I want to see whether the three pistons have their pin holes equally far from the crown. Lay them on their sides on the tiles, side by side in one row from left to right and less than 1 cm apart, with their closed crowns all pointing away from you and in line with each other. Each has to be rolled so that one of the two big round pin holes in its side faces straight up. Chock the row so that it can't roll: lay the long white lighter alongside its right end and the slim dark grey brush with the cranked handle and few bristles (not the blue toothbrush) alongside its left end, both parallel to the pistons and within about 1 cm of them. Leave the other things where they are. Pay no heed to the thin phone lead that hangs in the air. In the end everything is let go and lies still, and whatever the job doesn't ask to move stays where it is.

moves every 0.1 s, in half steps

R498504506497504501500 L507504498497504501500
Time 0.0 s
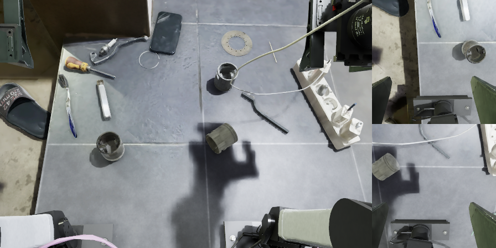C567 R567598319499589545600500502087 L432597316502589546600498501087

R496508511497510503500 L514510497494508504500
R489518523490522509500 L531522493488518508500
R482524534489534513500 L545534490482528512500
R479528543485542516500 L550540488479534515500
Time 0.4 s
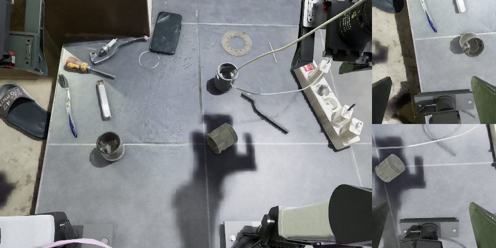C567 R565603322499592538600504493087 L439601314504592540600500490087

R477524547487548516500 L550544488476536518500
R477518547489552517500 L548544487476538518500
R475518546491554518500 L547546489477538521500
R475520548491554518500 L546546488477538521500
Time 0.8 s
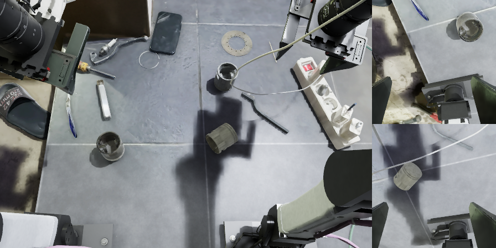C567 R561610329499596528595510470087 L448608312503596526595505469087

R474520550489554517500 L546546486477538521500
R474522550489554517500 L546548488477538519500
R473524552489554517500 L546548488477538519500
R472524549489554517500 L544548487477540519500
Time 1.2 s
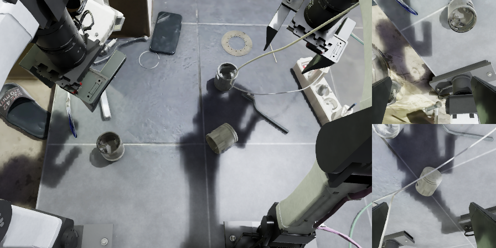C567 R558616335498598518583511446087 L457617310499599513586508449087

R471524551489554517500 L544550487477540519500
R469526550488554519500 L542552486477540519500
R468526550488552519500 L541552488477540519500
R466528549487552521500 L537556489477540519500
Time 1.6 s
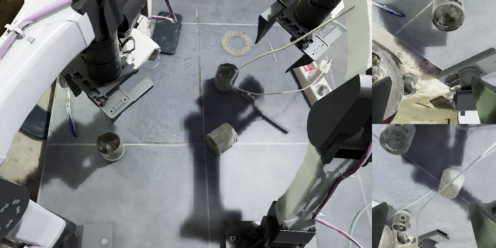C567 R555623342495600509566510426087 L465625307491600500572506431087

R466528549487552521500 L534558490477540519500
R465530546487552521500 L530560490477540519500
R465530546487552521500 L526562493478542517500
R465532544487552521500 L513572494481538514500
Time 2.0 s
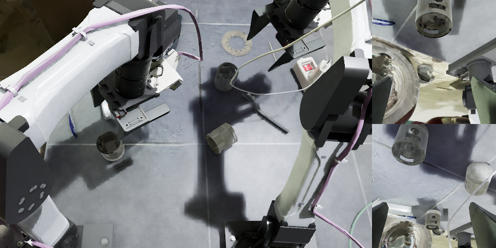C567 R552630347489599502548507413087 L469634305482598490558502419087

R465534544487554521500 L502578494485532511500
R467538541487554521500 L493564495490522509500
R468542537485552522500 L491550496495516507500
R477532521486538518500 L496526500499510502500
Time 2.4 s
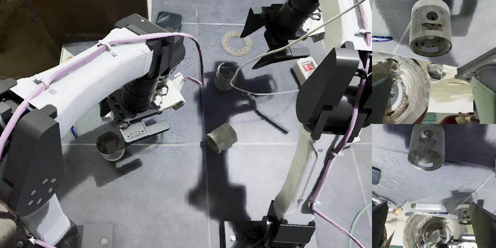C567 R547637353480598498522503403087 L469646303476596485548498412087

R479536515488530515500 L499512502499508502500
R480536512492524510500 L502504505
R482536508492520510500 L502502505
R486528503493518508500 L502502505
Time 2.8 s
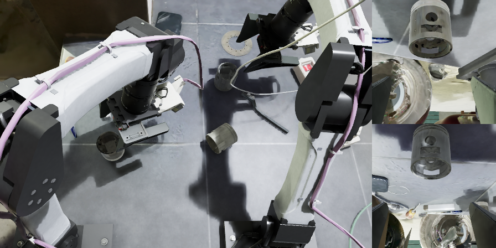C567 R545643354476597496511499401087 L468647303475596485546498411087

R487520506495514507500 L502502505
R488516504498510506500 L503502503
R488514504498506506500 L504502501
R487512501499504504500
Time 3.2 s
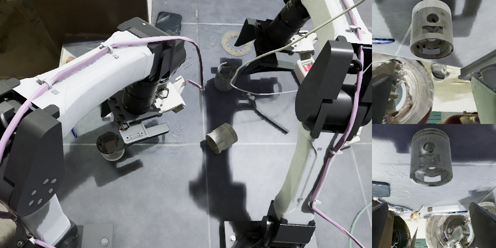C567 R544647354475597495507497400087 L469647304475596486545499411087

R486512503
R486512503
R488504502
R490498503
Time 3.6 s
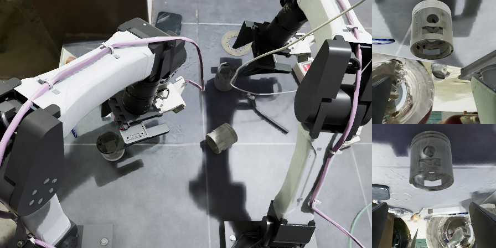C567 R544649354474597495507497400087 L469647304475596486545499411087

R492498503
R492496503
R492496503
R493496502
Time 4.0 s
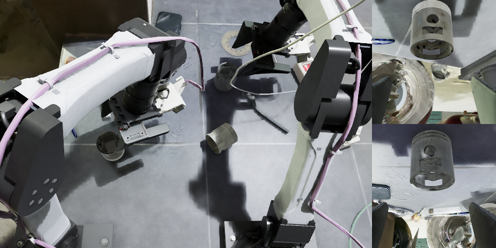C567 R543649354474596495507497400087 L469647304475596486545499411087

R495496502
R497496501
hold
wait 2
L496516499500496500500
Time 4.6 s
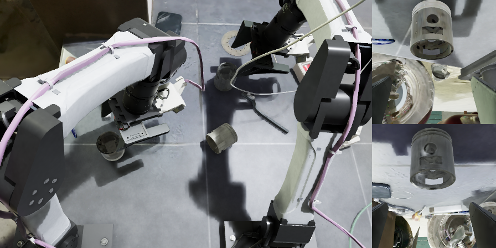C567 R543649354473596495506497400087 L469647304475596486545499411087

L494530498500494500500
L485556490497492501500
L478566485497492501500
L479554483495492502500
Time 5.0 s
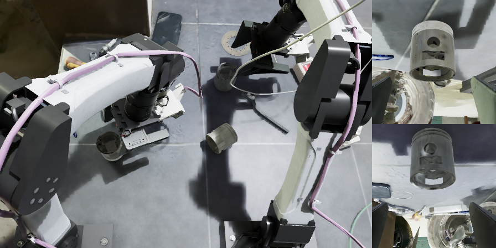C567 R543649354473596495506497400087 L468656303476596487545500411087

L478544485495492502500
L480540490497494501500
L481540488497494501500
L481534488497496501500
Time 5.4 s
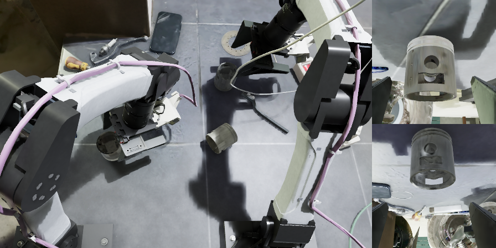C567 R543649354473596495506497400087 L467663302476596487546500411087

L482526491
L483522493
L485520494
L483518493
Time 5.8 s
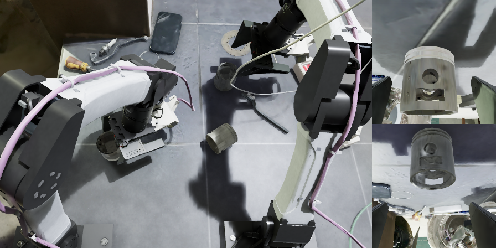C567 R543649354473596495506497400087 L466667301476596487547500412087

L483518493
L485518494
L485514494
L487506495
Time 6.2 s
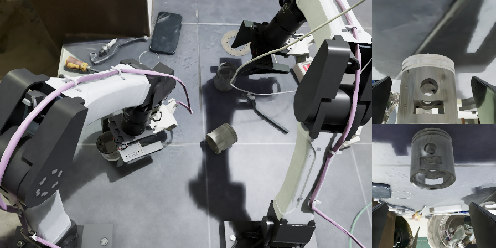C567 R543649354473596495506497400087 L465669301476596487547499412087

L488502497
L490502498
L490502498
L490502498
L490502498
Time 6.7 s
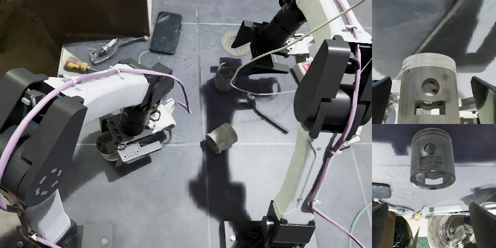C567 R543649354473596495506497400087 L464670301476596486547499412087

L494502498
hold
hold
hold
hold
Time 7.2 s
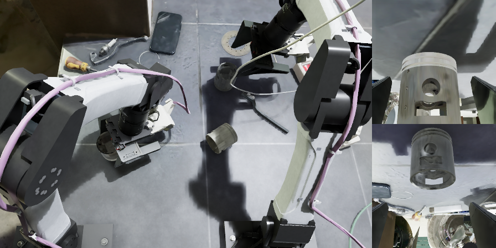C567 R543649354473596495506497400087 L464670300476596486548499412087

L500498500500500500460
L500498500500498500460
L500500500500498500475
L500500500500500500489
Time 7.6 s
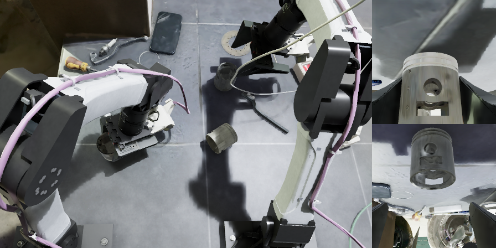C567 R543649354473596495506497400087 L464670301476596486548499412057

L500500500500498500489
L500498500500498500489
hold
L501500503
L501488503503500497490
L501478503506500496490
L503454508516498491490
L506432511526496484490
L511428521534490479490
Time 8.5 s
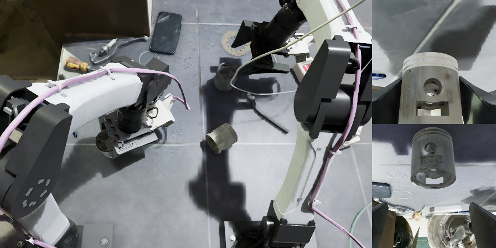C567 R543649354473596496506497400087 L464667302479597490548502412057

L510440523537482476490
L511464526537478476490
L514474529537476476490
L517476533538474474490
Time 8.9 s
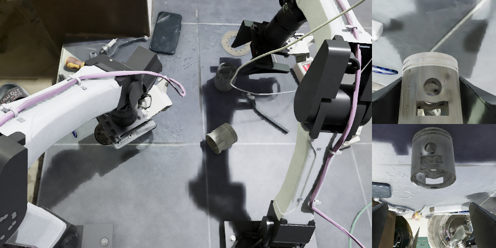C567 R543649354473596496506497400087 L466661308491599511558514420057

L517478533538474474490
L517478533538474474490
L515478532536474473490
L515478534536474473490
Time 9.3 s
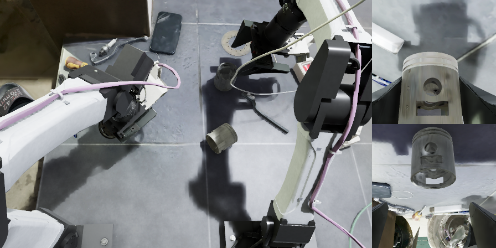C567 R543649354473596496506497400087 L468660313500596528568521430057

L515476534539474472490
L515476534539474472490
L512476535538472474490
L509476536538472474490
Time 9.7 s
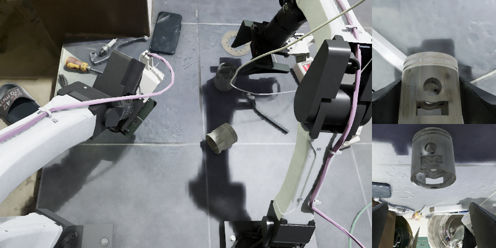C567 R543649354473596496506497400087 L471660321509586549580523445057

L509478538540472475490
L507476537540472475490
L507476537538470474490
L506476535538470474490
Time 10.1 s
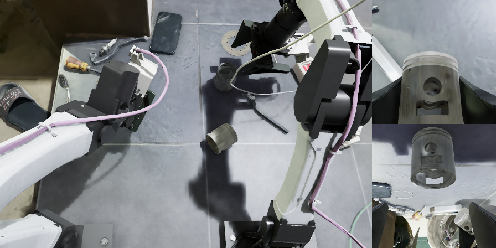C567 R543649354473596496506497400087 L473660327512573567589521461057

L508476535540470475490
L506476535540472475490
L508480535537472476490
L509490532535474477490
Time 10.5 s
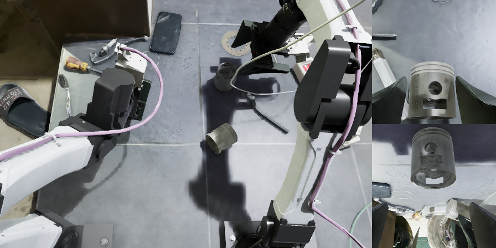C567 R543649354473596496506497400087 L474656336511552585597515479049

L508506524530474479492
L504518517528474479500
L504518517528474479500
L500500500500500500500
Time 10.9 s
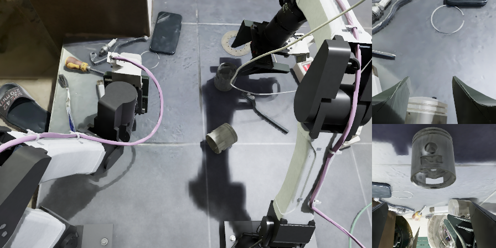C567 R543649354473596496506497400087 L475657341506534594599506491045

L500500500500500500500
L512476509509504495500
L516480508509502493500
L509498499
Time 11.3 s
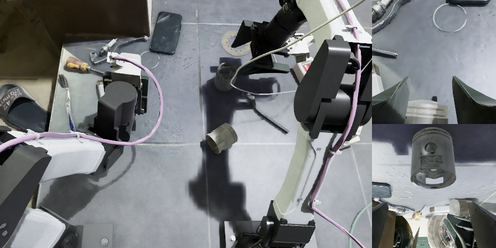C567 R543649354473596496506497400087 L475657341505535594599507492045

L509496499
L509496499
R493514497499502502500 L509484499503502497504
R487528495 L506472500507502494500
R477556487 L506454500510508495512
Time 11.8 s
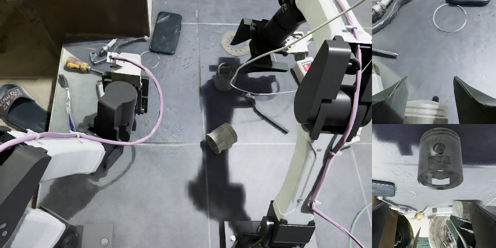C567 R542650356473596500507502400087 L475657341505534594599506492050

R471582476491502501500 L506434500513516494510
R478570474487504501500 L507444498510514497505
R481574473487504501500 L504460495505526504505
R481582482491504501500 L504472491500536511505
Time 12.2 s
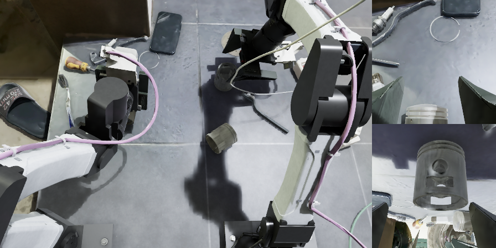C567 R538659356474596501507503400087 L474651341512532594599505486060

R485572477487504501500 L505474493501532509500
R485566473484504502500 L511472489503540510500
R489568479487504501500 L508476486499548513500
R493566474485504500500 L504474484500554515508
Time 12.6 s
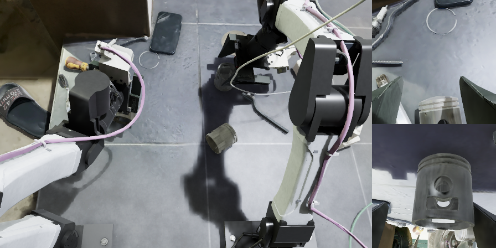C567 R536664356473596503507505400087 L472650339524538589595509470063

R494556472482504502500 L510466485503560514508
R496548473482504502500 L519462486505564515509
R497546475482504502500 L519452490507566514505
R498546473482502502500 L520440497513566511507
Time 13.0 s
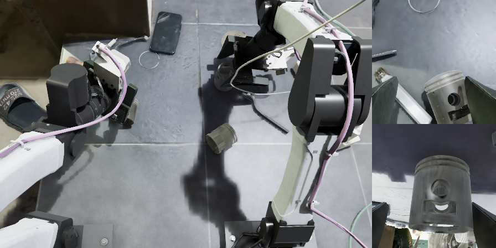C567 R536664356473596502506504400087 L469653335542549576584511447074

R497546475482502502500 L518436498515566510500
R499542476485502500500 L516438498515566510506
R498530482489502500500 L514440497517566511500
R499512491 L513444501517566511506
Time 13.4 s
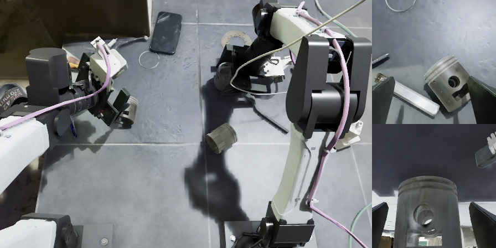C567 R536670352474596496505497400087 L468650331558555560566511426081

L511452500516566513505
L506458500517566511505
L505456504520566510500
L503456508522564511500
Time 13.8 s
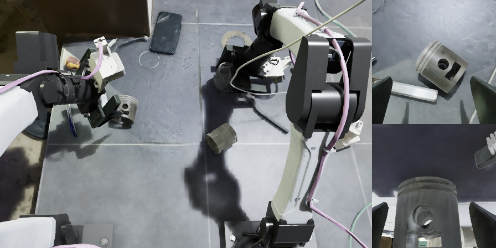C567 R536670352474596496505497400087 L467649327569563537542508409085

L502458512524564510500
L499462513525560508500
L496468516525558508500
L499470519526546504500
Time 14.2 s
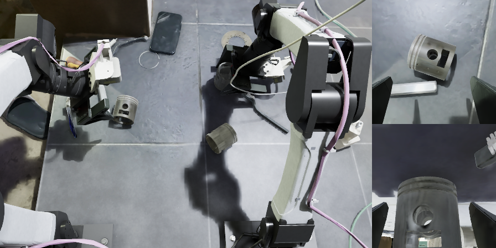C567 R536670352474596496505497400087 L465648324572567516515508401085

L498474521525546503500
L497478514517548505500
L498482516517542505500
L497486523522534504500
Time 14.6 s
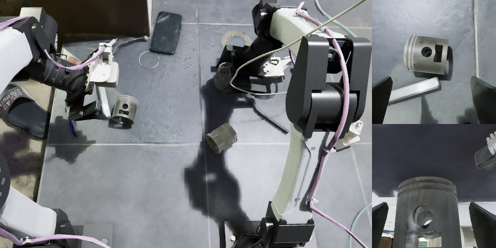C567 R536670352474596496505497400087 L464647324572569502495508400085

L499486519519522501500
L502484518515514500500
L503484514512508498500
L503484514510504497500
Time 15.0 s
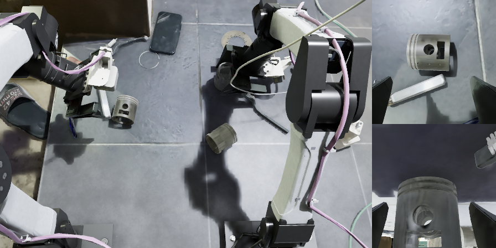C567 R536670352474596496505497400087 L464647324571570500488512402085

L504484512508502497500
L505486510506502496500
L504490506
L505492504
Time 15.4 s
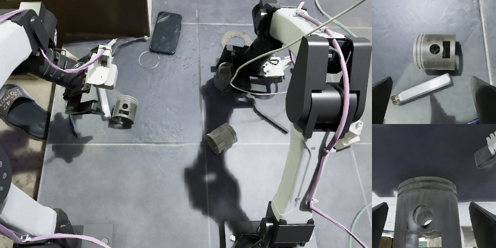C567 R536670352474596496505497400087 L464646326572570501487515402085

L504496501
hold
hold
hold
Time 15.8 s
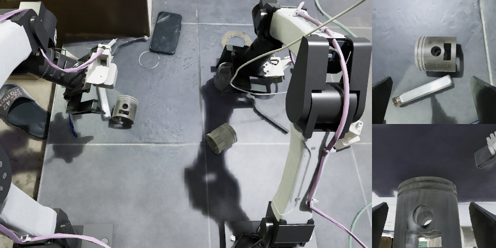C567 R536670352474596496505497400087 L464645326572569501487516402085

hold
hold
R500500500500500500460
R500500500500500500460
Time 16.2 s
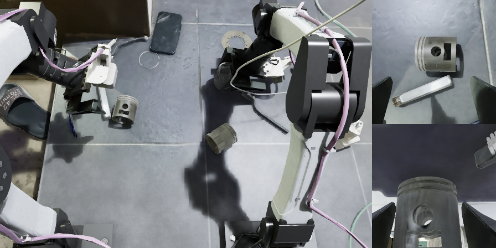C567 R536670352473596496505497400063 L464645326573569501487516402085

R500500500500500500475
R499500502500500500490
R499500502500500500490
R500500500500500500490
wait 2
R499490502502500501490
R499480502504500500490
R496464500512496496490
R491450501520490493490
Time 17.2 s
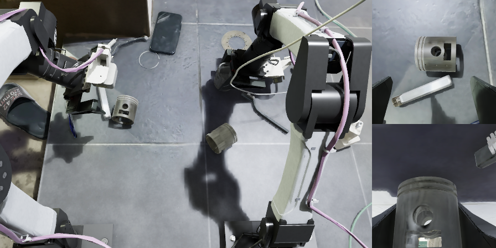C567 R535670352474596496506498400056 L464646326573569501487516402085

R484448498528482483490
R479448498536476475490
R479452498541472471490
R483458495540470469490
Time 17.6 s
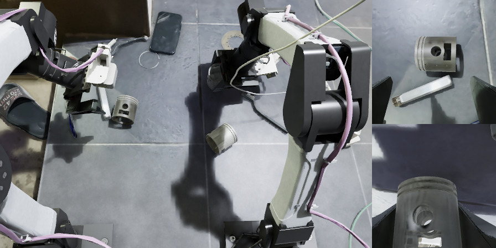C567 R529668351483598508518511402056 L464646326573569501487516402085

R487464495539470466490
R489466496540470464490
R491464496540470464490
R492462499541470462490
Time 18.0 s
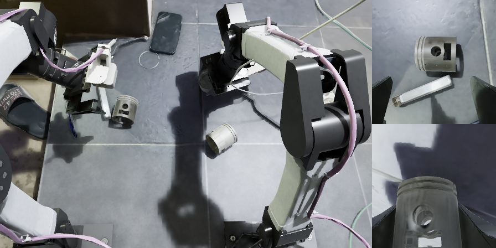C567 R524668349494597522537523410056 L464646326573569501487516402085

R493460502541472462490
R493460502541472462490
R493460502541472462490
R495460502543472463490
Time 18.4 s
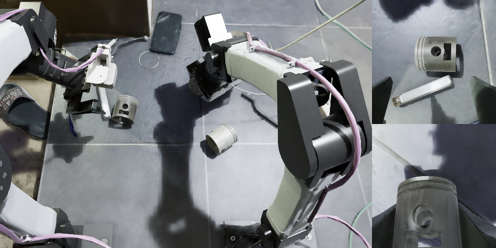C567 R519668347503592539555531423056 L464646326573569501487516402085

R495460502543472461490
R495458502541474460490
R495458502541474460490
R494456504543474461490
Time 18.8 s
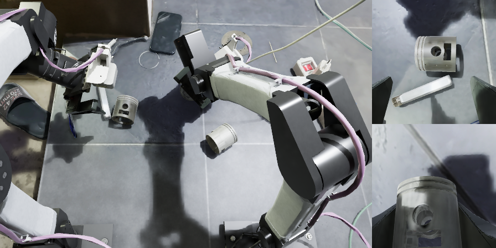C567 R514668346508582556572534440057 L464646326573569501487516402085

R497456503543476461490
R497456503541476460490
R495456502541476460490
R495456502541476460490
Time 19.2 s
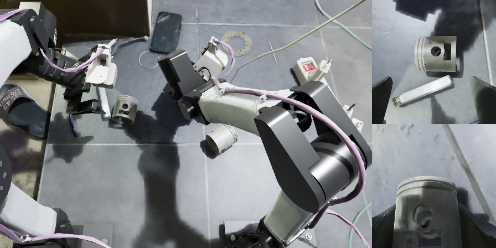C567 R509668344509569572586532460057 L464646326573569501487516402085

R495456502541478460490
R496454500541478460490
R494456500540478458490
R494462498538478457490
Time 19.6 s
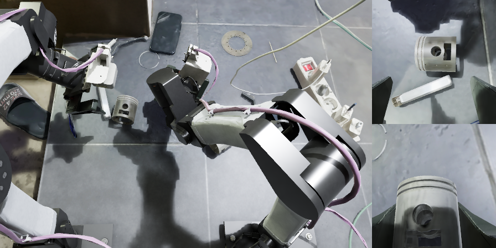C567 R504666344504553584594526478057 L464646326573569501487516402085

R495470496537480456490
R500484496532482457490
R509496493522490461490
R514500497516494465490
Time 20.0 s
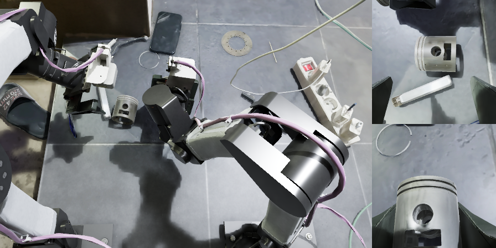C567 R499664343498536593599513497057 L464646326573569501487516402085

R511496500515496472490
R506496500516496476490
R507498498513498479490
R511500500508500484490
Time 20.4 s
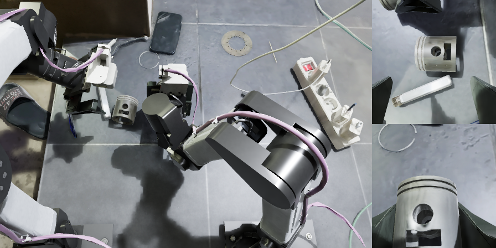C567 R498666342496531595600504503057 L464646326573569501487516402085

R512500503505502487490
R514496503506504491490
R511490504507504494490
R509486504506506496490
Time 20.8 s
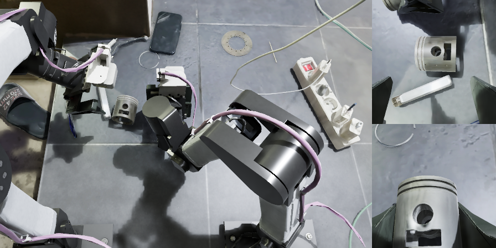C567 R498667342496531595600501504057 L464646326573569501487516402085

R509484504505506498490
R509484504505506498490
R510484506505506498490
R509486506504504500490
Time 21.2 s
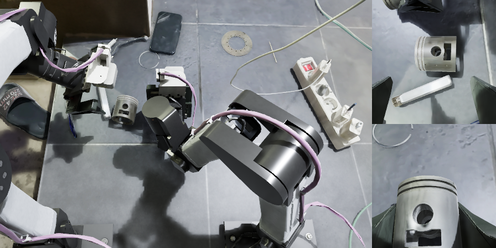C567 R499667342497530595600499503057 L464646326573569501487516402085

R505486504
R503488503
R503490503
R501490503
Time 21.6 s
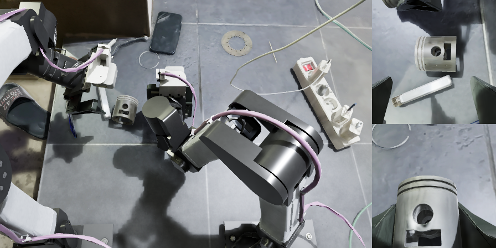C567 R499667342498529596600499502057 L464646326573569501487516402085

R499490502
R497490501
R499490502
R499492502
hold
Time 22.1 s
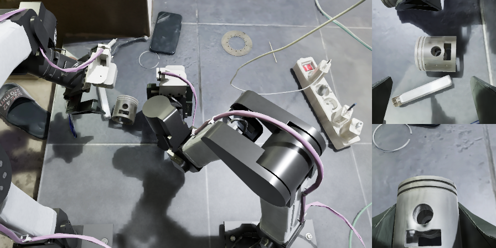C567 R499666342498529596600499502057 L464646326573569501487516402085

hold
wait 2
R498506499503500499490
R500512500503500497490
R503516499
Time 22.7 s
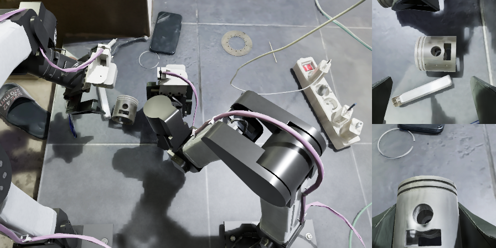C567 R499663343497525597600502503057 L464646326573569501487516402085

R508532497499502491490
R508542497500502489490
R509544495498502488490
R510550491494500487490
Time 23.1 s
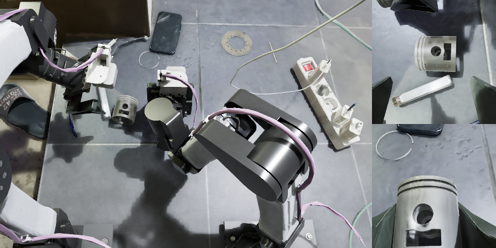C567 R499664344498523597600502502057 L464646326573569501487516402085

R506546491495500490490
R503542493495500491490
R505546493493500491490
R503544493495500491490
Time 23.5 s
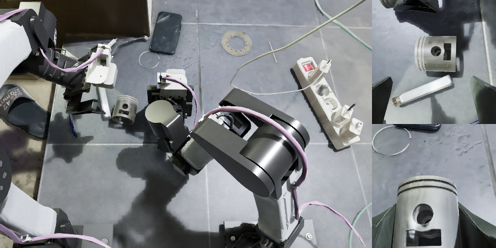C567 R499667344498523597600500502057 L464646326573569501487516402085

R503542493495500491490
R505544493495500491490
R503544493494500493490
R503542493494500493490
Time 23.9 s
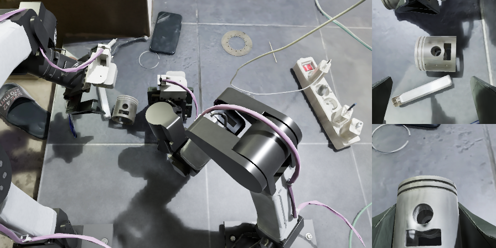C567 R499668344498522597600500502057 L464646326573569501487516402085

R503540493495500491490
R503540493495500491490
R504540491493498491490
R504540491491498490490
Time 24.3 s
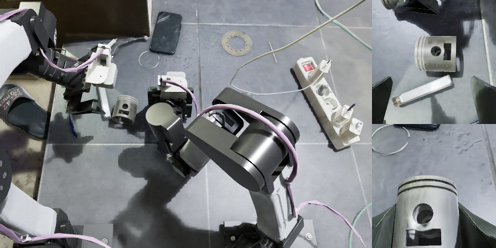C567 R499668344499521598600501501057 L464646326573569501487516402085

R504540491491498490490
R500500500500500500490
R500500500
hold
hold
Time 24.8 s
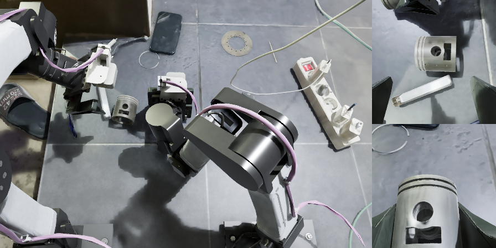C567 R500669344499521598600500501057 L464646326573569501487516402085

R500502500500500500519
R500502500500500500519
R500502500500500500514
R500496500
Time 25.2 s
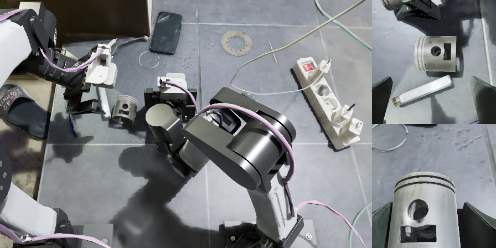C567 R500670344499522598600500501074 L464646326573569501487516402085

R499482502
R499470502
R497440503504500506500
R494408504509500510500
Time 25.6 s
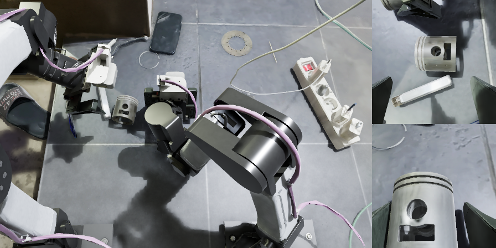C567 R500667343500523597600498501074 L464646326573569501487516402085

R493406506512500513500
R497404501509498514500
R504410495503496510500
R515418484491490505500
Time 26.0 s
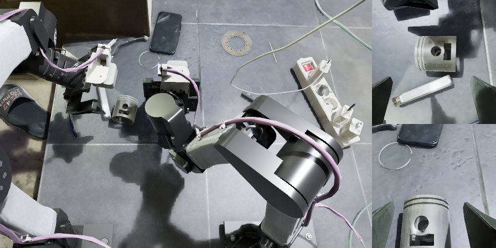C567 R500657343499522598600500501074 L464646326573569501487516402085

R521428478483486504500
R529448471474482500500
R532462468470482501500
R528466468469480503506 L513498501503502499500
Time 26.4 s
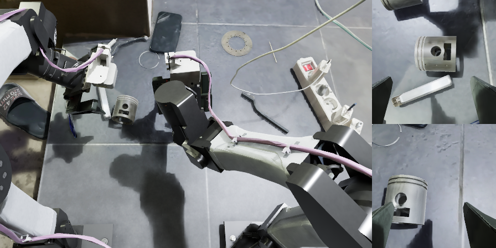C567 R508652335495542590599491510075 L464646326573569501487516402085

R523464470471480503506 L525496503505504498500
R519456473471478503506 L543510504503506497500
R513450477473478504500 L561522505502506494500
R513448479473478504500 L552534493493504495500
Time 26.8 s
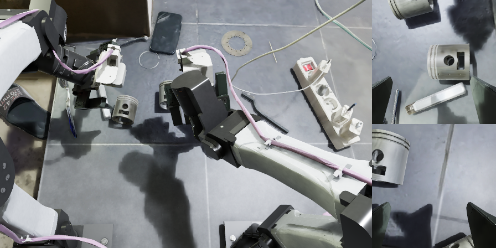C567 R516653327492564577597487521081 L469646329573569503484522404085

R515452478471476502500 L536546480483502495500
R518454475472476500505 L521540478483500495500
R518454475473474498505 L516528481486500497500
R518456475473474498500 L514516482491500496500
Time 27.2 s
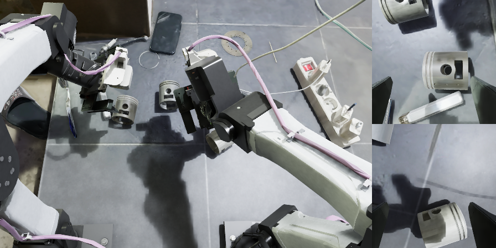C567 R523652320491581558594487533086 L471650329573569500484518403085

R522458477473474498500 L513512484493500495500
R522462477473476498500 L513512484493500495500
R524466477473476498500 L513512484493500495500
R525474475472474495500 L512510485494502498500
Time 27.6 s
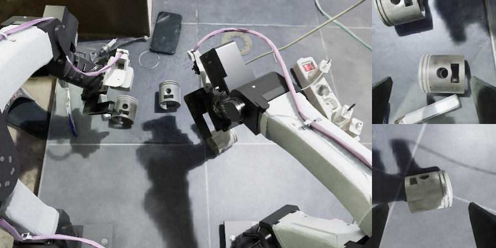C567 R530649313492592539589489544086 L472651328573568499484516403085

R524482477472476495500 L507506492
R513482490481480499500 L503502497
R506490500485484500500 L501502498
R503498503487488499500
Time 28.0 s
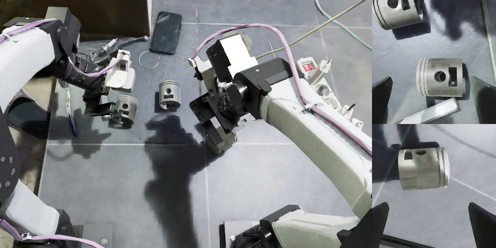C567 R534650309494597524584492553086 L473651327574567498484515403085

R504504501487492499500
R504502501489494500500
R502492507495496502500
R498492510497498503500
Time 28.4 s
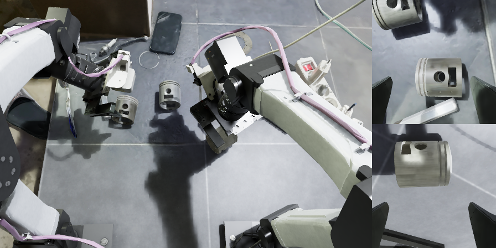C567 R535653307497599516582493557086 L473651327574567498484515402085

R496494511497498503500
R496500511495500502500
R496500511
R496494511
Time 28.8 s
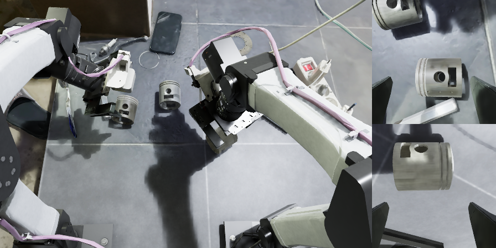C567 R535655307499599512581494558086 L473651327574567498484515402085

R496488511
R495486513502502505500
R495486513502502505500
R495486513502502505500
R494486509
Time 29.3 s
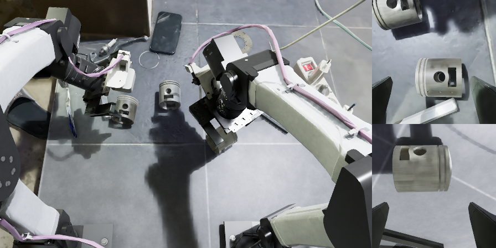C567 R535654308498599512582495557086 L473651327574567498484515402085

R497492503
R497494501
hold
hold
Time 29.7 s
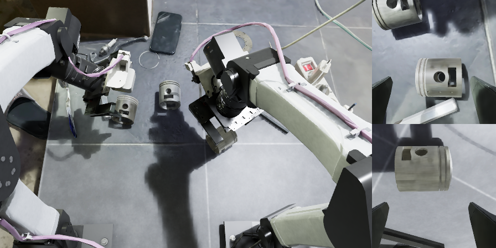C567 R534654309497599512582496557086 L473651327574567498484515402085

hold
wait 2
L502520501496498500500
L506538500489498500500
L508558497482498502500
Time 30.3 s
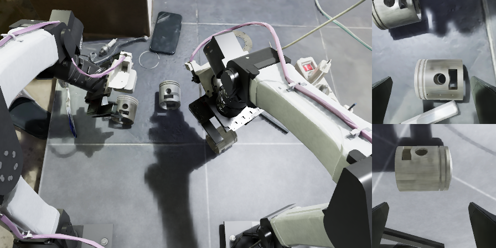C567 R534654309497599512582496557086 L474655327574567496483512402085

L509560495482498502500
L506554496485498500500
L503542497487498501500
L503534499489498500500
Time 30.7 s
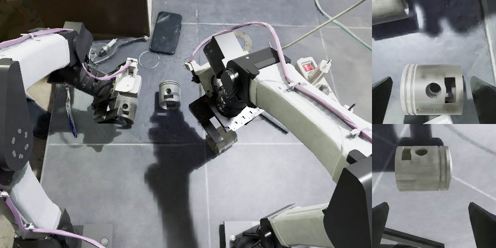C567 R534654309497599512582496557086 L475664326573567489483503401085

L504526501493498502500
L503520503
L501516503496498500500
L500518500
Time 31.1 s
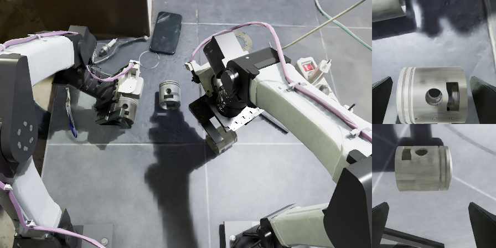C567 R534654309497599512582496557086 L475667326573567488483500401085

L500520500
L501518503496498500500
L500514500
L500508500
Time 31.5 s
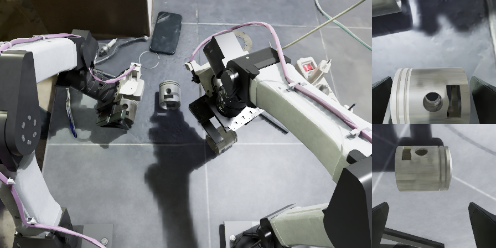C567 R534654309497599512582496557086 L475670326573567486484498401085

hold
L500498504
L500498504
L500498504
L500498504
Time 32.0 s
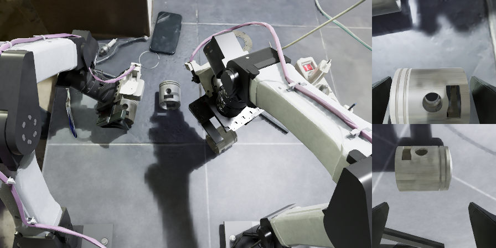C567 R534654309497599512582496557086 L475670325573567486484497401085

L500498504
L500498504
L500498504
L500498504
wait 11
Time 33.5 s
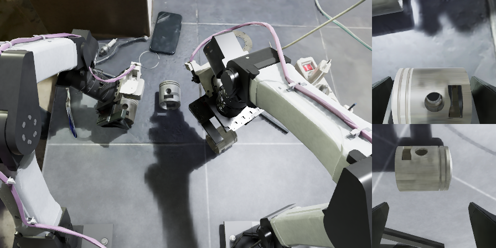C567 R534654309497599512582496557086 L475670326573567487484497401085

hold
hold
hold
L500500500500500500467
L500500500500500500467
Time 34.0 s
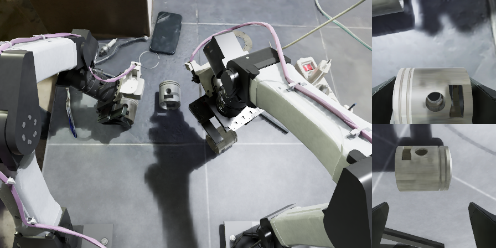C567 R534654309497599512582496557086 L475670326573567487484498401072

L500500500500500500480
L501500498500500500488
L501500498500500500488
L501500498500500500488
L501490498502500501490
L500480500504500500490
L500454504509496499490
L501430513513494499490
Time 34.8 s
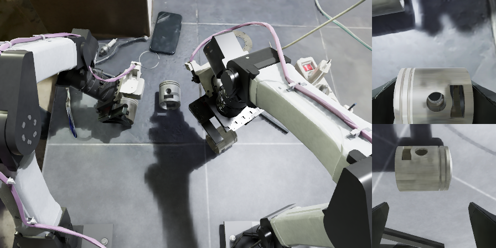C567 R534654309497599512582496557086 L475669326573567488485498401066

L504420540514482497490
L505422564513472494490
L511450571506466491490
L515472564502466490490
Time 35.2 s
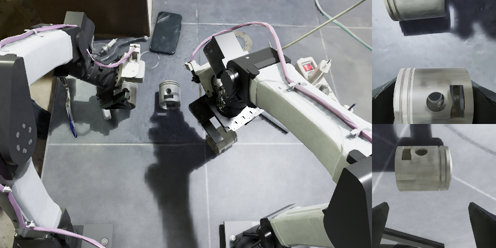C567 R534654309497599512582496557086 L476663336574567502497506400066

L517482545495470490490
L524494520490482492490
L526504504488490493490
L527510498490496494490
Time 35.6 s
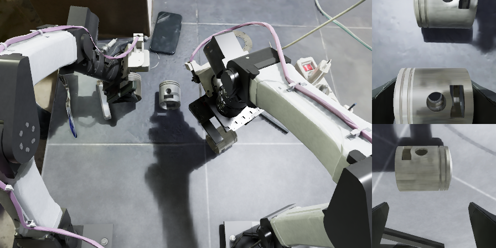C567 R534654309497599512582496557086 L479664341575566507506504400066

L522508500493496495490
L519506501496498494490
L516502498496498494490
L514504493495500496490
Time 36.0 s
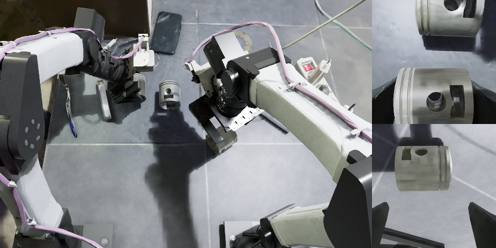C567 R534654309497599512582496557086 L481665341575566507507502400066

L514504491495502496490
L517508490495504496490
L514506493
L509500495
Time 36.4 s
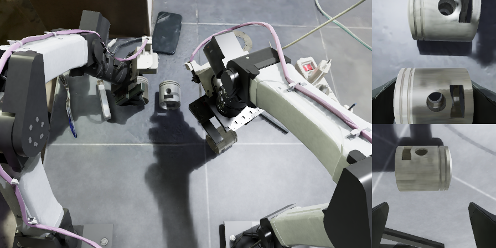C567 R534654309497599512582496557086 L483667340575566504506500400066

L505492498
L504492500
L504492500
L504492500
L504492500
L503494499
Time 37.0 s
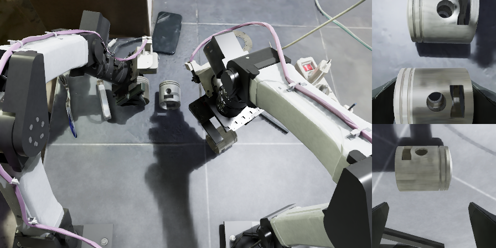C567 R534654309497599512582496557086 L483667340576565504506499400066

L502494501
L500496500
hold
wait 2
L509500499
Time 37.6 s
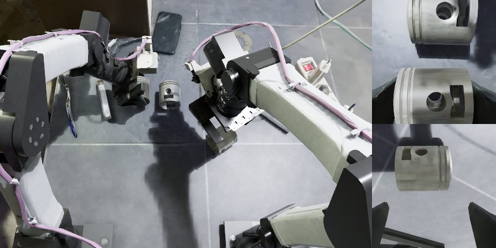C567 R534654309497599512582496557086 L484667340576564504505499400066

L518502498500504500490
L517504494
L518506492
L517510494497504501490
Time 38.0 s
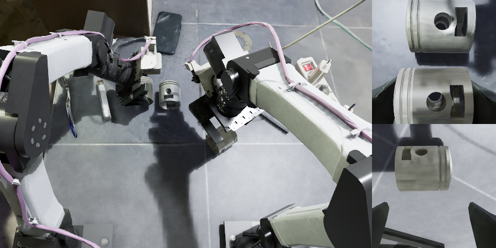C567 R534654309497599512582496557086 L486667340577564503504500400066

L517512494
L516514493
L513518494495504502490
L511522489493504502490
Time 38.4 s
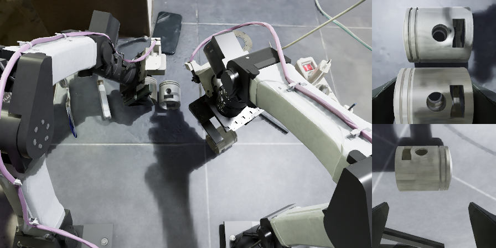C567 R534654309497599512582496557086 L489667339577564502502500400066

L510522491493504502490
L507516494
L504512495
L503510497
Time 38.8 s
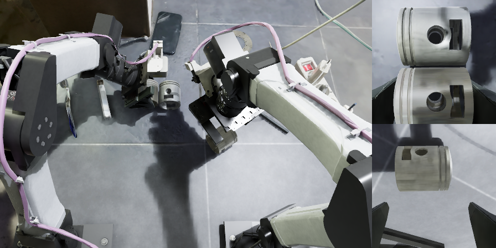C567 R534654309497599512582496557086 L489669339577564500501499400066

L503508497
L503508497
L503508497
L503506499
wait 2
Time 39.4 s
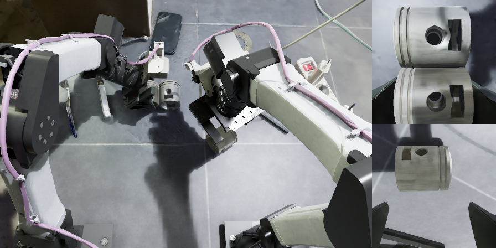C567 R534654309497599512582496557086 L490669338577564499501498400066

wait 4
L496502499
L492502499
L492500499
L493500502
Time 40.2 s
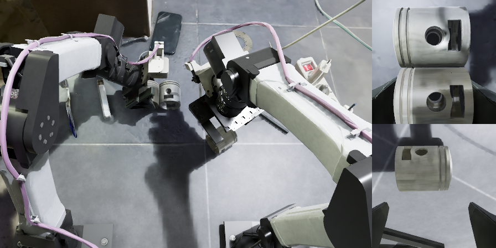C567 R534654309497599512582496557086 L490669338577564499500498400066

L492500503
L492500503
L494500504
L494500504
L495500502
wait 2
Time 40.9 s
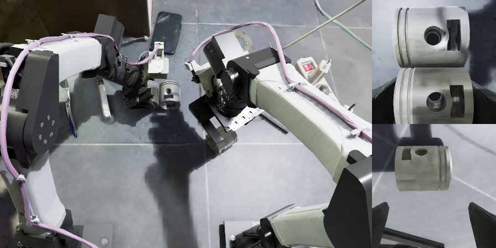C567 R534654309497599512582496557086 L490669338577564499500498400066

hold
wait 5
R498520499494500498500 L498506499
R496540499488502497500 L497510501499498502490
R497570497480502492500 L496510499497498501522
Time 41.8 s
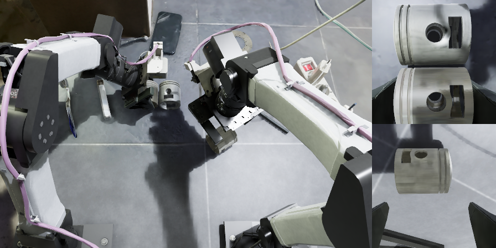C567 R534656309497599511582496557086 L489670338577564499500498400068

R498594493472504489500 L497510497497500501522
R500592489472504489500 L498508499499500502516
R501582486474504490500 L498504499
R502574484478502491500 L496498499
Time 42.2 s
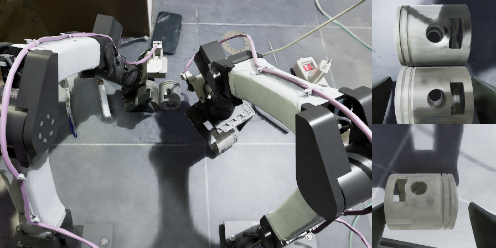C567 R534668310502600499582498557086 L489669339577564499500498400086

R501552486485502494500 L496488499503498503500
R501532487489502496500 L497476501506498502500
R501520487493502497500 L498448499513498501500
R501520487493502497500 L497422501517498500500
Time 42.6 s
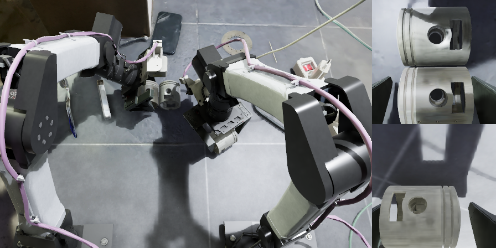C567 R534671309504600496582499557086 L489668339577563499500499400086

R501518487493502497500 L497418501520498499500
R501518487493502497500 L496428499517498500500
R502516490 L496444494513498501500
R501510492 L496452494510498502500
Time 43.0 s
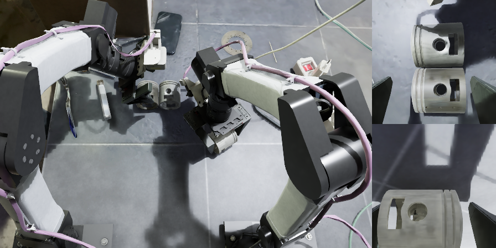C567 R534672309505600494583499556086 L490656340578562505500508400086

R500506494 L496456494510498502500
R500504494 L495460496510498502500
R502504494 L497464497510498502500
R502504494 L497466497510498502500
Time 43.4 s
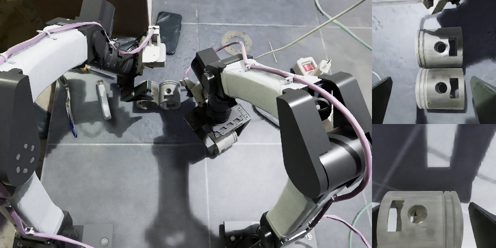C567 R534673308505600494583499556086 L490652340579561507500511401086

R501502496 L495468496510498502500
L495468496510498502500
L495470496508498501500
L496476494506498502500
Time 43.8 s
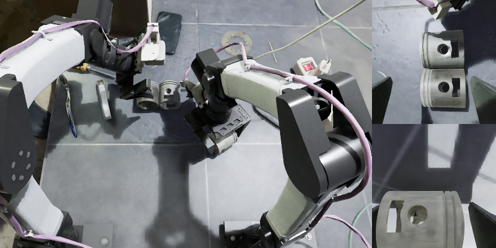C567 R534673308505600493583500556086 L490649340579560509500515401086

L496482494
L495484496
L497484497
L496484499506498502500
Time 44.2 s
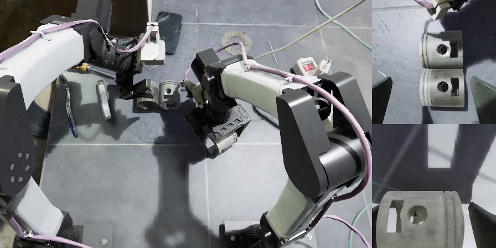C567 R534673308505600493583500556086 L490648340579560509500515401086

L496488499
L497498497
L495506496
L497510497
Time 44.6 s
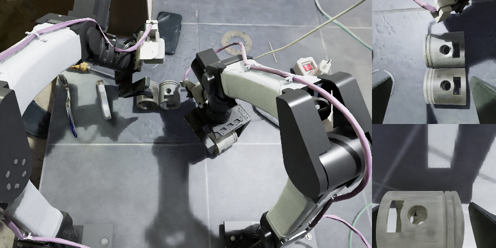C567 R534673308505600493583500556086 L489646340579560511501518402086

L498508495
L500508496
L500508496
L500506496
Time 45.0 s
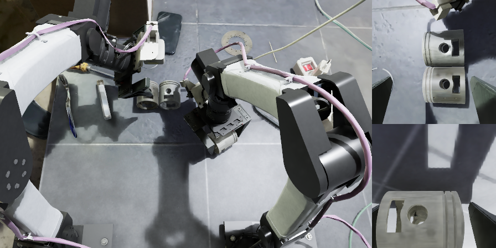C567 R534673308505600493583500556086 L489646339578561511501517401086

L501504498
hold
hold
hold
R500500500499500502467 L498500499500496500500
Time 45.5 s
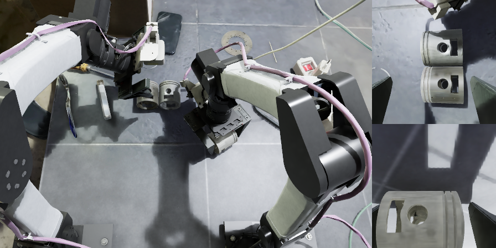C567 R534673308505600493583500556079 L489647339578561511501517401086

R500500500501500503467 L494500500498490499500
R500500500500500500481 L485498494494476498495
R499500497500500500489 L480496492491464494495
R500500500500500500489 L470498488487454495491
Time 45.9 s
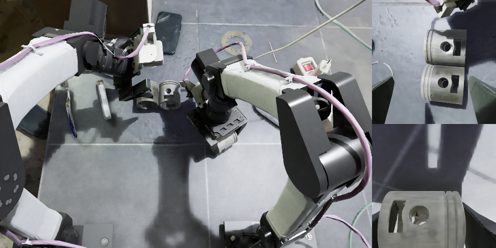C567 R534673308505600493583500556065 L488646339578559521512519403081

R500500500500500500489 L467500487483448495494
R500488500504500501490 L464504488479446494492
R500476500507500503490 L464506488479444494495
R498454506515496510490 L462508492479442494492
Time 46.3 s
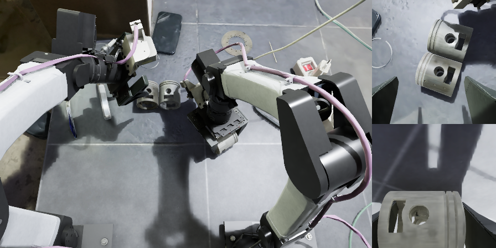C567 R534673308505600493583500556065 L484645337574557536534514407072

R495430513522494515490 L462508492481442495494
R488426530529486524490 L462508493481442495492
R487438538529480531490 L460508493481442495495
R488458542527474534490 L462508493483442493492
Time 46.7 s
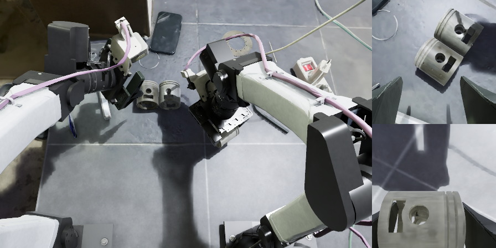C567 R533665311492600506580503560065 L478645335562558552561505421062

R484470545527470536490 L461508495485440494494
R482474545526468538490 L461508495485440494492
R480474546526466538490 L461508495485440494494
R477472547527464541490 L463508496487442495492
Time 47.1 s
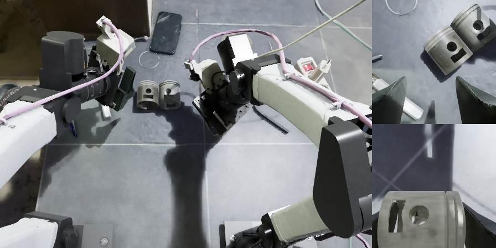C567 R531664319473595514570509570065 L473646334548560564581499441052

R473472545527462541490 L465506497489442496495
R472470545529462541490 L465506497489442496495
R470472544529462541490 L463506496489442496500
R470476544528464543490 L460508493489440496500
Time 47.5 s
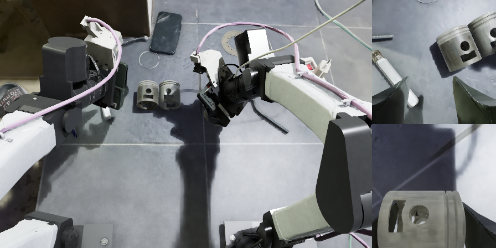C567 R528662326452585521556511582065 L469645333532561572593493465047

R470480542526464543490 L459510490488440497500
R470486538524462542490 L459512490488440497500
R468484537524462542490 L459512490488440497500
R466478542528462543490 L459512490489440496500
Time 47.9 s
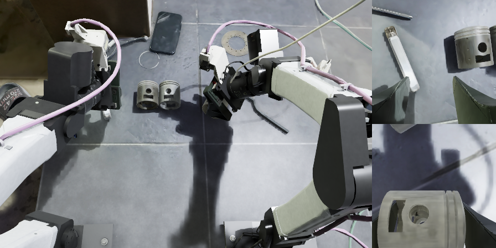C567 R526664331436574520543513589065 L465647331516565574599490488047

R466472549532462545490 L458508492491440496500
R467464556535464546490 L463514496490446498500
R467458562537464547490 L468522500489450500500
R464460559537464547490 L478526506490464505500
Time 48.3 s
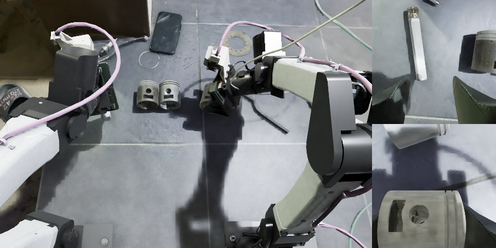C567 R522666337419557514525511596065 L459651328497571570598487517047

R463464554537464547490 L486532509489474506500
R461472538531470540490 L491516512493484506500
R464474527524478531490 L495502513498490506500
R467472519521482523490 L497494514500494504500
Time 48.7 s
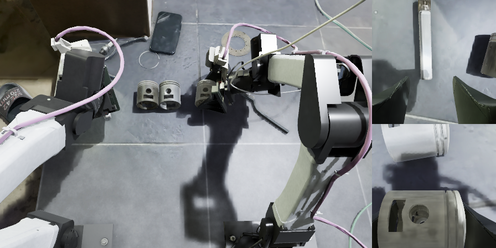C567 R519668340410543508512507599065 L458655328491574567596489525047

R470472521517486517490 L497492512500496504500
R475472520515488517490 L499492513500498506500
R472476517512490513490 L499492513500498506500
R473478515510490513490 L499494513
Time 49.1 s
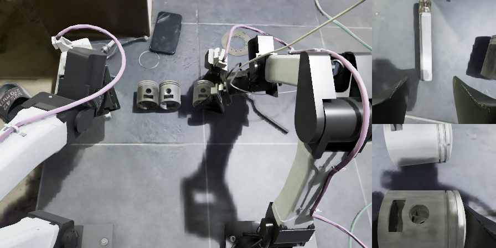C567 R516669340408539505508504600065 L458654329490574567596490526047

R471478512509490510490 L499494508
R475478514509492510490 L499498504
R481474516509494510490
R484474518509496510490
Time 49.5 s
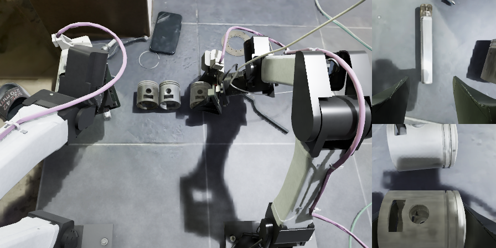C567 R515670339408539503505504600065 L458654330488573567596491527047

R486474518508496507490
R487474516507496509490
R488474515507496509490
R488474515507496509490
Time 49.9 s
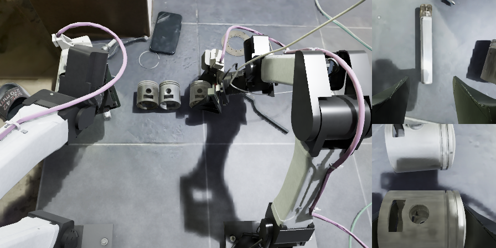C567 R514669340407537503505503600065 L458654330488573567596491527047

R489476513506496507490
R493482508505498504490
R496490505
R499496502
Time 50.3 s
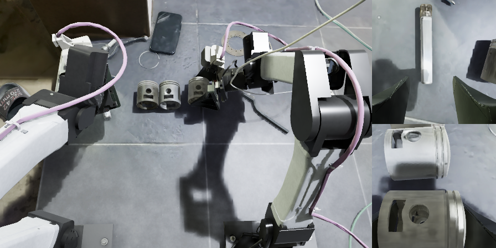C567 R513667341406535503504501600065 L458654330488573567596491527047

hold
hold
hold
hold
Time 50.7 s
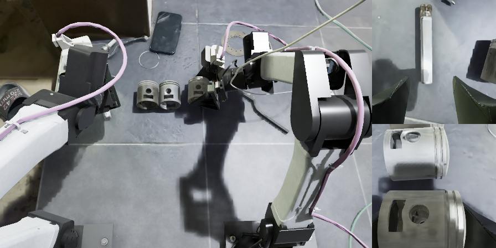C567 R513667341406535503504501600065 L458654330488573567596491527047

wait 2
R495502496498498499490
R490506492498494499490
R490506492
R491510496
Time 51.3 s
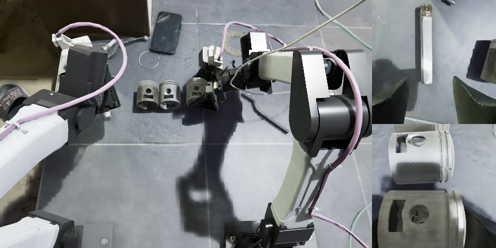C567 R512667340406535501502501600065 L458654330488573567596491527047

R491514496498496499490
R491516496
R490520494496496499490
R490522494496496499490
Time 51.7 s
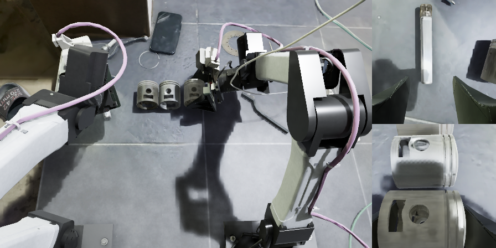C567 R510667339406535499500501600065 L458654330488573567596491527047

R493518495
R498516499
R501512503
R501512503
R501512503
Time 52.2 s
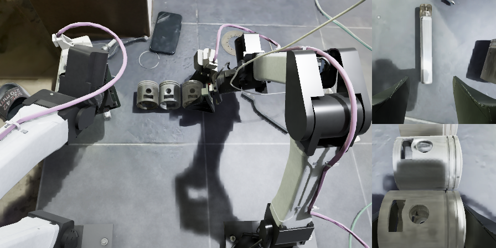C567 R509668339406535498499502600065 L458654330488574567596491526047

R501512503
R502510501
R502506501
hold
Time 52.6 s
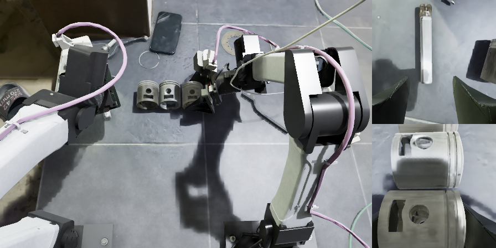C567 R509669339406535498499503600065 L458654330489574567596491526047

hold
hold
hold
R502504501 L502516501496500500500
R502508501 L504532501490502503500
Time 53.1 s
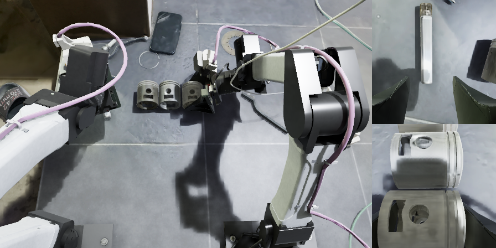C567 R509669339406535498498502600065 L458655329488575565596492527047

R502508501498500499523 L504560501483502504500
R500506500498500499523 L503572503481502505500
R501506498496500499517 L503556503488502504500
R502504494 L503544503490500503500
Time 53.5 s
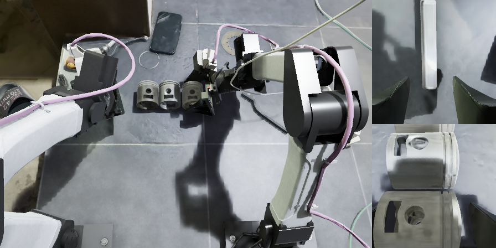C567 R509669340406535498498501600086 L458667329486581556596498526047

R502500494 L502536505495500502500
R502490494500500500500 L500528504
R502480494 L500512504
R502450494508500501500 L500500504
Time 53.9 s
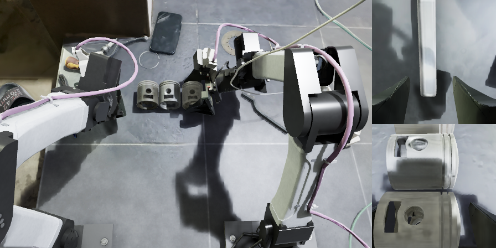C567 R509669340406535497498502600086 L458671329486583554597500526047

R501424496514502501500 L500500504
R500418500517502500500 L500500504
R502424494514502501500 L500500504
R503446488508502501500
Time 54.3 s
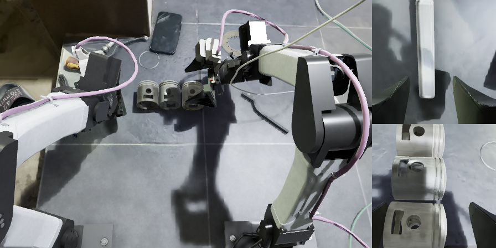C567 R509657342406534501498491600086 L458670329486582555597499526047

R503456486504502500500
R502458484504502500500
R502462484 L499502497
R504470484500502500500 L497502497
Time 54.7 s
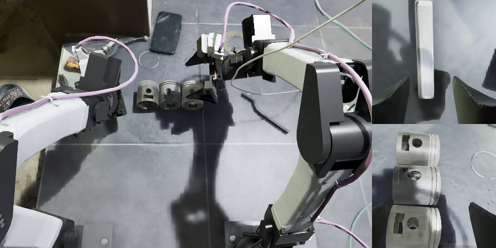C567 R509652342406534503498486599086 L458670330486582555597499526047

R502476484500502500500 L497502497
R503476486 L497502497
R503472486503502499500 L497502497
R503472486 L497502497
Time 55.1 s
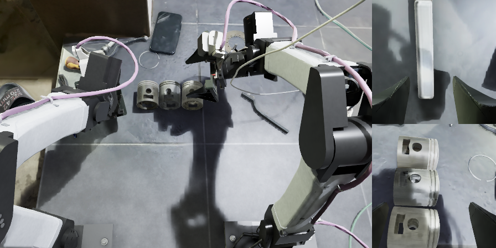C567 R509650342406534503498485599086 L458670330486582555597499526047

R503478486 L497502497
R503484488 L497502497
R503488488 L497502497
R503488488 L497502497
R503488488 L499502497
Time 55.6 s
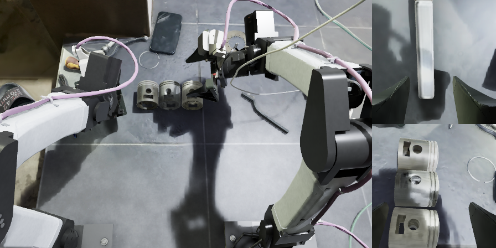C567 R509648342406533504498484599086 L458670330486582555597499526047

R503488488 L499502497
R502492490 L499502497
R502502490
R502510490
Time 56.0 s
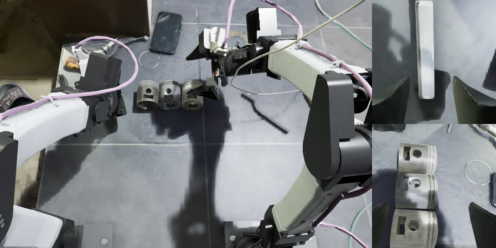C567 R509645341406533504499483599086 L458670330486582555597499526047

R503512493
R501508496
R501504498
hold
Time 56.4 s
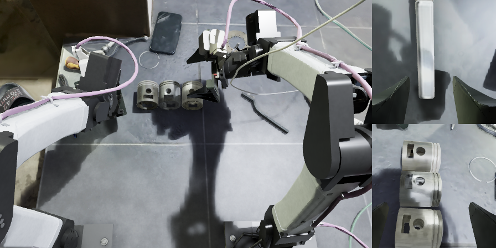C567 R509646340406534504499485599086 L458670330486582555597499526047

hold
hold
hold
R512500498501502498500 L500500500500500500460
R524500494500506496500 L500500500500500500460
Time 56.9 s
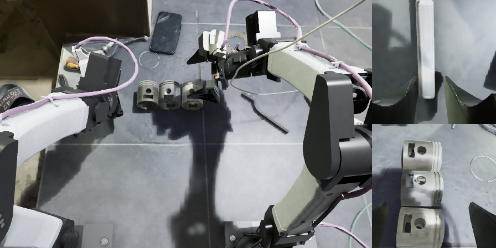C567 R509647339406535504499486599086 L458670329486582555597499526022

R551500490498516488490 L500500500500500500479
R573498488498524484490 L500500500498500499492
R571498494500522485494 L501502498498500499492
R574502493498522482491 L500500500500500500492
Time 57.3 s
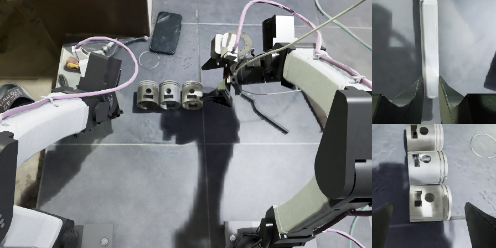C567 R518646336410541512508488599076 L458670329486582555597499526015

R580508489497524481491
R577510490497524481495
R582506489499524480491
R585508486498524478492
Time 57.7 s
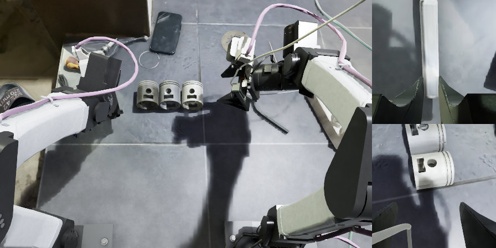C567 R530646333416549522521491597064 L458670329486582555597499526015

R578508488497522480495
R582510489498522478491 L500492500
R585510486496524477491 L500482500503500499490
R581510487497522480494 L502478501505500498490
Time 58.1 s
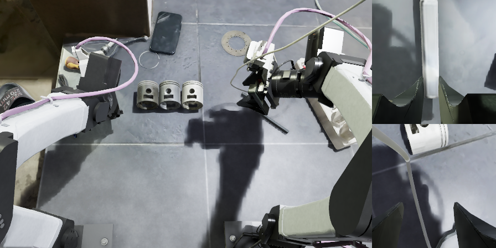C567 R543646330425558531533492594053 L458670329485583554597500526015

R583510486498522478494 L507452503510502497490
R586512483496524477494 L513428505515504495490
R579512484495522479500 L516418513519504495490
R581510485495522479500 L538412519519506495490
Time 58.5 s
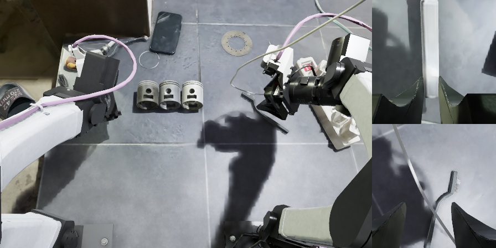C567 R555647328436566539545490589048 L458665326486582555597500525015

R585512482494522478500 L555410518515508495490
R581512480494522478500 L562408522516508493490
R578514481495520479500 L571412526519506490490
R575516480495520481500 L580422521518504492490
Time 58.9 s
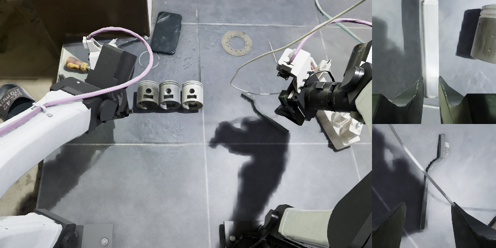C567 R567648325448573545555488583048 L468657325490583556599500517015

R575518480493520480500 L587430515516504493490
R560516485493516484500 L588440516514504493490
R546514488494510487500 L588450516512502492490
R538512491497508490500 L588462511509502493490
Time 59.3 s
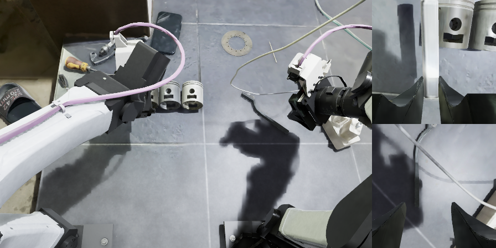C567 R574649323457577547561487578048 L480652324495581558599499511015

R526510493498504493500 L591466508509502495490
R519508497500502494500 L593466509509504493490
R513504501 L593468509509504493490
R513502501 L591472508509504493490
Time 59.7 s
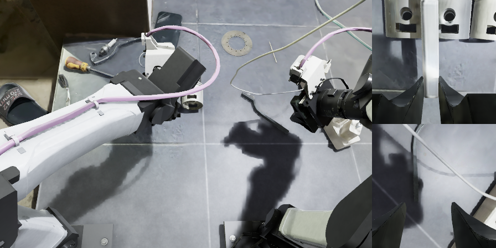C567 R576650322459578547562487577048 L496651322499582558600499504015

R510502502 L594474507509504493490
R510502502 L595476505507502494490
R508502501 L595480505507504494490
R506502500 L597484506507504492490
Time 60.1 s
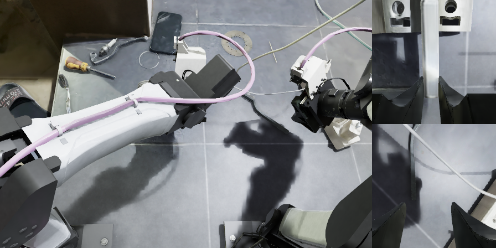C567 R577650322460579547562485577048 L510652320502582558600499498015

L595488503507504492490
L594494503507504492490
L594500501506504491490
L590504501505506493490
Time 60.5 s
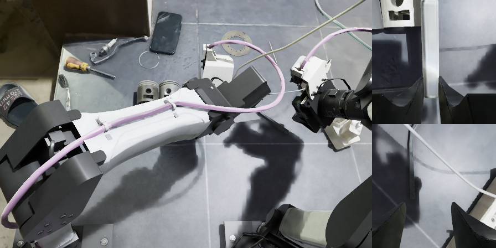C567 R578650322460579547562484577048 L523655318505582557600499493015

L578518505505504493490
L564526508505504493490
L551526512505502493490
L532518521505498493490
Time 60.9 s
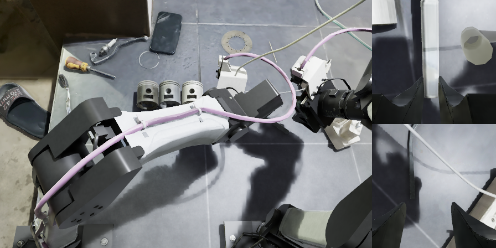C567 R578650322460579547562484577048 L530663317505583556599500490015

L521506528506496491490
L514500531507494492490
L506500528505494493490
L500504528503494497490
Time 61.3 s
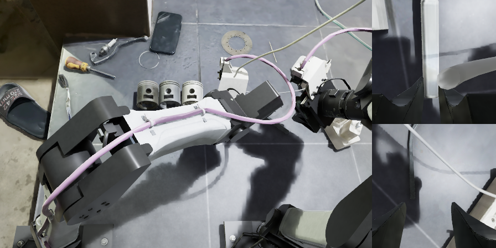C567 R578650322460579547562485577048 L531665319506582557600499490015

L499504525503494497490
L499504525503494497490
L499504525503494497490
L493504528503494499490
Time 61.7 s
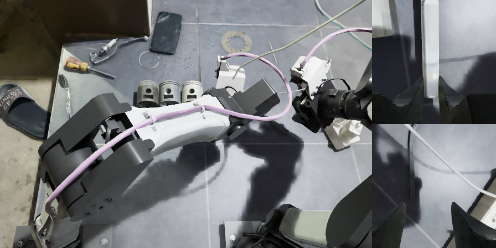C567 R578650322460579547562485577048 L530666321505582557600499492015

L494504526503494499490
L498500521
L504496517
L505494515
L505494515
L505496515
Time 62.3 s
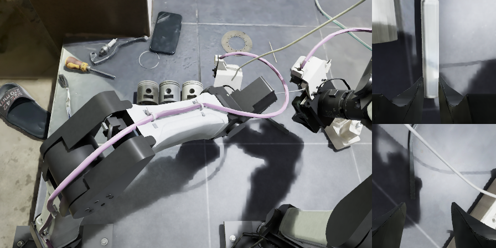C567 R578650322460579547562485577048 L529667321504583556600500493015

L505494515
L504494512
L505492510
L508490507
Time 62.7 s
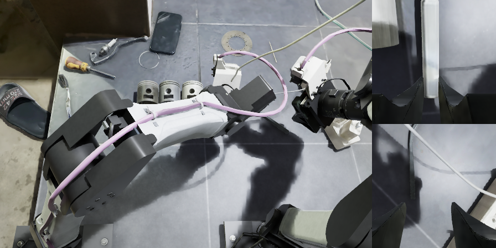C567 R578650322460579547562485577048 L529668323504582557600499494015

L507492505
L505494504
hold
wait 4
L496502505
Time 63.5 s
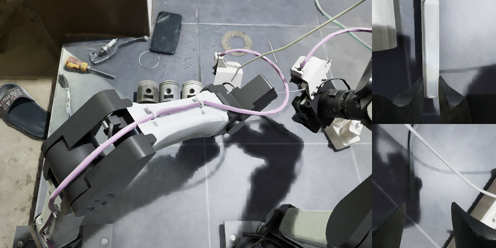C567 R578650322460579547562485577048 L530667323504582558600499494015

L491506512500498500490
L487510516499496502490
L483514515
L487512510
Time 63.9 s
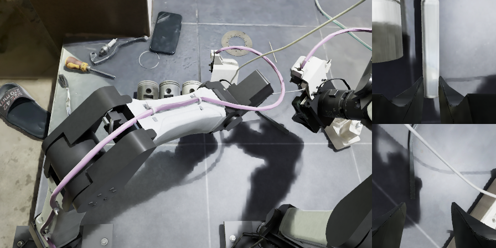C567 R578650322460579547562485577048 L529668326503581558600498497015

L490510509499498504490
L489512506
L490512505
L487512506497498503490
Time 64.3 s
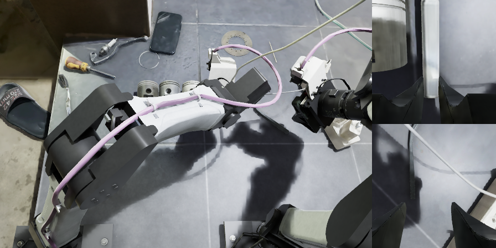C567 R578650322460579547562485577048 L527669328502582558600499499015

L487512506
L490512505
L494508500
L497506497
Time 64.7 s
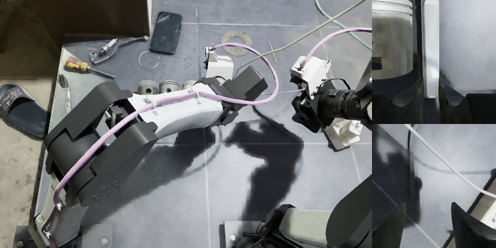C567 R578650322460579547562485577048 L526670329501582558600499500015

L498506495
L498506495
L498504495
L498506495
L498506495
L498506495
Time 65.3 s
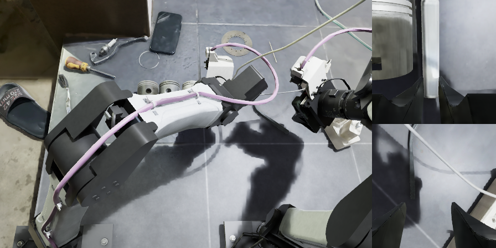C567 R578650322460579547562485577048 L526670329501582558600500499015

L498504495
L498504495
L497504497
L497504497
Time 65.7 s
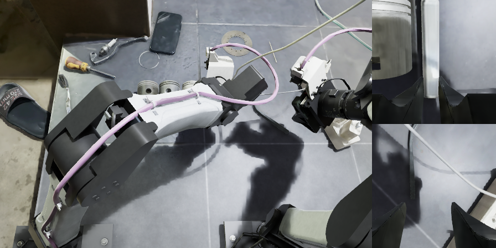C567 R578650322460579547562485577048 L526670329501582557600500499015

L497504497
L497504497
L496504499
L496504499
L496504499
L496504499
L496504499
L496502499
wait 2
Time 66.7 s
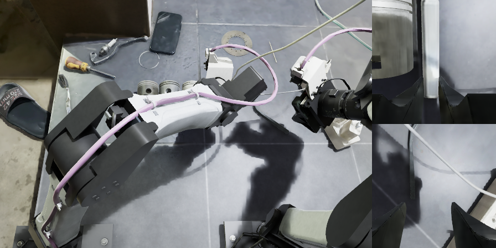C567 R578650322460579547562485577048 L526670328501582557600500499015

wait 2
L495498502
L491498505
L491498505
L493498502
L494498500
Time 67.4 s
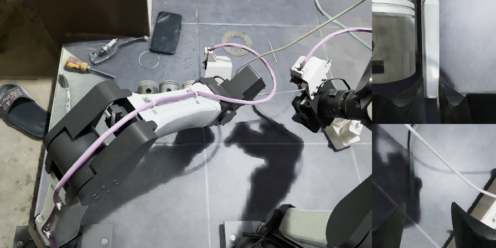C567 R578650322460579547562485577048 L525670329501582557600500499015

L494498498
L494498498
L494498498
L494498498
L494498498
L496498499
hold
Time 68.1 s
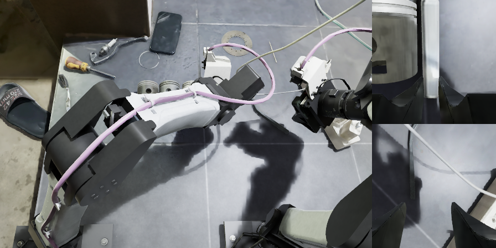C567 R578650322460579547562485577048 L525670329501582557600500499015

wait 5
L499500497
L499502497
L500502500500498500519
L502502501500498500519
L502498501500498500515
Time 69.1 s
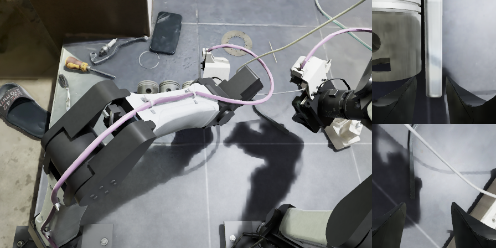C567 R578650322460579547562485577048 L524671328500583556600501499032

L507494505
L509480506504498495500
L512466507507498492500
L512436509511498487500
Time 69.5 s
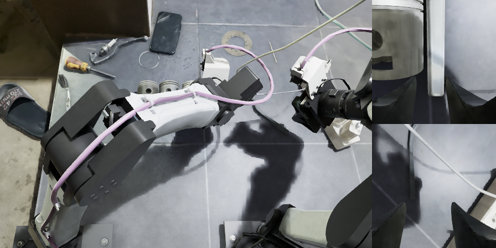C567 R578650322460579547562485577048 L523671328499583556600502499032

L513408510513498484500
L515404510516498482500
R491498501 L509400510514498482500
R481496503503500499500 L499402508513498484500
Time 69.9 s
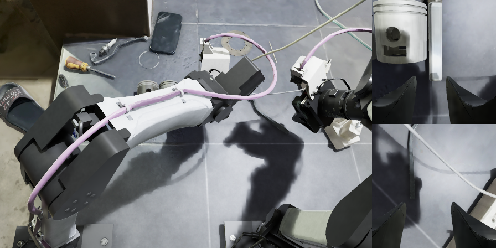C567 R578650323460579548562484577048 L523659328504580559600496499032

R477494504 L497410507512498485500
R467504498503502499500 L477418504509500488512
R459516495 L456430498503500493512
R454528486495502502500 L444438495500500496507
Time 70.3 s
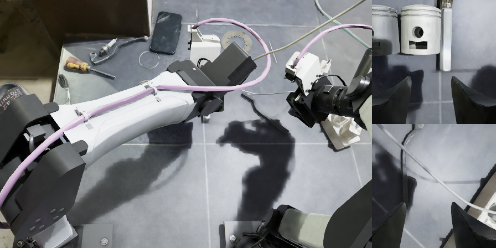C567 R574649326462577552560478577048 L516648327505579560600493500043

R464534482488504504500 L440444494501500496509
R478536480487504506500 L440452489501502496509
R484536481487504506500 L432458486499504497505
R485534479488502504500 L459468495
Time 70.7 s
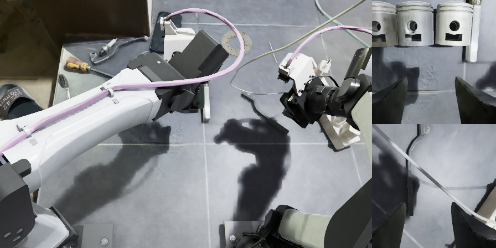C567 R572651326461577551561480577048 L503642325504581559600494502052

R485532479488502504500 L459468495501504496509
R486528481490502503500 L450472491499504497509
R486526481490502503500 L430470485498502499506
R487526480488500504500 L457470496
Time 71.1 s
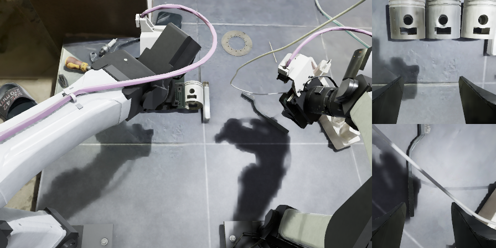C567 R572652326462577550562481576048 L493640323503582557600494502060

R487526480490500505500 L459472495501504496509
R490520483490500503500 L450476491499506497509
R492512488493500502500 L430474487498504499505
R496504494 L457474494501506496500
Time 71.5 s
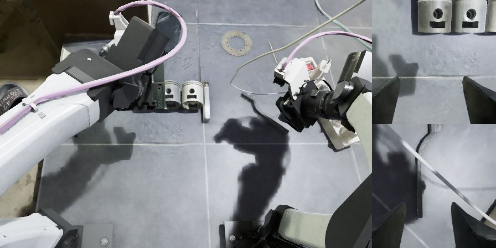C567 R571654324461579547562484577048 L482637321503583555600495503068

R500504496 L459476495501506496509
L450480491498506499509
L432478488498504499505
L459476495503506499500
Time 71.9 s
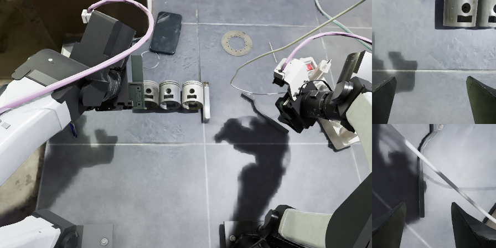C567 R571655323461579547562485577048 L471635319502585553600496504077

L459478495503508499508
L447482492500508500508
L429482489498506499505
L457480494501508498500
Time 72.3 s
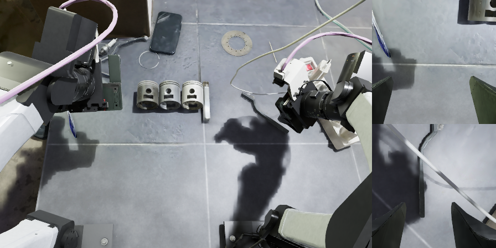C567 R571655323460579547562485577048 L459634317501586552600497505084

L459480495501510498500
L449484493500510500500
L432480492500506500500
L458482496503508499500
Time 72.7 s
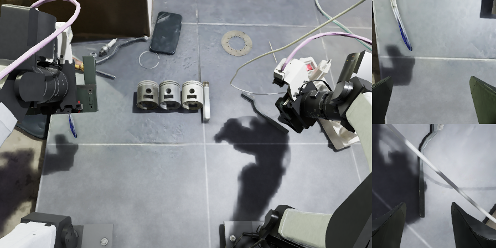C567 R571655323460579547562485577048 L449633314499587549600498505084

L458482498503510499500
L449480497503510499500
L431478494502510501500
L458476503504512500500
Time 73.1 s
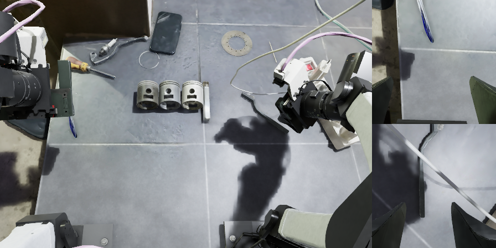C567 R571655323460579547562485577048 L438633310499589545600498506084

L464472509506512500500
L465468512509512499500
L457468515508508501500
L464466520510508502500
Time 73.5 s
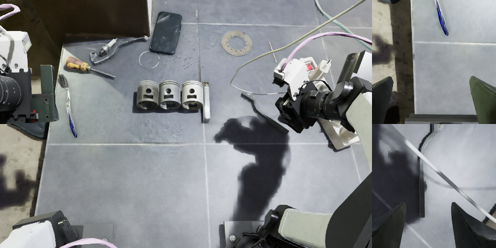C567 R571655323460579547562485577048 L431633308500590543600498505084

L470468522510508502500
L477470521509508499500
L480472522509508499500
L483472526511506500500
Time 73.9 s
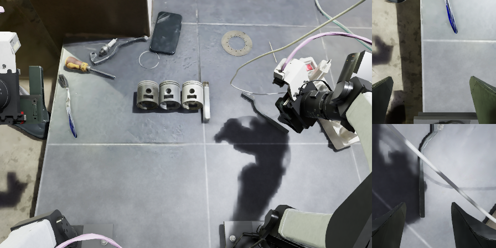C567 R571655323460579547562485577048 L427633307500590543600498503084

L483472526510506502500
L482472523508504501500
L482474523508504501500
L486474525509504499500
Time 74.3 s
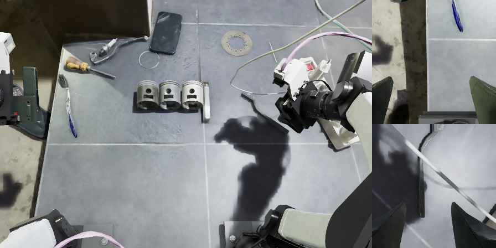C567 R571655323460579547562485577048 L424633306500591542600499502084

L492472527511504500500
L496472526511504500500
L498472527511502500500
L498472527511502500500
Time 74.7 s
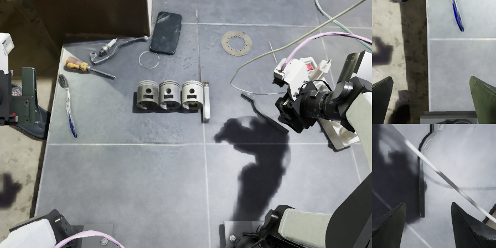C567 R571655323460579547562485577048 L424632307501590543600498501084

L498472527511502500500
L498478521508502501500
L499488514
L501494509
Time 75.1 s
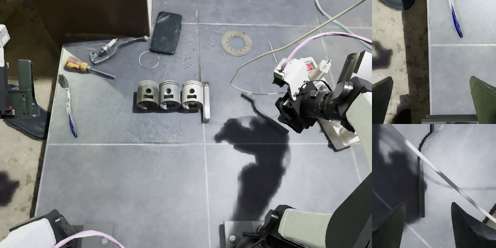C567 R571655323460579547562485577048 L423630309501589545600498501084

L500498504
L500498504
hold
hold
hold
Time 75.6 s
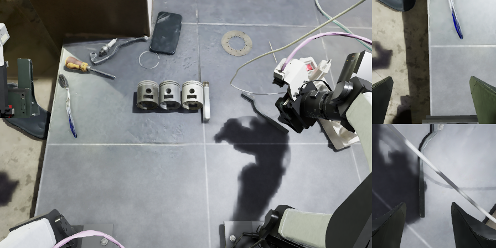C567 R571655323460579547562485577048 L423629310501589546600499501084

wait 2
R500516500497500503500
R501532498490500505500
R501548498487500506500
R500550500487500506500
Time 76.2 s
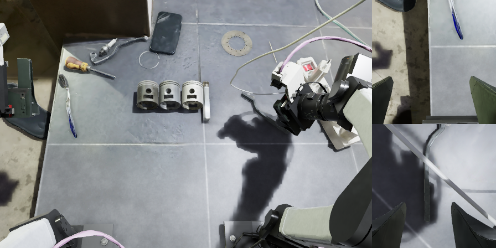C567 R570661323458581541562492578048 L423629310501589546600499501084

R501544503490500505500
R501536503491500505500
R501526503495500502500
R502520505497500501500
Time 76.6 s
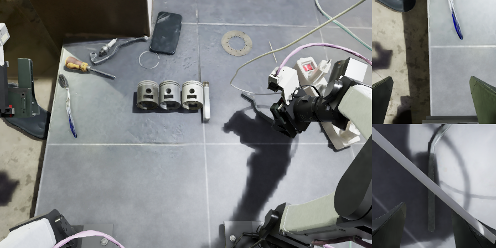C567 R570667322456582536562499578048 L423629310501589546600499501084

R502516505497500501500
R501518503
R502516505497500501500
R502516505
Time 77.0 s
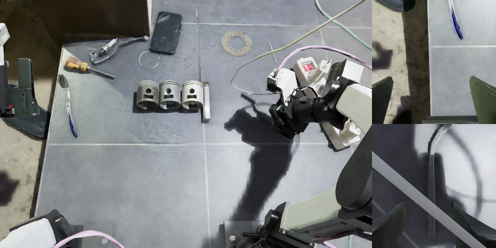C567 R570670322455583534562502578048 L423629310501589546600499501084

R502514505497500501500
R502506505
R502502505
R503498508
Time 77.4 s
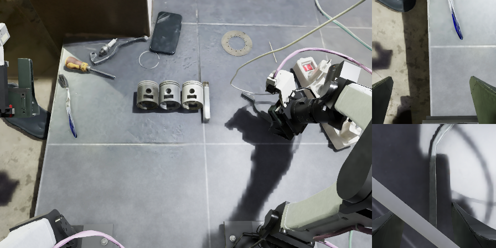C567 R570671322454583532562504578048 L423629310501589546600499501084

R503498508
R503498508
R503496508
R503496508
R503496508
R502496505
R502498505
R502496505
R500496504
R501498503
R503498503
R501498503
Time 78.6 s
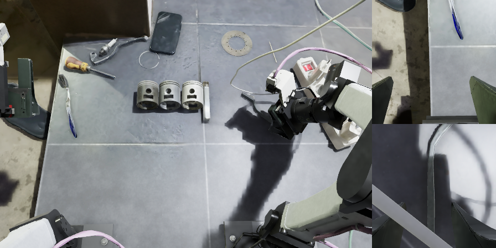C567 R570671322455583533562503578048 L423629310501589546600499501084

hold
hold
hold
R502498501502500501460
R502498501500500500460
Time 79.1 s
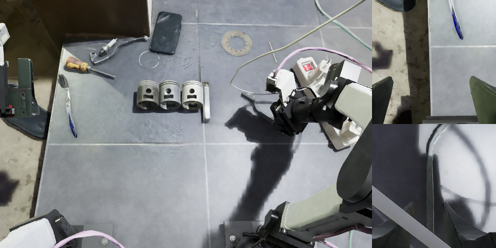C567 R570671322455583533562503578018 L423629310501589546600499501084

R500498500500500500471
R500500500500500500494
hold
R498500499
hold
R498500499
R500490500503500499496
R500478500507500498496
R496446500512502496496
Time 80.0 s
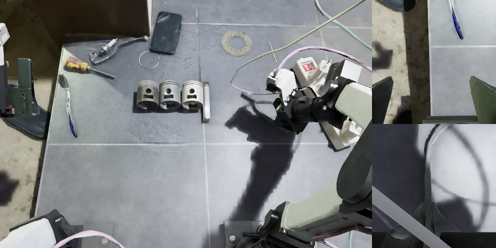C567 R570670323455583534562502578005 L423629310501589546600499501084

R489414500516504493496
R467394498515508495496
R449392499510514497496
R432412497502518501496
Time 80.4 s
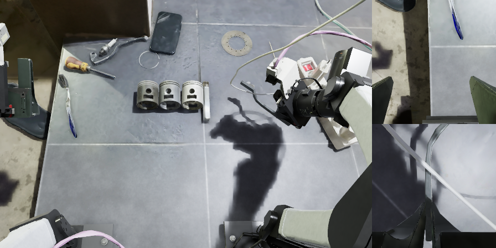C567 R564655323457581541562494578005 L423629310501589546600499501084

R429434495499522504496
R431452490494524504496
R430464487492526503496
R427468488495526502496
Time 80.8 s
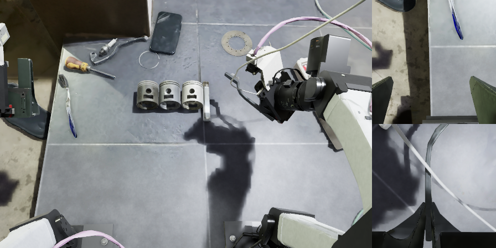C567 R551647322458581542566495575005 L423629310501589546600499501084

R428470491495528502496
R429476489495528502496
R429482489495530502496
R430482492497530501496
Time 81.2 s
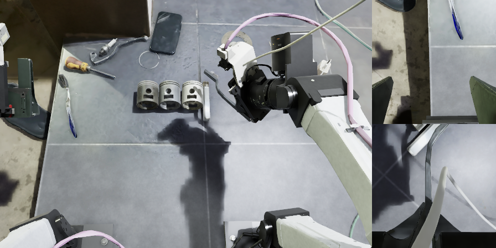C567 R538644320460581542569497572005 L423629310501589546600499501084

R429482494499530502496
R429482495499530502496
R429482500501532503496
R429484504501532503496
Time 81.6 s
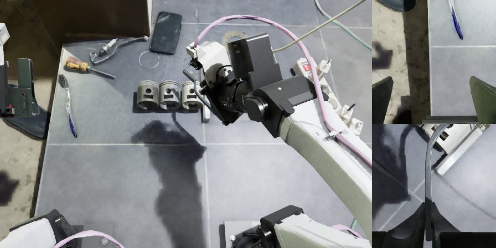C567 R522642318462581545574498567005 L423629310501589546600499501084

R429492504499532502496
R429496504499532502496
R427496506501530503496
R427496506501530503496
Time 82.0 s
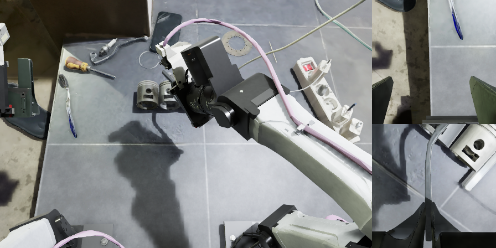C567 R508643316465582545579500562005 L423629310501589546600499501084

R427496506502530501496
R426500507504530501496
R424502508505530504496
R425504509505528504496
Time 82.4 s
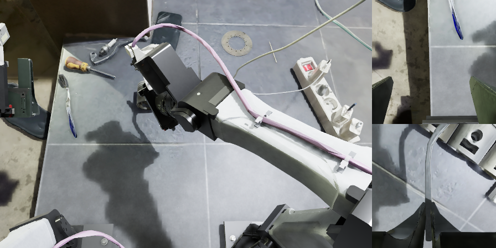C567 R494645315468583547583500556005 L423629310501589546600499501084

R424508508505528504496
R424510508505528504496
R424512507505528504496
R428522508505526504496
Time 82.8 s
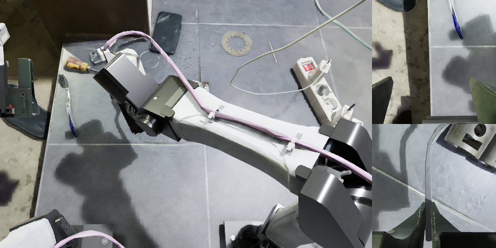C567 R480648314471583548587501550005 L423629310501589546600499501084

R430528509505526504496
R434534508506526502496
R451548511506526502496
R467554513507526505496
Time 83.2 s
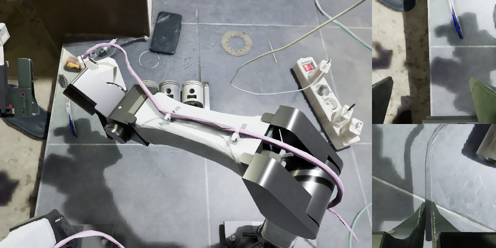C567 R469656314474582550590502543005 L423629310501589546600499501084

R483554515506526502496
R503546519503524497496
R518542520502520494496
R521530523503518497496
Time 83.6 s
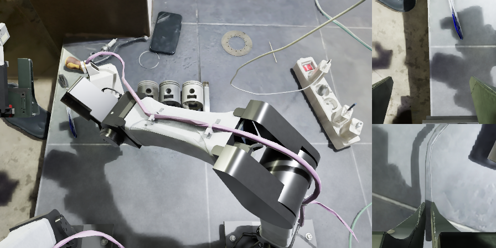C567 R467663315477582552593503537005 L423629310501589546600499501084

R522524521503516497496
R530528523502516494496
R531530519503514493496
R531528519503514493496
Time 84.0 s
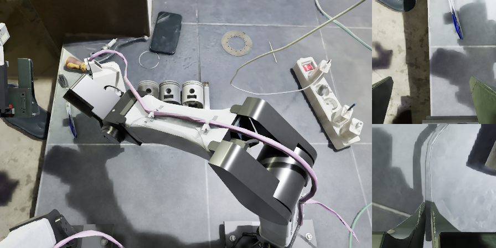C567 R467664317477582553594504534005 L423629310501589546600499501084

R534528518502514490496
R536530518502514490496
R535528516502512490496
R530522512503512493496
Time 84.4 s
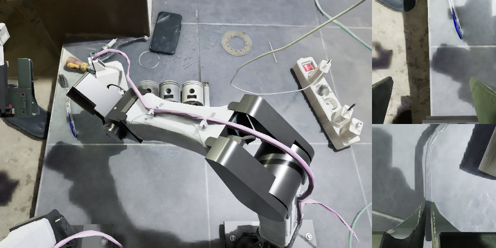C567 R468665319479582553595503532005 L423629310501589546600499501084

R527518508503510493496
R527520508503510493496
R526520506503510493496
R528520507503510493496
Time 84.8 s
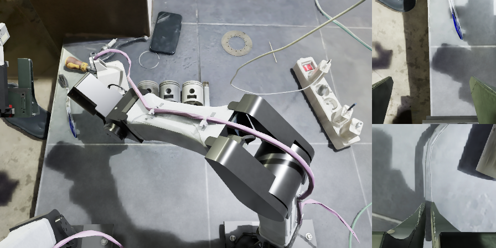C567 R469666319481582554595502531005 L423629310501589546600499501084

R524516505500508494496
R515510506501506496496
R506504502
hold
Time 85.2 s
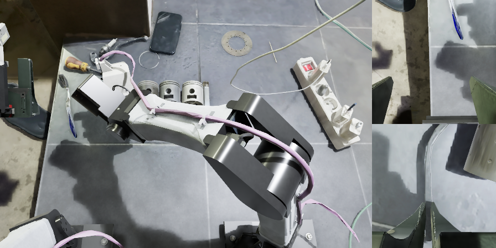C567 R472668320484582555596500528005 L423629310501589546600499501084

hold
hold
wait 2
R504504506
R509508514498502499496
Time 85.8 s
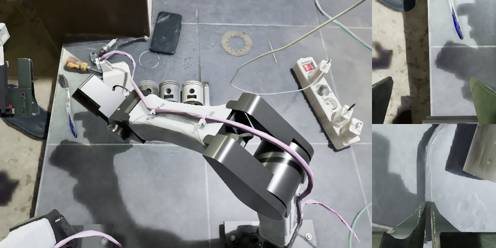C567 R472668321484582555596500527005 L423629310501589546600499501084

R510508513
R511508515499502497496
R509504514499502497496
R509504514
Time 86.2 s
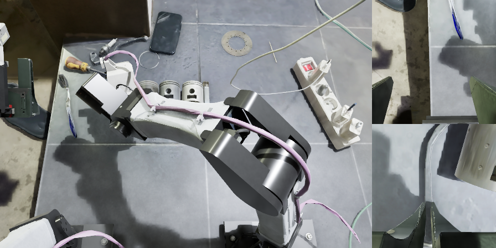C567 R474670322487583555597499525005 L423629310501589546600499501084

R509504516
R507502516500502500496
R507502516
R507504514498502499496
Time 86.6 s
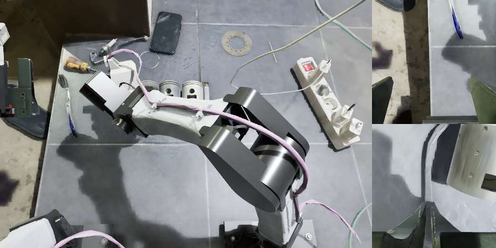C567 R475671324488583555597499523005 L423629310501589546600499501084

R506502511
R503500508
R502500505
R502500505
R500500504
R500500504
R500500504
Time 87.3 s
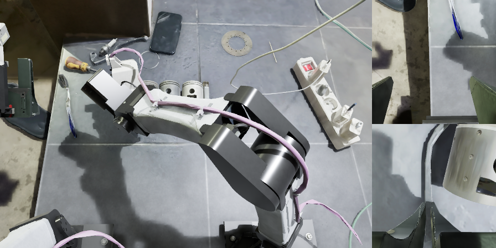C567 R476671325488583555597499522005 L423629310501589546600499501084

R500500504
hold
hold
hold
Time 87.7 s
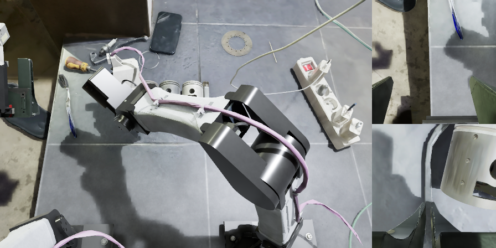C567 R476671325488583555597499522005 L423629310501589546600499501084

hold
hold
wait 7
R498500499500500500520
R498500499500500500520
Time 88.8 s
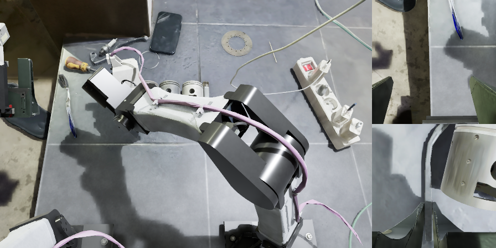C567 R476672325489583554597498523016 L423629310501589546600499501084

R498498499500500500516
R496494499
R496482500503500503500
R496470500504500506500
R495436502508500512500
R493402502513500516500
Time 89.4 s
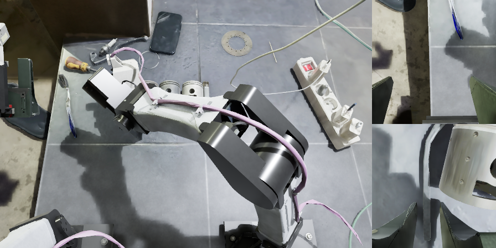C567 R477671325489584554597498523024 L423629310501589546600499501084

R490370505518500524500
R488354508523500528500
R493370506520500525512
R497394501516500519512
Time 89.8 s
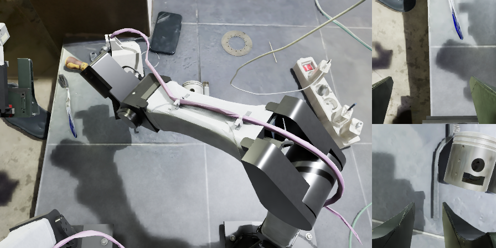C567 R475653326480577560597507523032 L423629310501589546600499501084

R501418498513500516523
R498426499513500516517
R498426499513500516526
R500426500513500516516
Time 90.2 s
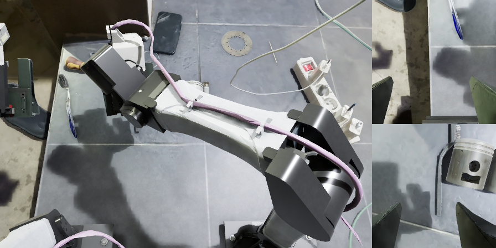C567 R475647326477574563597511523058 L423629310501589546600499501084

R501428498513500516524
R501430498513500516515
R501438498510500513514
R501448498509502510506
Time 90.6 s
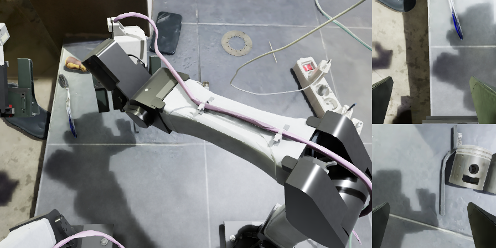C567 R475641326473571565596514524085 L423629310501589546600499501084

R501458498507500509500
R500458500507502509500
R500458500507500509500
R500458500507500509500
R500458500509500510500
R500458500509502510500
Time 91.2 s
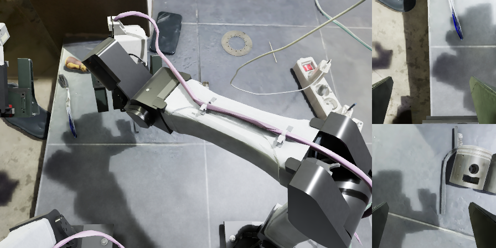C567 R474639326472570566596516524086 L423629310501589546600499501084

R500466500508502507500
R500484500
hold
R503504503
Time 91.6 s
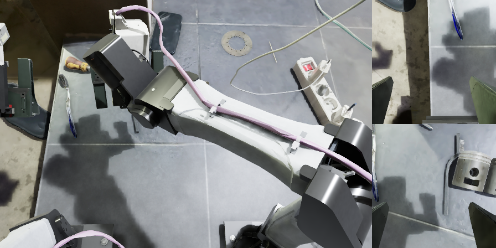C567 R474635326470567568595518524086 L423629310501589546600499501084

R504504501
R503504499
R503506499
R503506499
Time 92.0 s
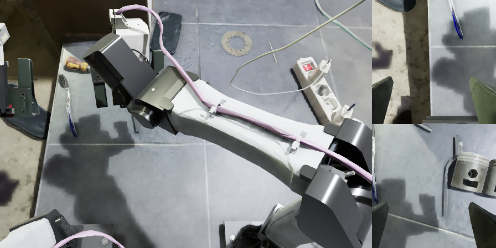C567 R475635327471567569596518524086 L423629310501589546600499501084

R503506499
R501506498
R501506498
R501506498
R503506499
R501506498
R501504498
hold
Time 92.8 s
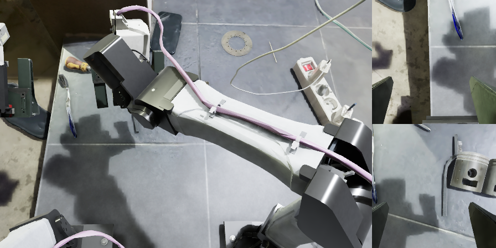C567 R475636326471567568596517524086 L423629310501589546600499501084

hold
hold
hold
hold
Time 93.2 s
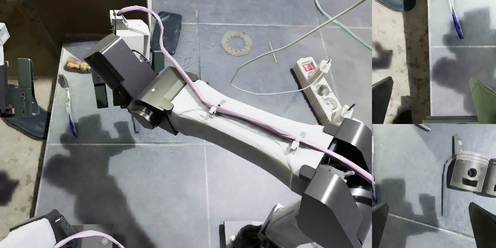C567 R475636326471567568596517523086 L423629310501589546600499501084

hold
hold
hold
hold
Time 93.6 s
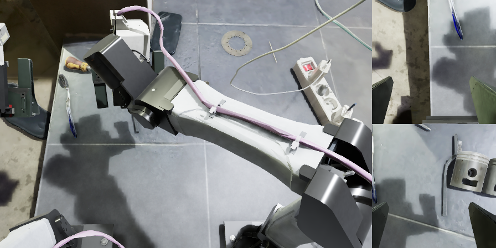C567 R475636326471567568596517523086 L423629310501589546600499501084

hold
hold
hold
hold
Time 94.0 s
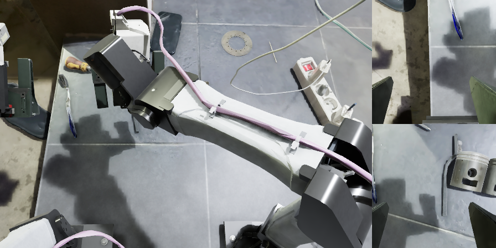C567 R475636326471567568596517523086 L423629310501589546600499501084

done
